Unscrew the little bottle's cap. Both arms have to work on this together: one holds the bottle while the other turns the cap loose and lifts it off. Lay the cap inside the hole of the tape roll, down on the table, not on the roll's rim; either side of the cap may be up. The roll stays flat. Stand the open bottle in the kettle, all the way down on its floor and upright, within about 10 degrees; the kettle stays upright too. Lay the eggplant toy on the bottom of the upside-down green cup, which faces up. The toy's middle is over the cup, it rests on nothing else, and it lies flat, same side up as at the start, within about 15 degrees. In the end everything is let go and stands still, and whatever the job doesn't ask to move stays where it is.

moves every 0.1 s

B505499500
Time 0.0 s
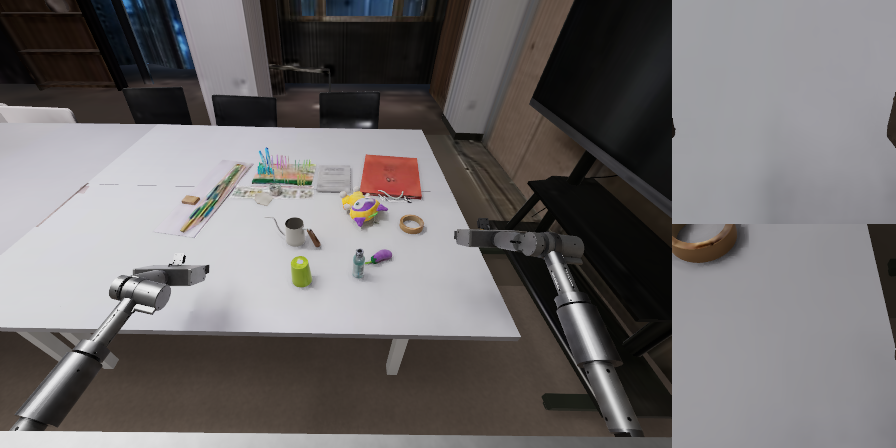C541 R607658418502564577600500497078e609626270 L391676400501568574600500499078e387628253 E500541

B510498500
B515498500
B518497500
B518497500
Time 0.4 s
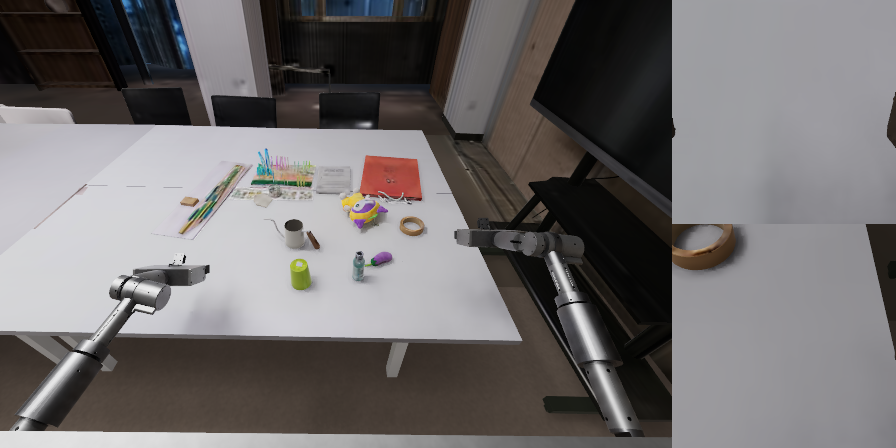C541 R605659421502564577600500498078e608626273 L389677400500568574600500500078e387629253 E500541

B518497500
B518497500
B518497500
B519497500
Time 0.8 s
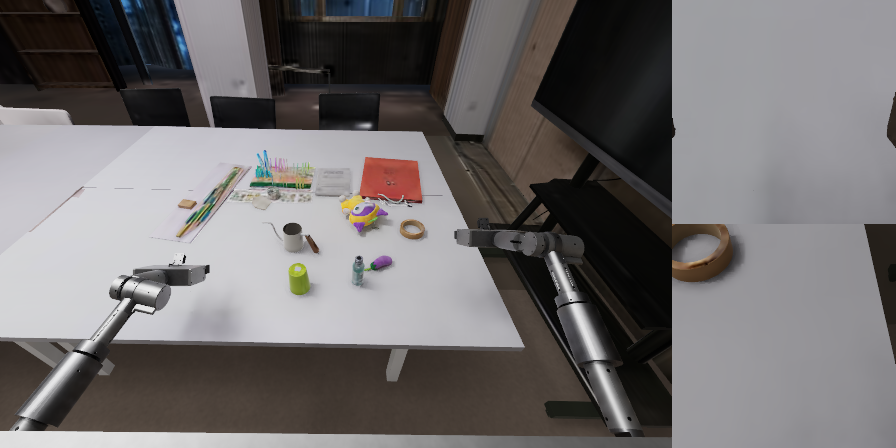C541 R607657421502564577600500498078e611625273 L391675400500568574600500500078e389627253 E500541

B519497500
B519497500
B519497500
B518497500
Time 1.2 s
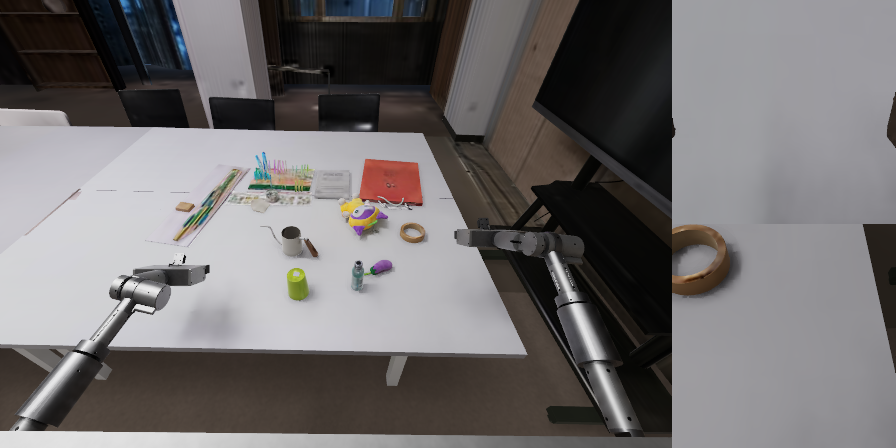C542 R602661414502564577600500497078e605629266 L386679395501568574600500499078e383631247 E500541

B518497500
B518497500
B518497500
B519497500
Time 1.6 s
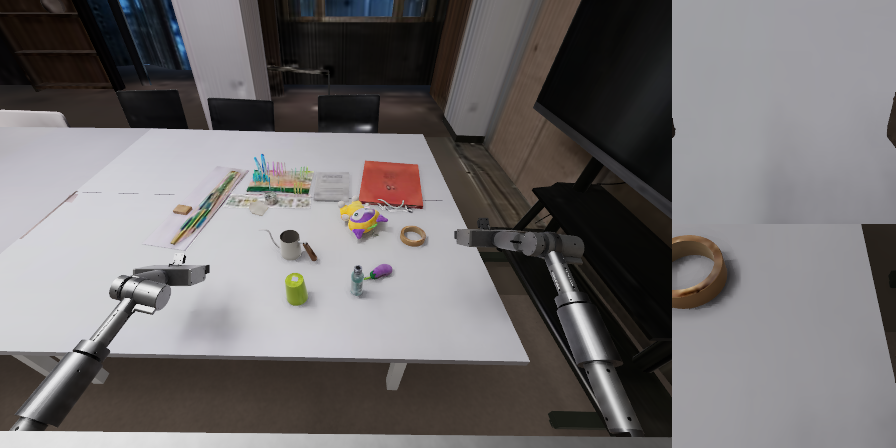C542 R603660416502564577600500497078e604627268 L386677398501568574600500499078e382629251 E500541

B519497500
B519497500
B519496500
B518496500
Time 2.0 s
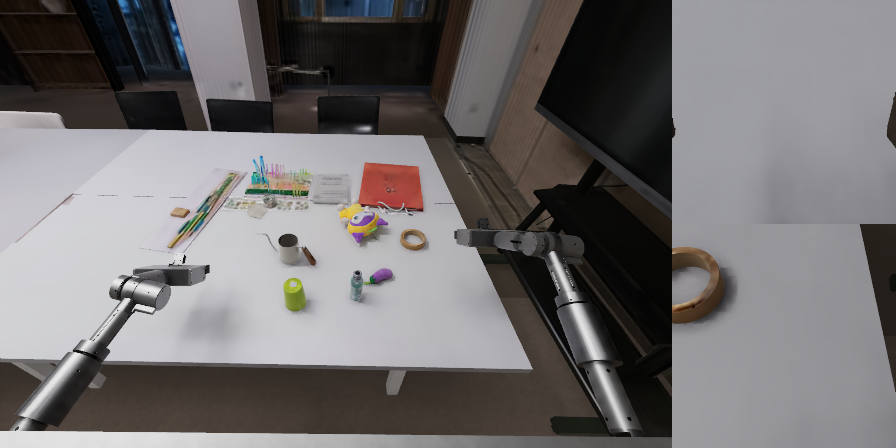C541 R608660417502564577600500498078e611627269 L392678397500568574600500500078e389630249 E500541

B518497500
B518497500
B519497500
B519497500
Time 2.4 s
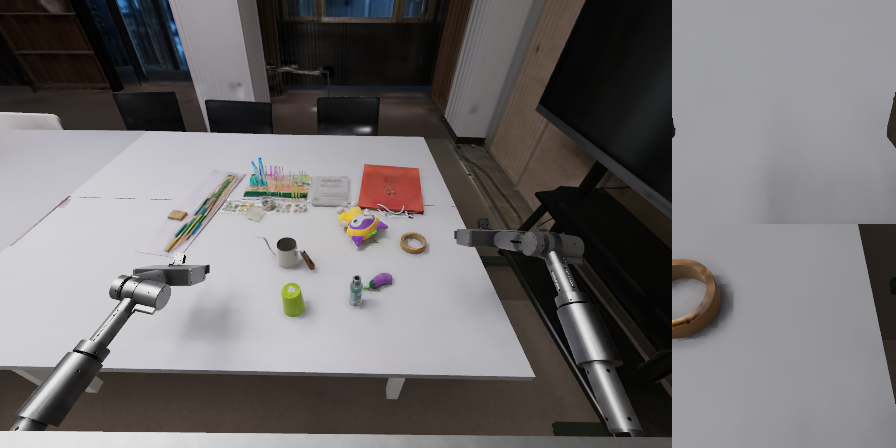C541 R608660418502564577600500497078e610627269 L392678399501568574600500499078e388630251 E500541

B519497500
B519497500
B518497500
B518497500
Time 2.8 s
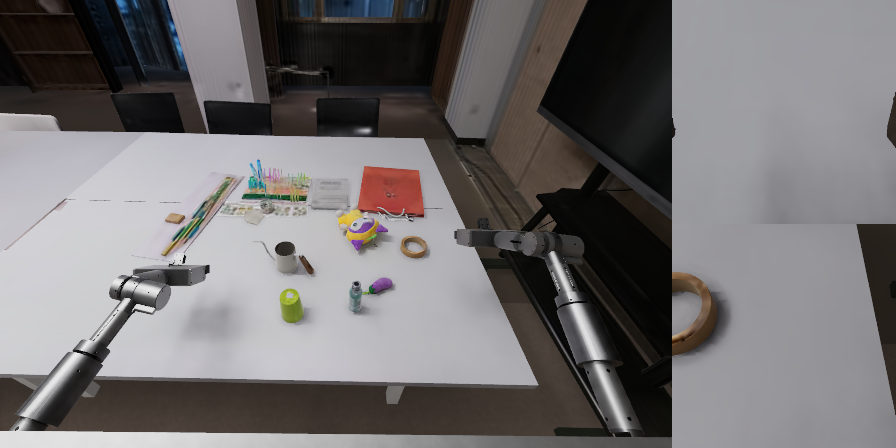C542 R607659417502564577600500497078e610626269 L391677397500568574600500500078e388629250 E500541

B518497500
B518497500
B519497500
B519497500
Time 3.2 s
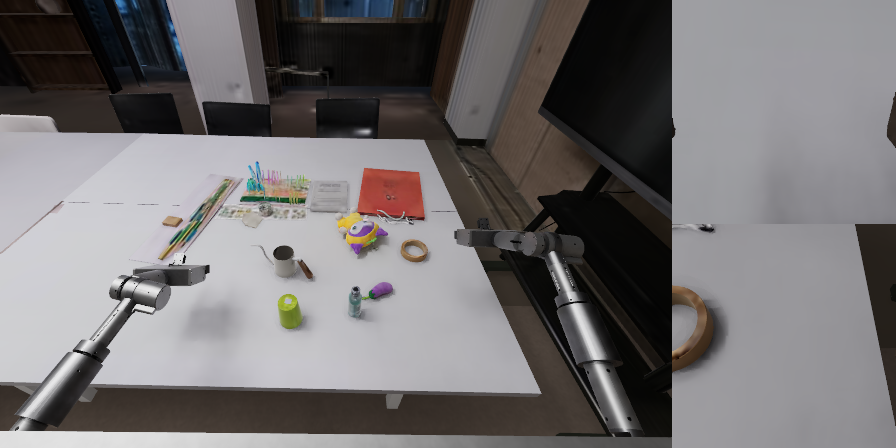C541 R606660418502564577600500498078e609627270 L390677398500568574600500500078e387629251 E500541

B519497500
B519497500
B518496500
B518496500
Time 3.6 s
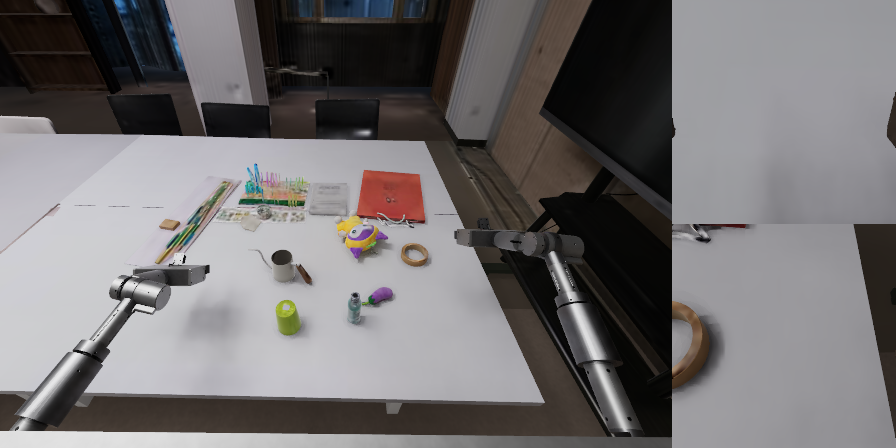C541 R605659418502564577600500497078e608626270 L389677399500568574600500500078e386629251 E500541

B518497500
B518497500
B519497500
B519497500
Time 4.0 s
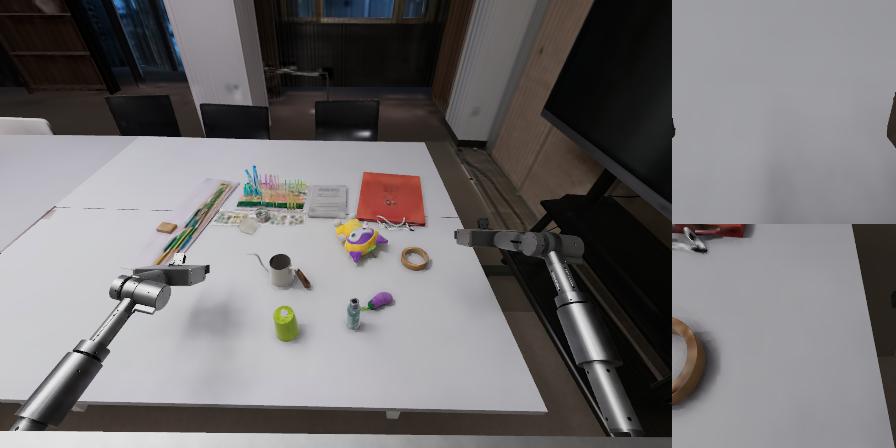C541 R601660420502564577600500498078e604627272 L385678400500568574600500500078e382630252 E500541

B519497500
B519497500
B518497500
B518497500
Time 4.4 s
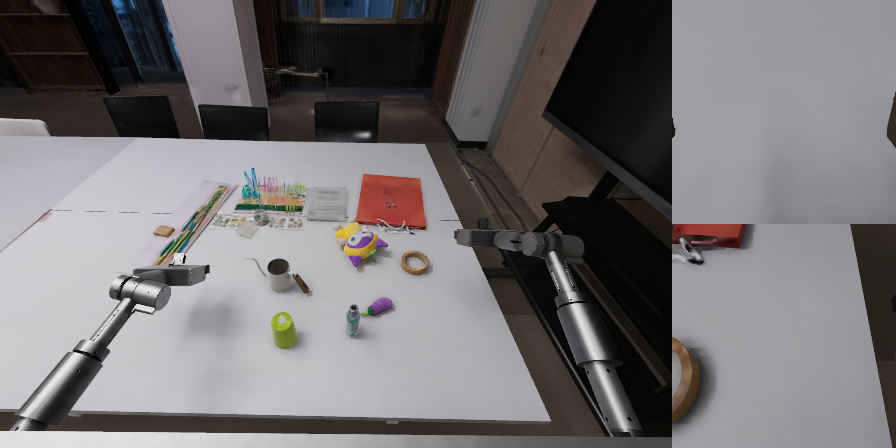C541 R609658419502564577600500497078e611626271 L393676400501568574600500499078e389628253 E500541

B518497500
B519497500
B519497500
B519497500
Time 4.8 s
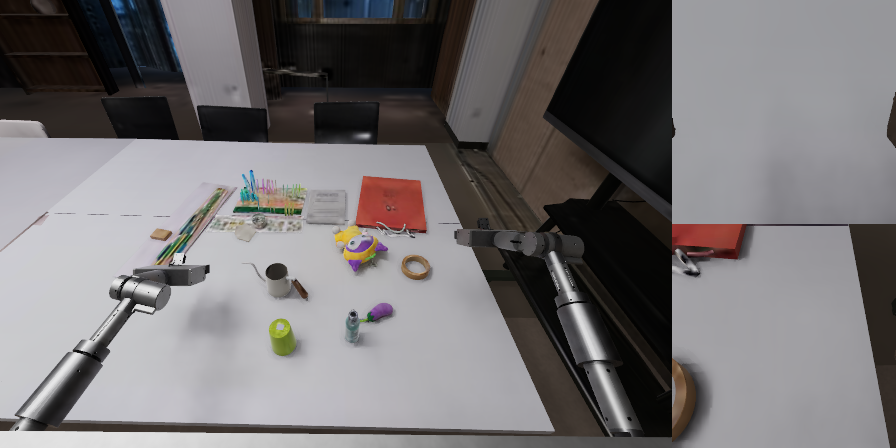C541 R607659419503564577600500496078e609626271 L391677401501568574600500499078e387628254 E500541

B518497500
B518497500
B518497500
B519497500
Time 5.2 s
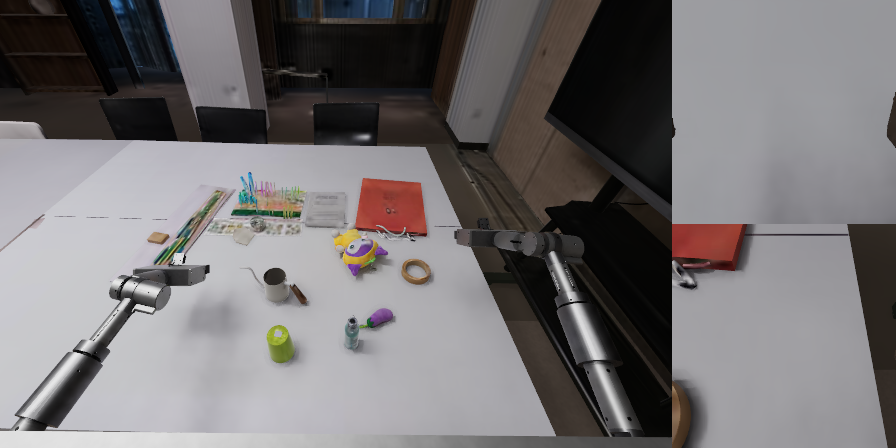C541 R606659420502564577600500497078e608626272 L390677401500568574600500500078e386629253 E500541

B519496500
B519496500
B519496500
B518497500
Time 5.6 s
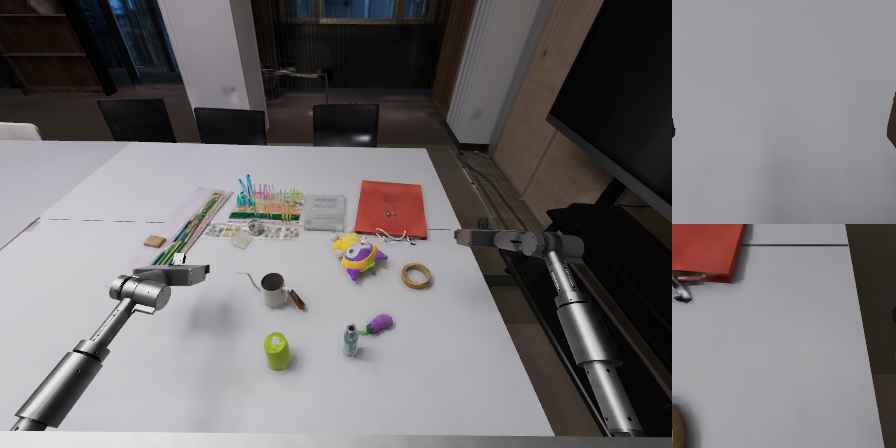C541 R606658421501564577600500498078e610625273 L390676399500568574600500501078e388628252 E500541

B518497500
B518497500
B518497500
B519497500
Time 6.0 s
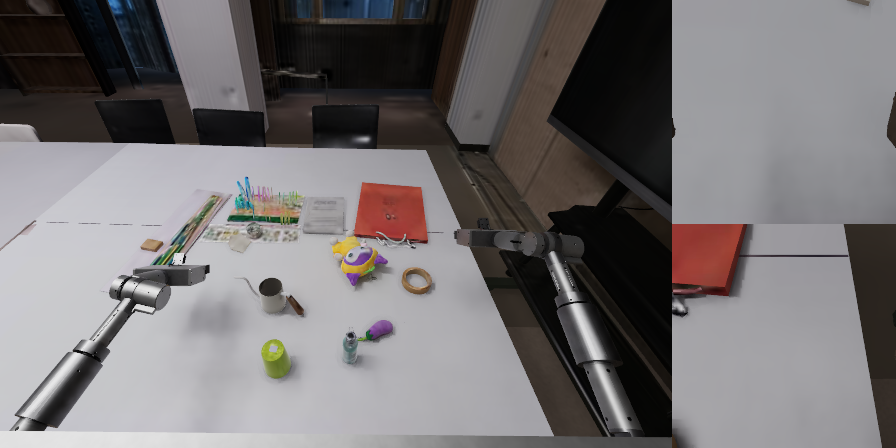C542 R607658416502564577600500497078e609625268 L390676397501568574600500499078e387628250 E500541

B519497500
B519497500
B519497500
B518497500
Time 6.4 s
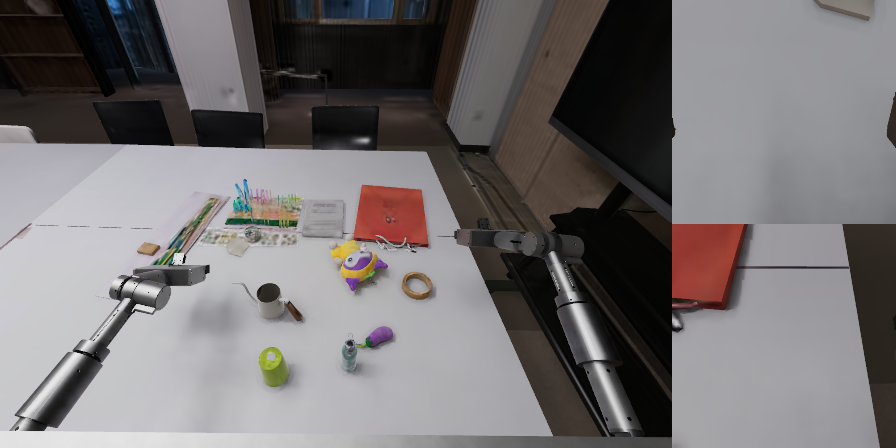C541 R607659420502564577600500497078e610626271 L391677399500568574600500500078e388629252 E500541

B518497500
B518497500
B514497500
B509498500
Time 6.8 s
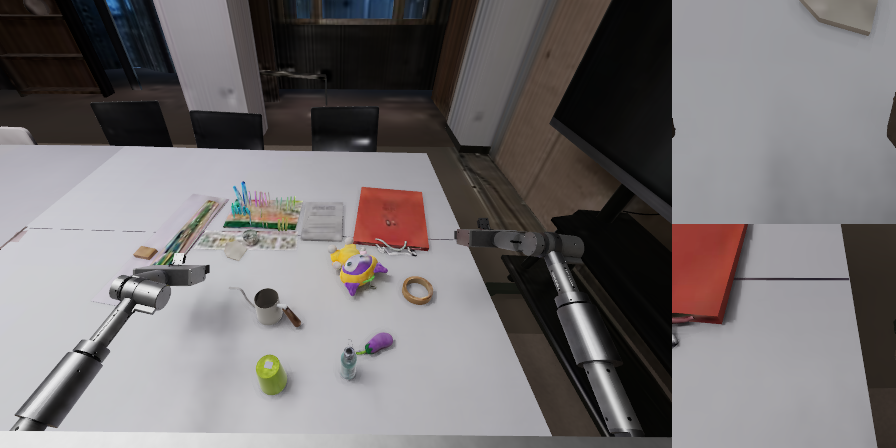C541 R604660418502564577600500497078e607628270 L388678399500568574600500500078e385630251 E500541

hold
hold
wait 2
R492500493498497500500 L507494495501502500500
R484500486496494500500 L513489490501505500500
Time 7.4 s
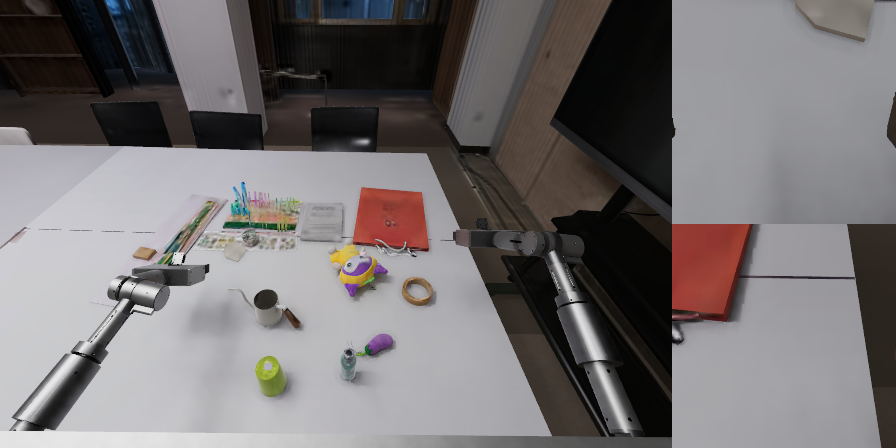C541 R602660416500565576600500500078e607628269 L390676397502567574600500498078e385630249 E500541

R473500475493490500500 L523484482502508500500
R464500467491486499500 L532481476502511500500
R457500461489483498500 L540483469503514500500
R453500456488482498500 L546484465504516499500
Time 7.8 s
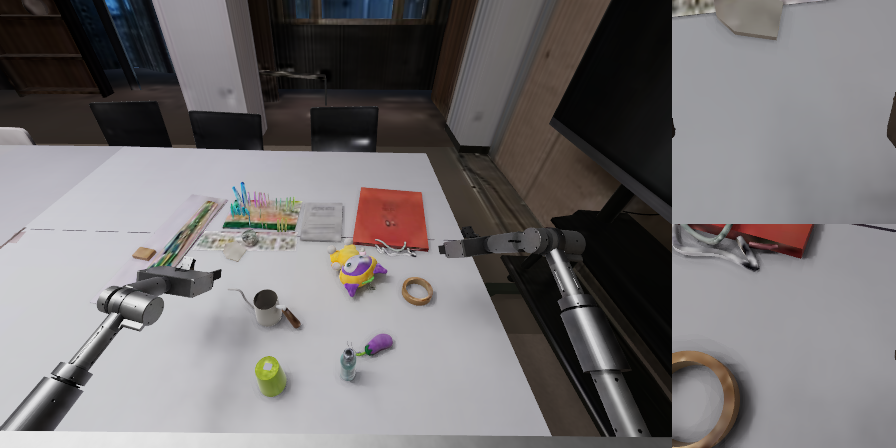C541 R585661401485576564597500522078e609628267 L406668386517563576598500479078e382628239 E500541

R452500456489481497500 L547491462503517499500
R452501456489481496500 L548497461503517499500
R452500456489481495495 L549499461503517499500
R452500455489481494495 L549501461503517498500
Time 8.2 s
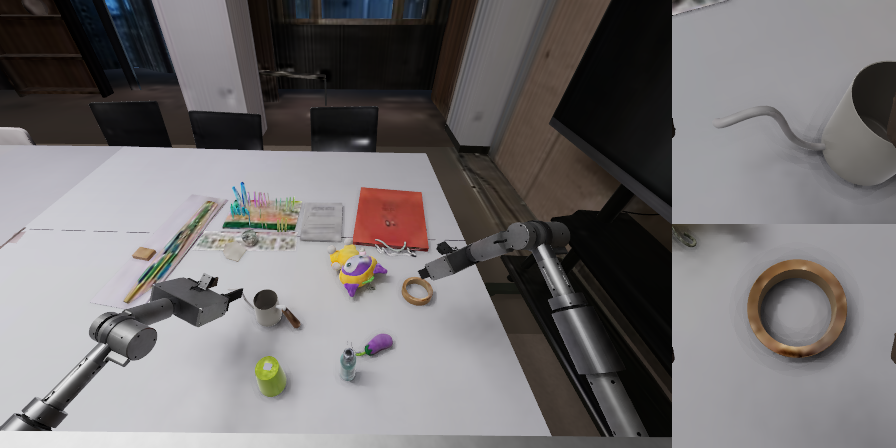C541 R565662381476587543587500549075e608628268 L428666370538559572589500454078e375624228 E500541

R451500456490481493494 L549502461503517498500
R451499456490481492495 L549502461503517498500
R452500456491481492495 L550502461503517497500
R451502456491481492500 L550503461503518497500
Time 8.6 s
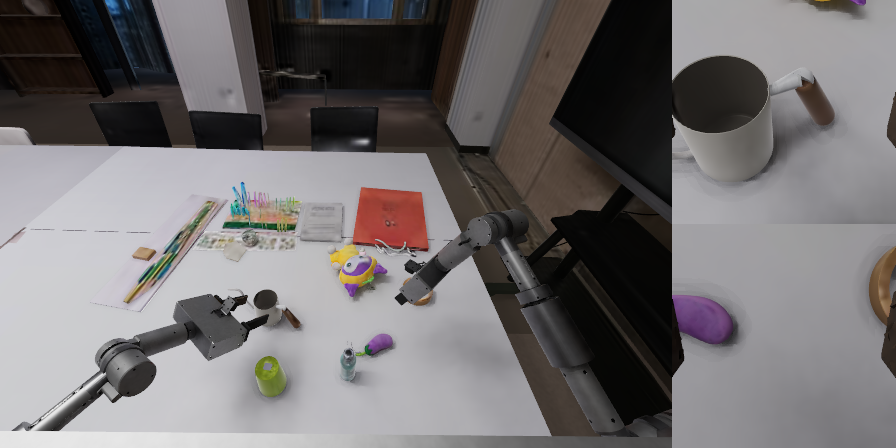C541 R543662362477595522569500572068e602627274 L450667353558553562573499432078e365619225 E500541

R451503456492481491500 L549505462502518498500
R451503456493481490500 L549506462503517498500
R452504456494481489500 L551507462503517497500
R452504457495481489500 L549508463502518497500
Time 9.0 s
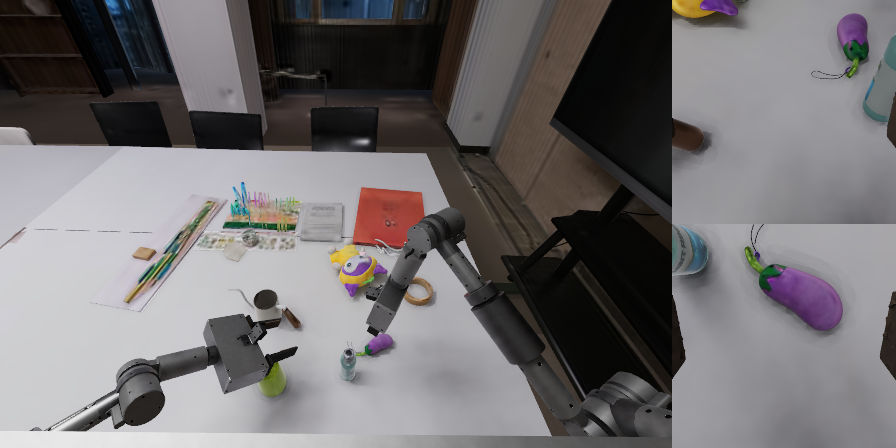C541 R522664343488599506546500589068e591626280 L472669336574548546553500415078e356617234 E500541

R456504461496483490500 L550509465502517497500
R463503467497485492500 L549510467502516497500
R473502477498489494500 L543517480501512498500
R483501485499493496500 L537521494501507498500
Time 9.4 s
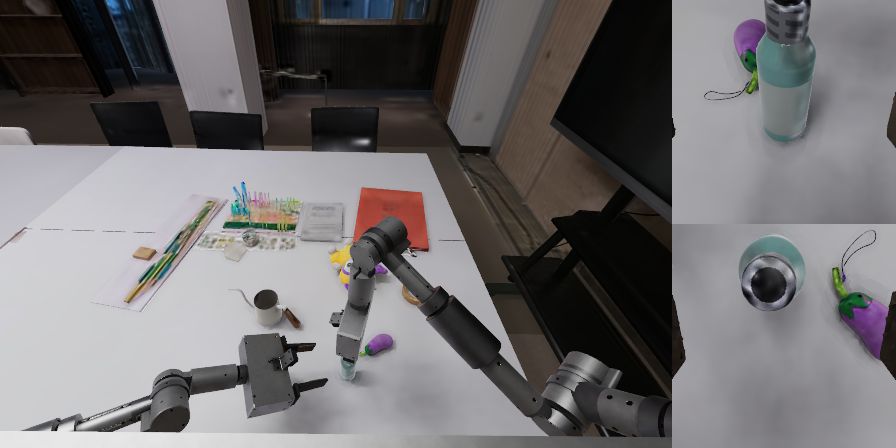C541 R508666330498600500528500596068e580623283 L490676324584545531535499406078e354618249 E500541

R492500492500497498500 L527516500501503499500
R498500498 L516512504
L508506503
L502500501
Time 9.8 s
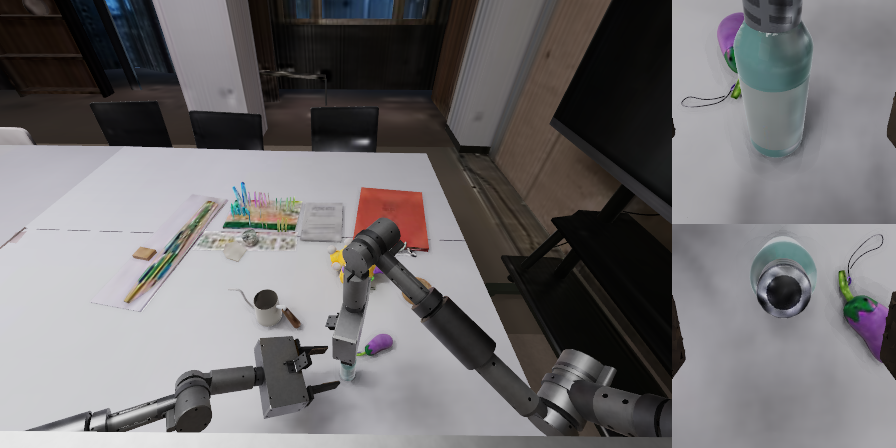C541 R507666329499600501526500596068e578623284 L496681325584545530533500406078e359620254 E500541

hold
hold
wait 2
R499507501500500500491 L508505504
R499514501500500500491 L515510507
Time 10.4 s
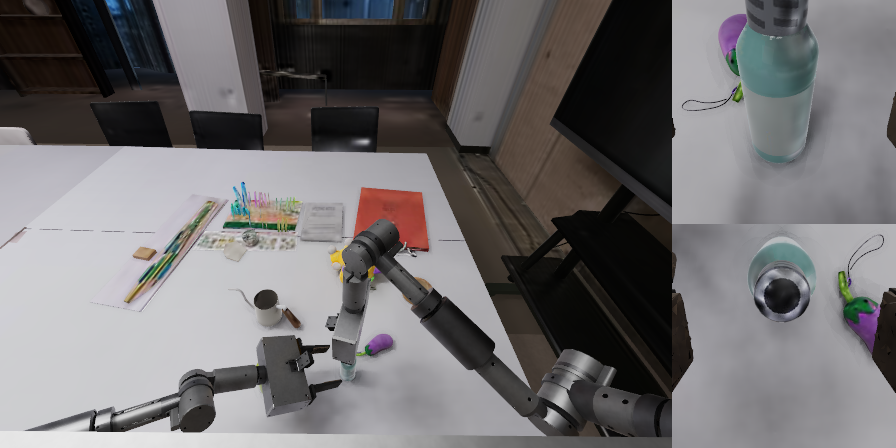C541 R507668330499600501527499596061e579623283 L498682326584544530533500406078e361621256 E500541

R499517500500500500488 L520512509500500500491
R499519500499500500490 L522514511500500500491
R499518500500500500489 L520511510500500499494
R499515500500500500491 L517509508
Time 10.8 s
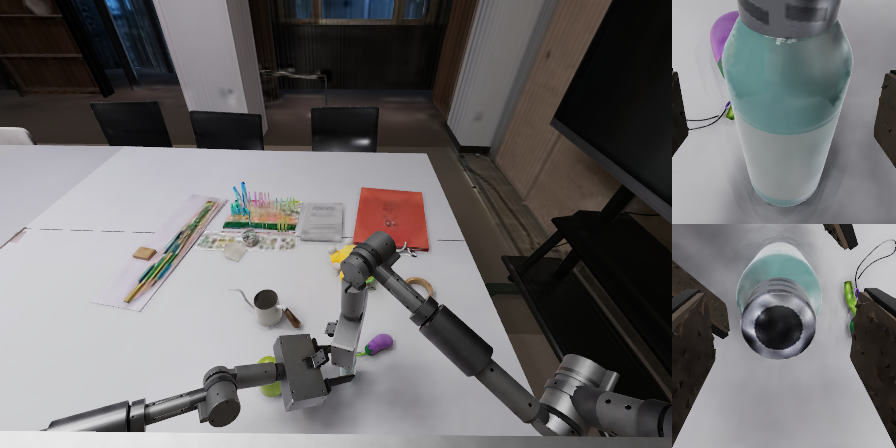C541 R507675330500600501527500596045e579624282 L506688330585544530534500406068e368624261 E500541

R499509500 L509505504500500500460
R500502500 L502501501500500500460
L501499500500500500460
L500499500500500500461
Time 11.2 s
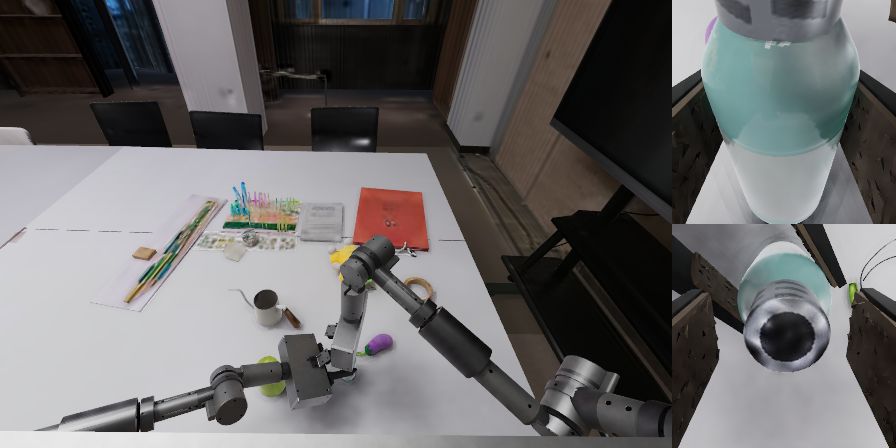C541 R507677330500600500527500596044e579624281 L508689331585544530533500406040e371624263 E500541

L500500500500500500461
L500500500500500500461
R500500500500499500460
R500500501500499500460
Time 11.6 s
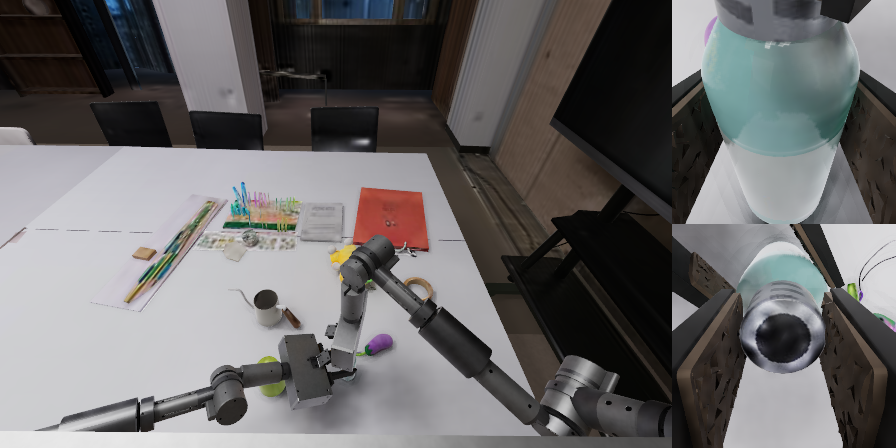C541 R507677330500600500526500596024e579624282 L508689331585544530533500406040e371624263 E500541

R500500500500500500476
R499499500500500500477
R500499500500500500477
R500500500500488500490
R500500500500476500490
R500499500500465500490
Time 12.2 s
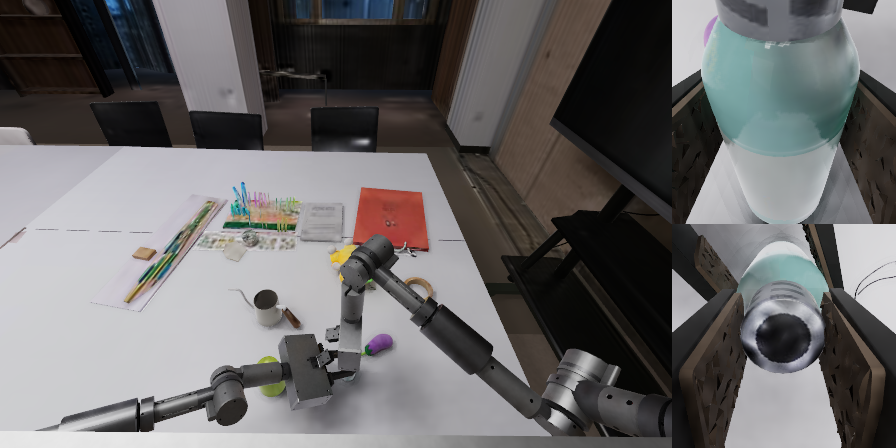C541 R507677330500600500501500600024e582623285 L508689331585544530533501406040e371624263 E500541

R500499501500456500490
R500499501500452500490
R500498501500451500490
R501498500500451500490
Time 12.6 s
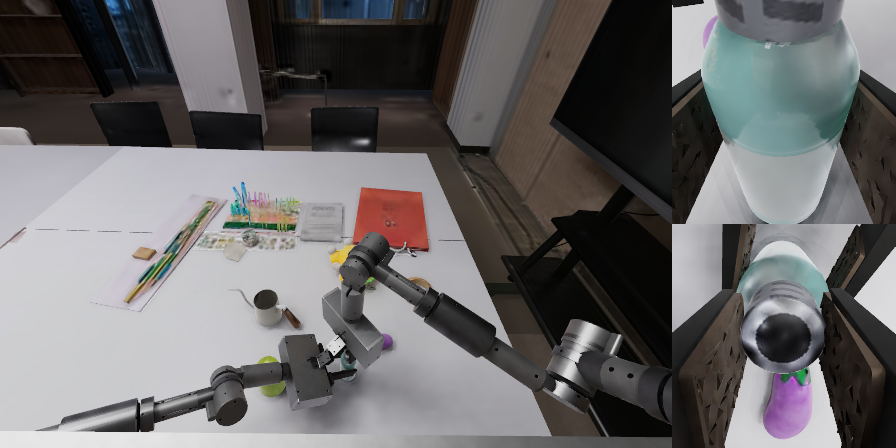C541 R507677330500600500432500574024e587620294 L508689331585544530533501406040e371624263 E500541

R501498500500452500490
R500496501501458500490
R500495502501463500490
R500492502500475500490
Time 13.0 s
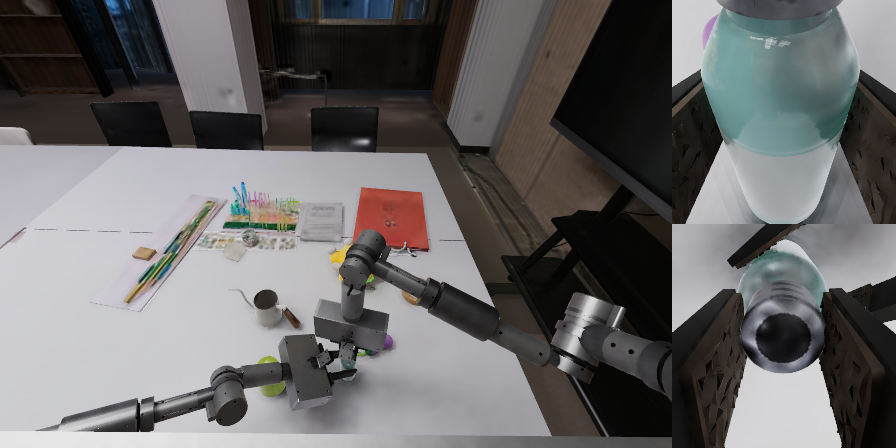C541 R507675330500600500402500522024e591615302 L508689331585544530533501406040e371624263 E500541

R500489501500487500490
R500486500500494500490
R500484500
R500485500
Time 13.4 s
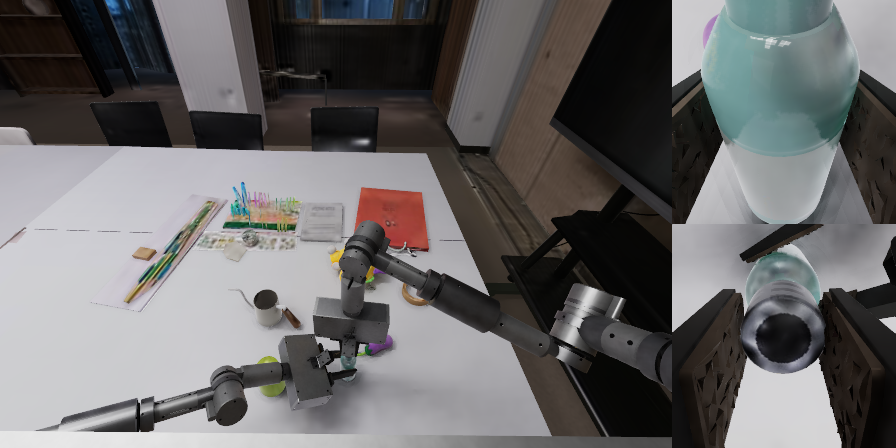C541 R507670330500600499401500512024e591614304 L508689331585544530533500406040e371624263 E500541

R500488501e495502496
R500493500e496503495
R499498499
hold
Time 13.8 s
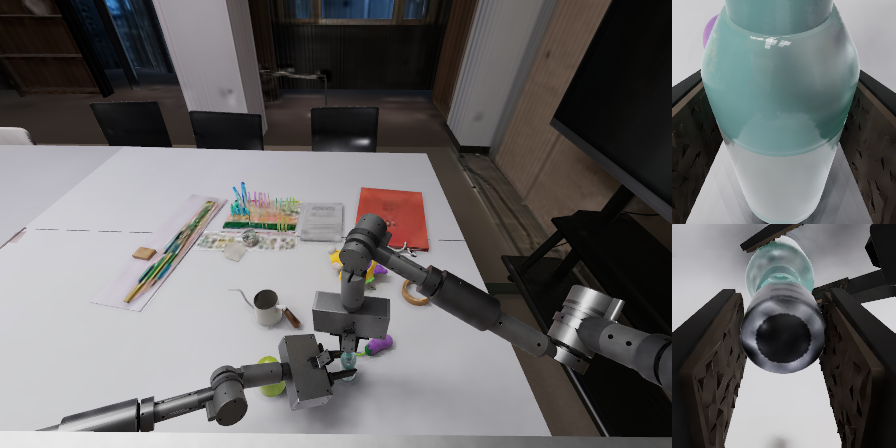C541 R506667331500600500401500513024e590614304 L508689331585544530533500406040e371624263 E500541

hold
R507498507500502500490 L500500500500500500519
R513496514500504500490 L500500500500500500519
R523493525500508500490 L500500500500500500513
R531491533500510500490
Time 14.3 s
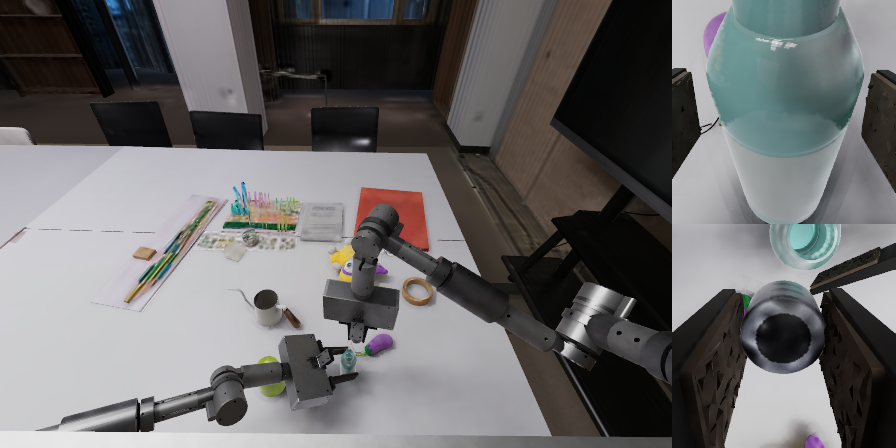C541 R513665338499600500402499520024e595613306 L508689331585544530533500406059e371624262 E500541

R539490541500512500490 L500490500
R542489545500514500490 L500481500
R544492547500514499490e520494506 L500475500
R544495546500514499490e518494505 L500472499
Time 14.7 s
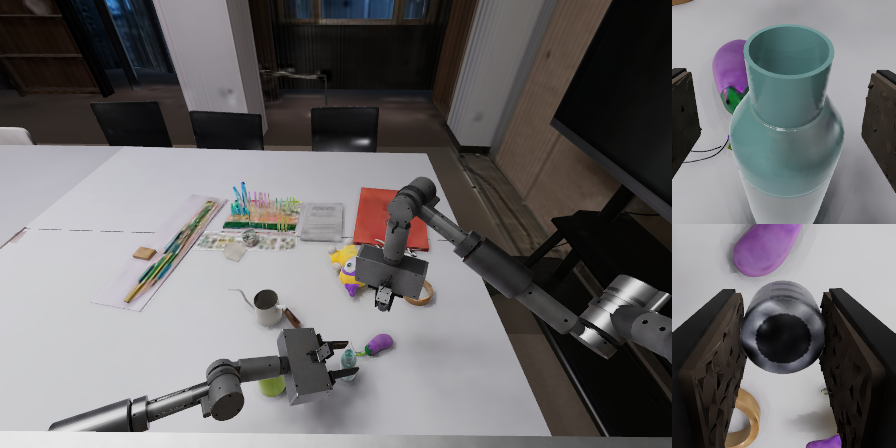C541 R529661355500600500407500537024e603610309 L508682331585544530533500406059e370625259 E500541

R544502546500514500490 L500476499
R544507547500514500490 L499481500
R540519542500513500490 L500490500
R538529540501512500490 L500498500
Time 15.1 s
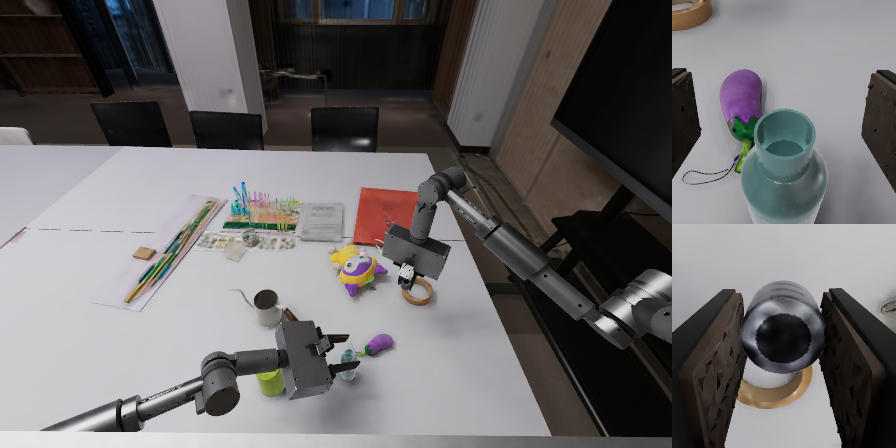C541 R549667376500600500418500557024e610607311 L508673331585544530533500406059e370625256 E500541

R535535538501511500490
R533539535500510500490
R529535529500509500490
R524530525500508500490
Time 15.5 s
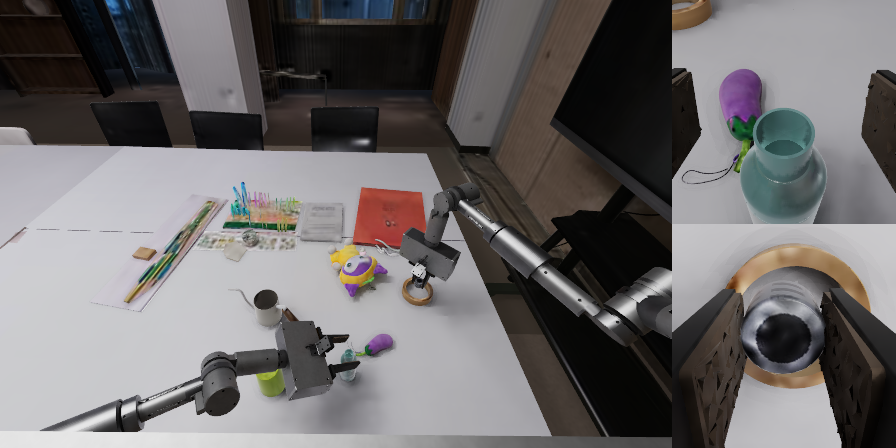C541 R564683389500600500427500569024e611606312 L508673331585544530533500406059e370625256 E500541

R516521519500505500490
R510513511500503500490
R505506505
hold
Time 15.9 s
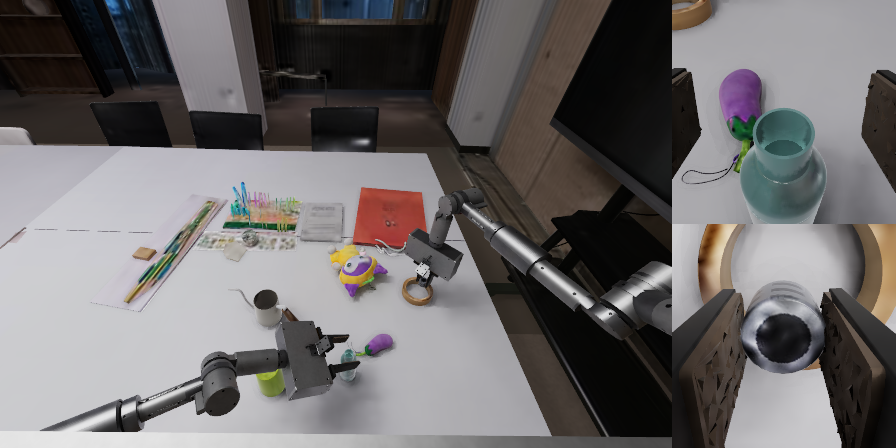C541 R568688393500600500431500572024e610605313 L508673331585544530533500406059e370625256 E500541

hold
hold
R495505501 L499500499500500500479
R490511501 L497500499500500500479
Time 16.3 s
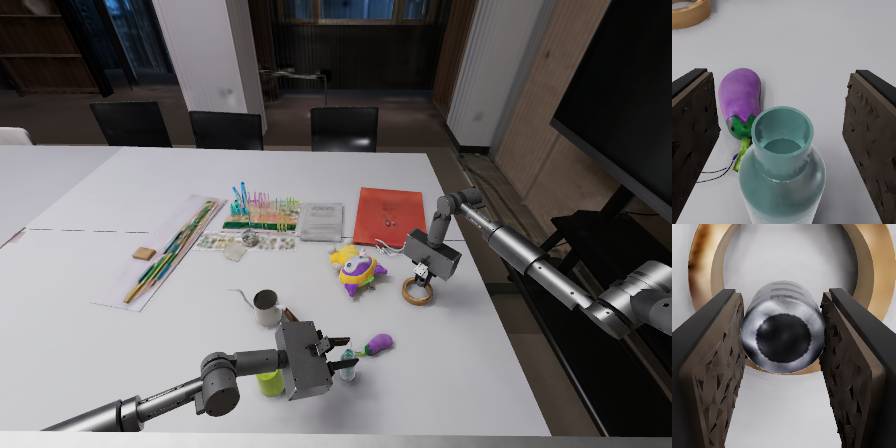C541 R567690394500600500431500572024e609605314 L508674331585544530533500406042e370625255 E500541

R492520500 L498500499500500500460
R496526499 L499500499500500500460
R498521499 L500499500500500500480
R499515500 L500499500500500500481
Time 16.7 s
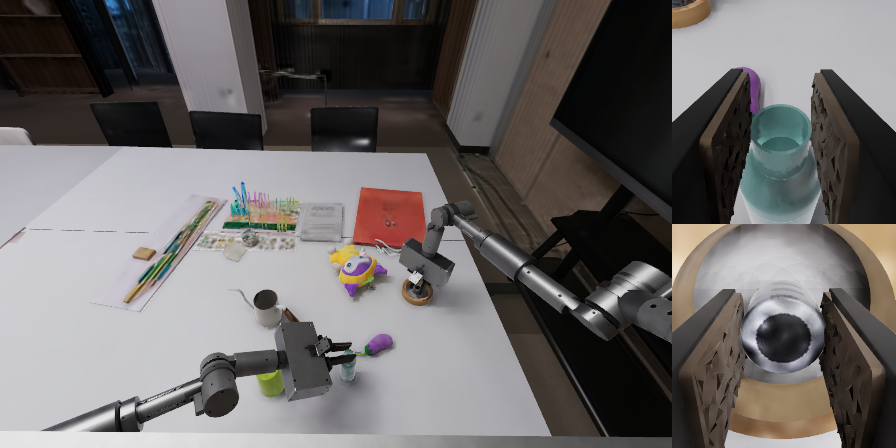C541 R565699394499600500431500572024e605605314 L508674330585544530533500406020e370625255 E500541

R500512501 L500490500500500500481
R500510500 L499480501
R500505500500500500514 L490468508500499500490
R500501499500500500512 L481459514500497500490
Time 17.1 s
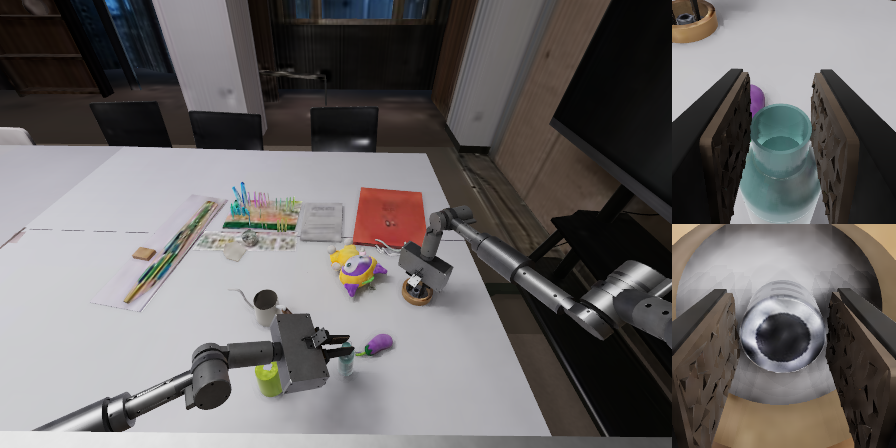C541 R565702394499600500431500572033e603605314 L506663332584544530534499406020e369625253 E500541

R500499500500500500506 L470457523500495500490
L462458528500493500490
R500491500 L457462532501492500490
R500482500e502501498 L454467533501492500490
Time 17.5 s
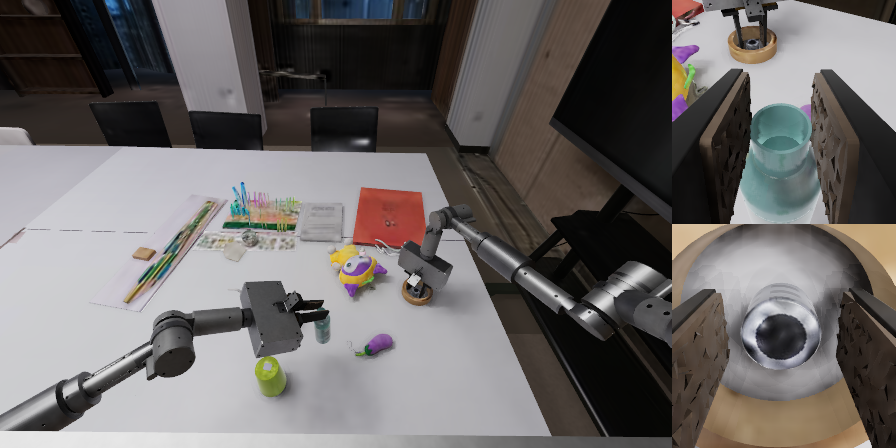C541 R564699394499600500430500572036e604606313 L489646345581544539544500410020e362622252 E500541

R498475496498501501500e504502497 L450482536500492501490
R495470491497502503500 L449493538500492501490
R486479477493506508508 L447498540500491500490
R476488465489509513508 L447499539500491500490
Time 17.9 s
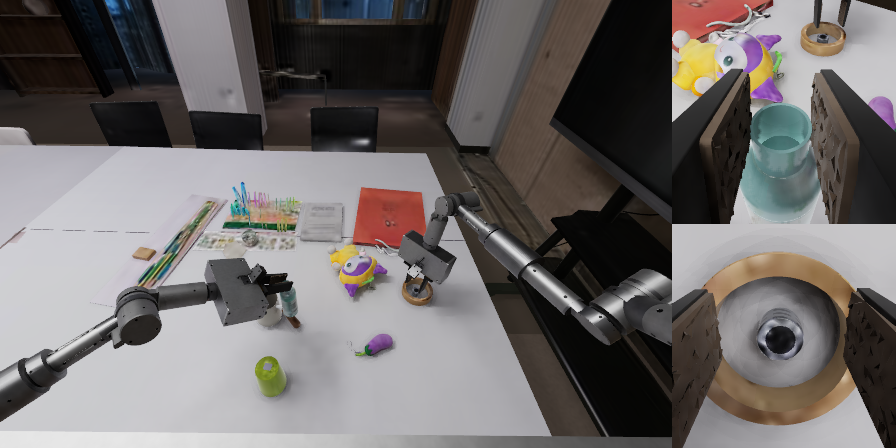C541 R560689388490599493435499576043e606607311 L467644361575544549555499417020e352617254 E500541

R471493455486510517512 L453500533500492501490
R468495450485512519510 L460500529501493500490
R467494450486512520512 L472499520501495500490
R468495449487511520510 L483499512500497500490
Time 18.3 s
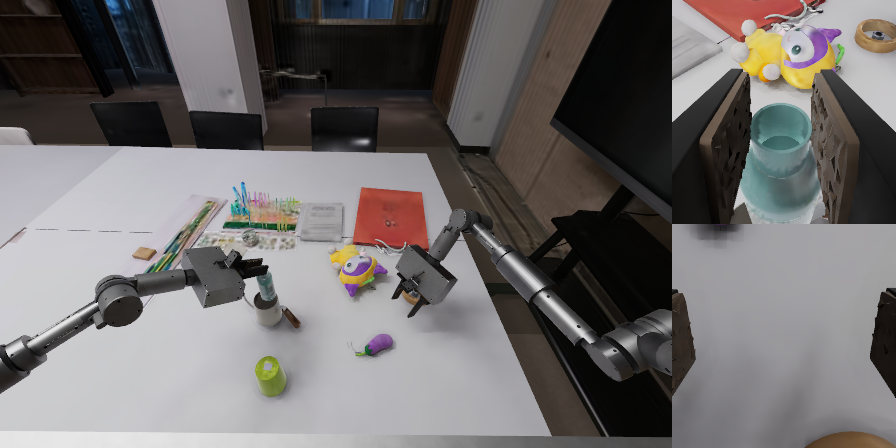C541 R546686367460589477449499586062e608615300 L453643372570544556563500422020e347614255 E500541

R473497456489510518509 L491500506
R477497463492509516506 L498500502
R484498474494506511500
R489499482496504507500
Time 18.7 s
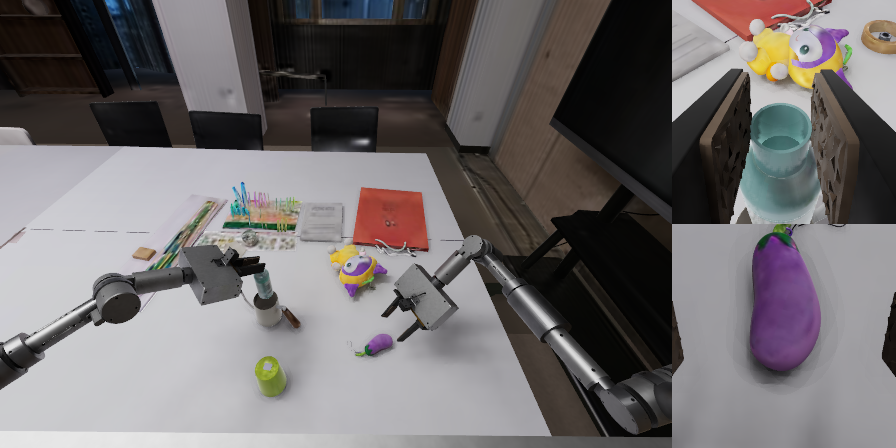C541 R537686352440576473459500591069e609623287 L451644373569544557563499423020e346613255 E500541

R495499492499502503500
R499500498
hold
hold
R495506498499501500500 L499508499
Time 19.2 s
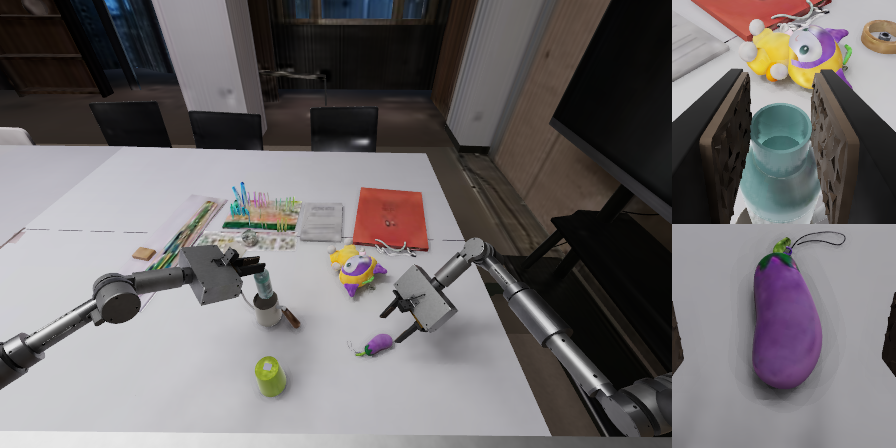C541 R535685351438574474460499592069e608624284 L451644373570544557563500423020e346613255 E500541

R490511496499502500500 L498517499
R484517493500503500500 L499528499
R480523491500503500500 L500535499
R485523493500502500494 L500537500
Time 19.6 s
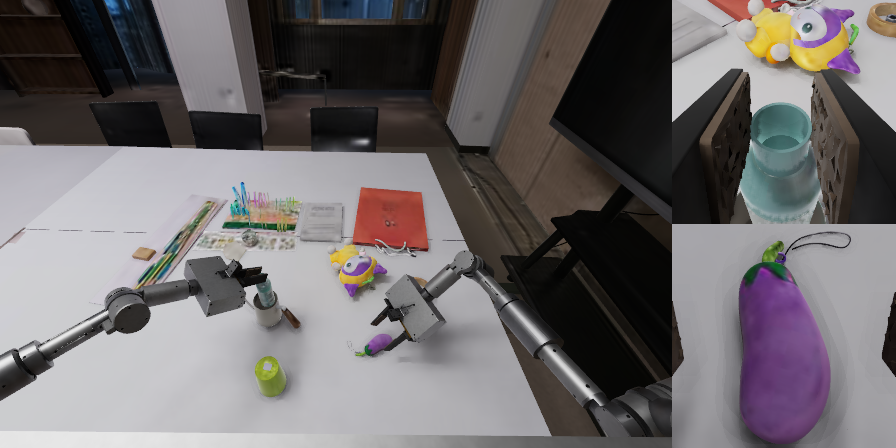C541 R528693349437574476464500593067e605625282 L451656373570544557563500423020e346613255 E500541

R492522497500501500494 L500538500
R497517499 L499534500
R499513499 L499531500
R500507500500500500462 L500523500
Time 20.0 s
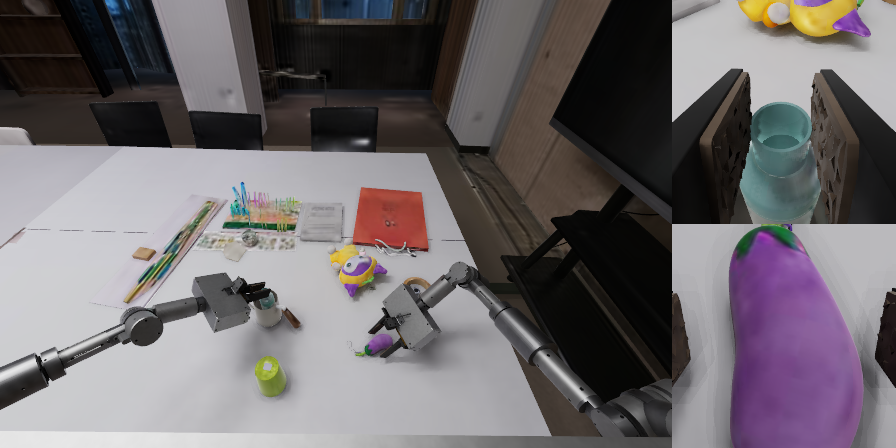C541 R528700348437574476465500594054e603625281 L450671373570544557563500423020e345612259 E500541

R499501500500500500462 L500515500
R500500500500500500481 L500506501500500500527
R500500500500500500493 L500501500500500500527
R500499500500500500493 L500500500500500500516
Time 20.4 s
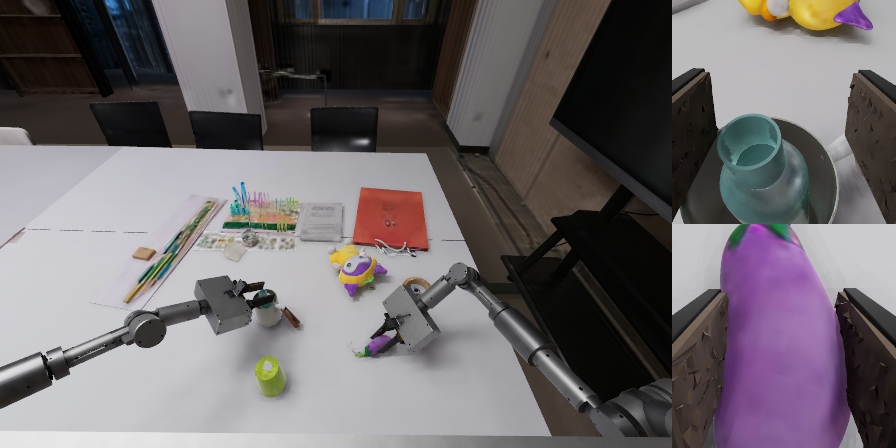C541 R528701348437574476465500594033e603625281 L451673373570544557563499423046e345611261 E500541

R500499500500500500494
R500500500500500500504
R500500500500500500490
R499490500 L496493497
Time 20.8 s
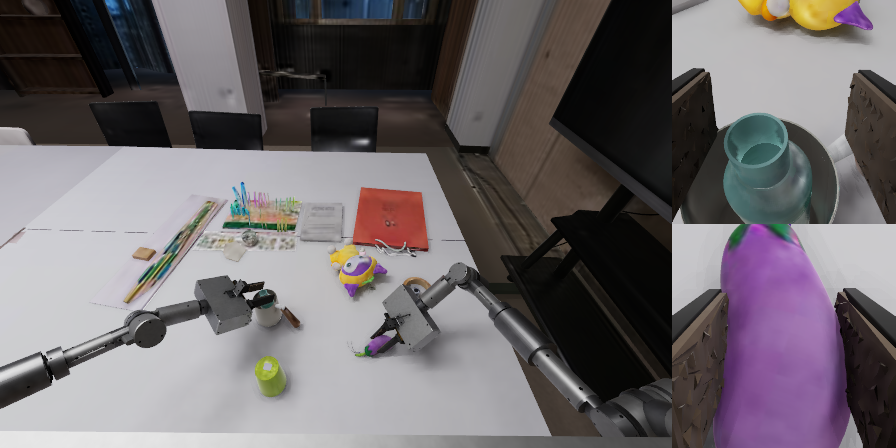C541 R528700348437574477465500594033e603625281 L451672373570544557563499422046e344611260 E500541

R499479500500500500504 L493487494
R487469495 L486479489
R475460492 L481472485
R463459487 L472470480500500500517
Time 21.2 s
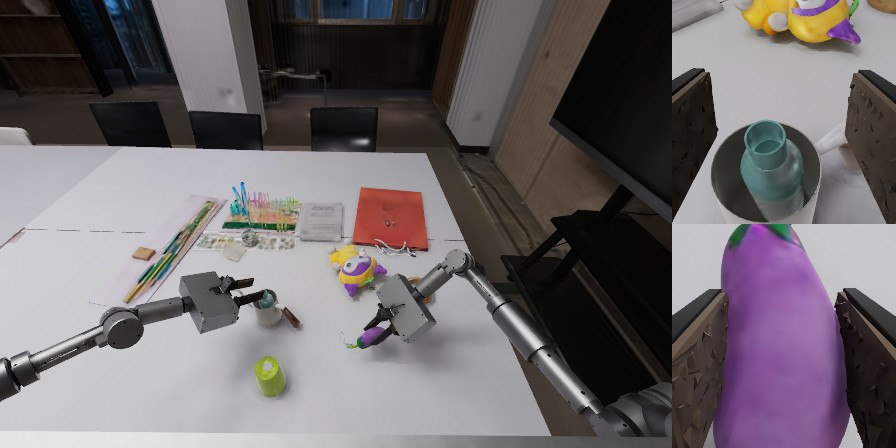C541 R520685346437574477466500594033e601626280 L444662368570543557563500422053e338606254 E500541

R454461483 L464471476500500500517
R448467481 L466477478499500501514
R444471480 L471480481499500501510
R441483479 L479487488500500501507
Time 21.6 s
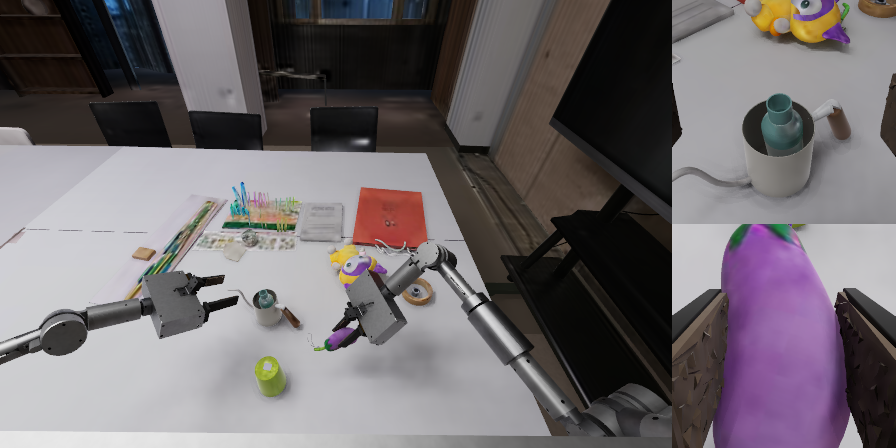C541 R497673338437574477465500594033e591626278 L431652360570544556563500422075e326592247 E500541

R438494478 L485492492500500501505
R436498476 L493496496
R438498477 L498499499
R444498480
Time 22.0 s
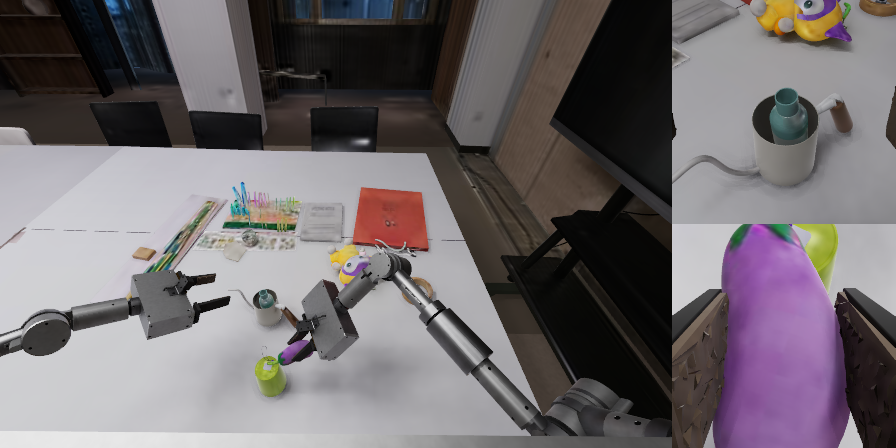C541 R474672329437574477465500594033e578625277 L428650358570544557563501422077e322587247 E500541

R453498483
R466499487
R478499491
R489499496
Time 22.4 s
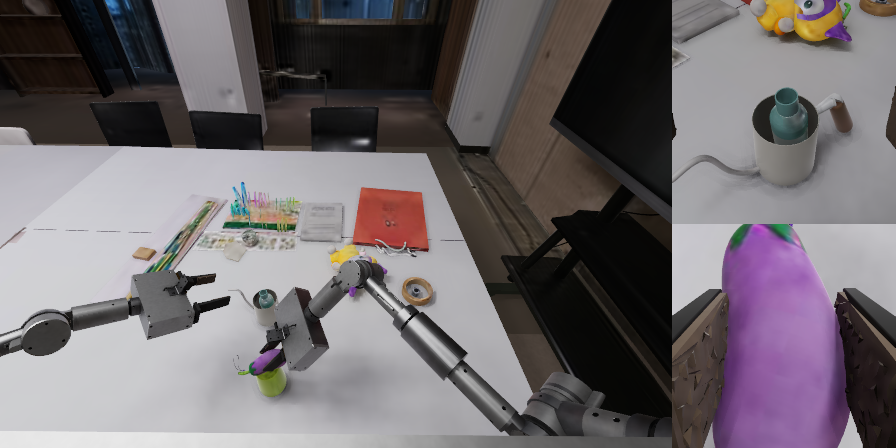C541 R458672324437574476465500594033e569622277 L428650358570544557563500422077e322587247 E500541

R497500499e503500504
Re505500504
hold
hold
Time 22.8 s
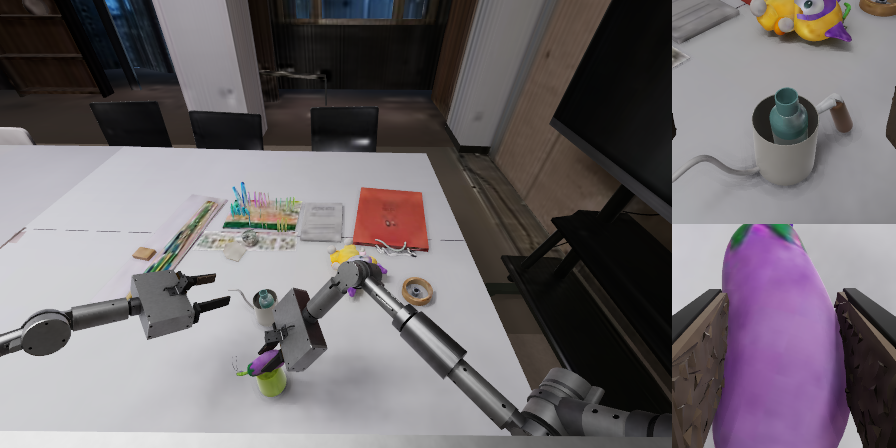C541 R458672323437574476465500594033e570622278 L428650358570544557563500422077e322587247 E500541

hold
R500504501
R500508501
R500510501
R500511501
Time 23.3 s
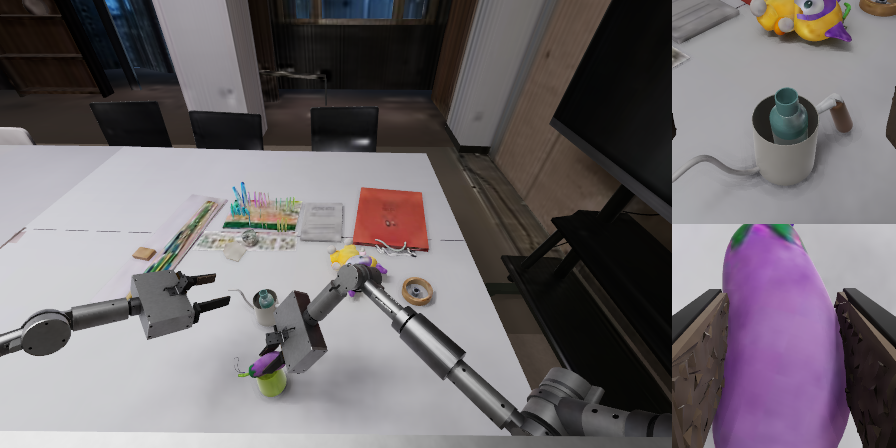C541 R458676324437574476465500594033e570622278 L428650358570544557563500422077e322587247 E500541

R501510500e506501505
R500508500e507501506
R500505501500500500528
R500501501500500500528
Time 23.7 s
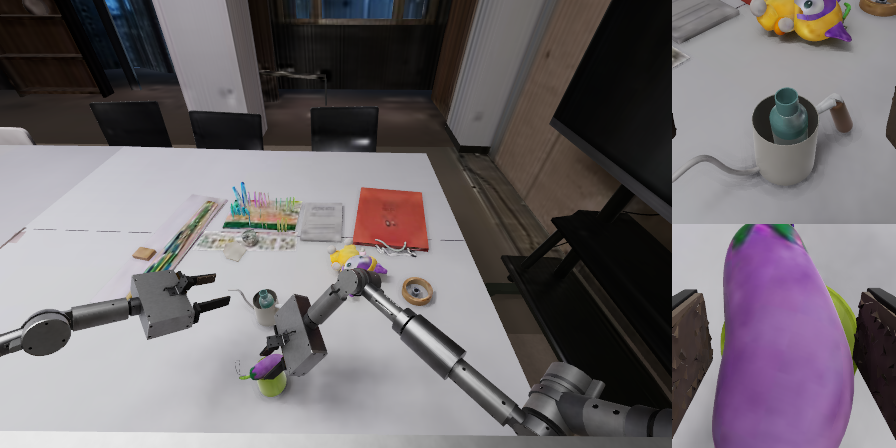C541 R458678324437574476465500594054e571622280 L428650358570544557563500422077e322587247 E500541

R500500500500500500512
R501500500
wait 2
R500491500
R500482500
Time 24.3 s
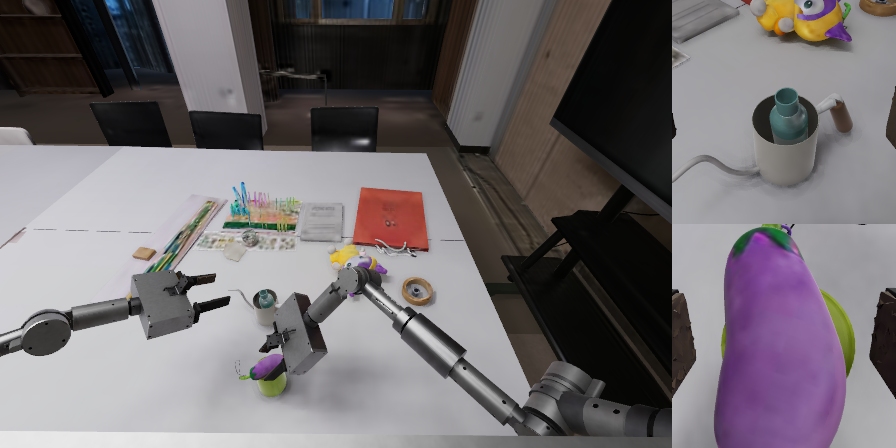C541 R458676324437574476465500594060e572622280 L428650358570544557563500422077e322587247 E500541

R505471498
R509462495
R515464492500500500514
R520468489500500500514e518506497
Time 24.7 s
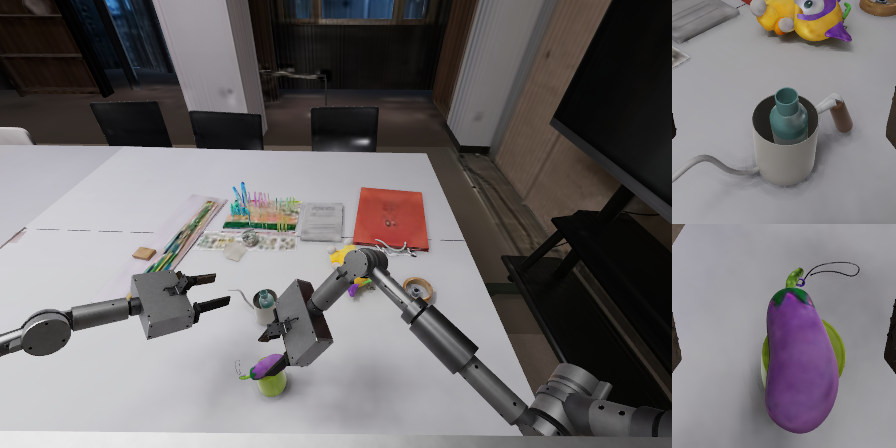C541 R462660321437574476465500594072e574623279 L428650358570544557563500422077e322587247 E500541

R517479491500500500507e516505499
R511486494
R505493497
hold
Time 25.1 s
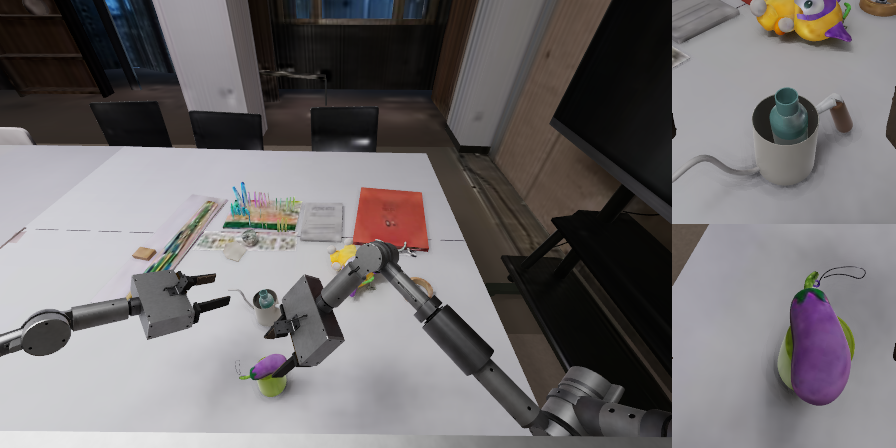C541 R466655319437574477465499594077e578624279 L428650358570544557563500422077e322587247 E500541

hold
hold
hold
hold
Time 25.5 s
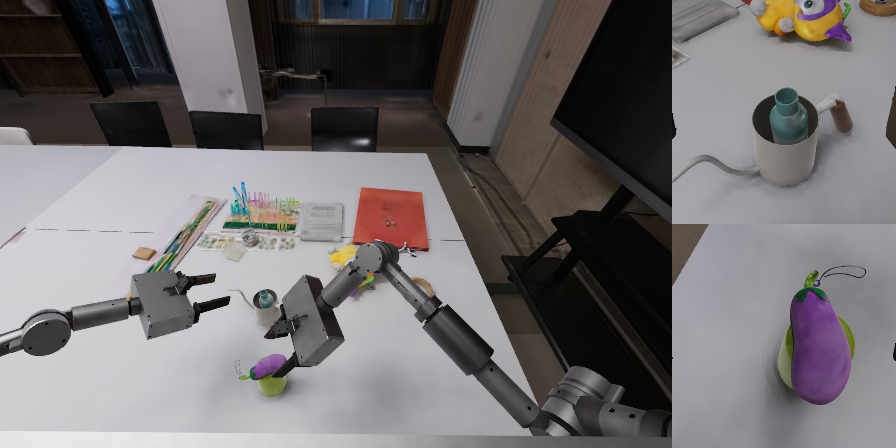C541 R466655319437574477465499594077e578624279 L428650358570544557563500422077e322587247 E500541

hold
hold
hold
hold
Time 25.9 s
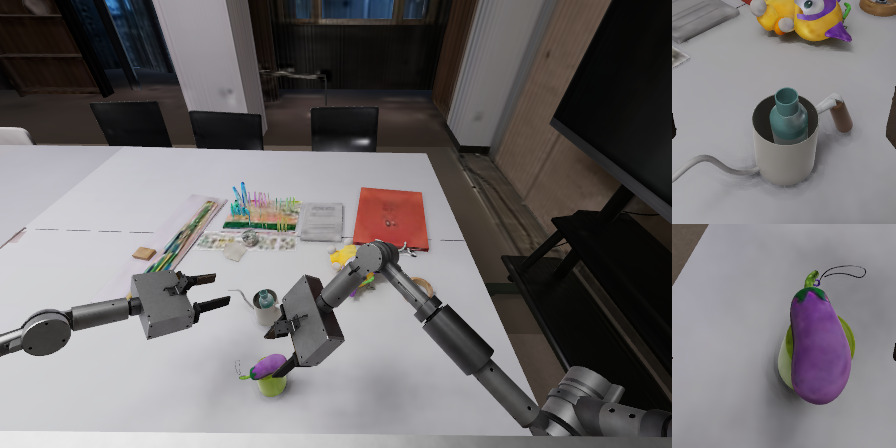C541 R466655319437574477465499594077e578624279 L428650358570544557563500422077e322587247 E500541

hold
hold
hold
hold
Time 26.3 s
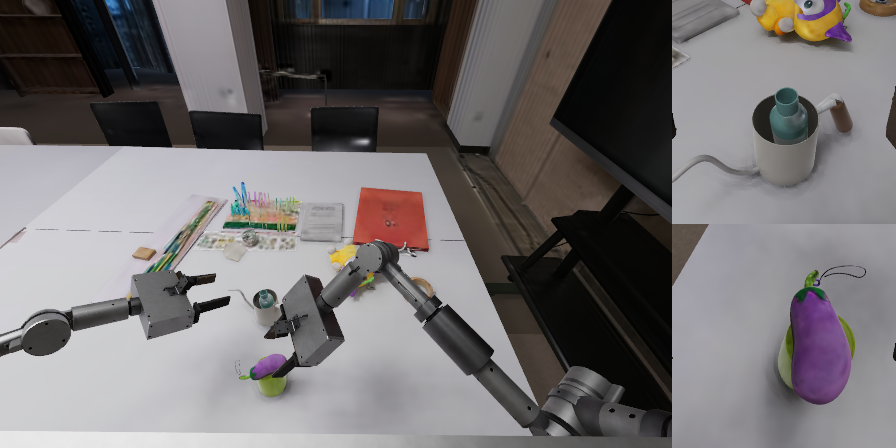C541 R466655319437574477465499594077e578624279 L428650358570544557563500422077e322587247 E500541

done
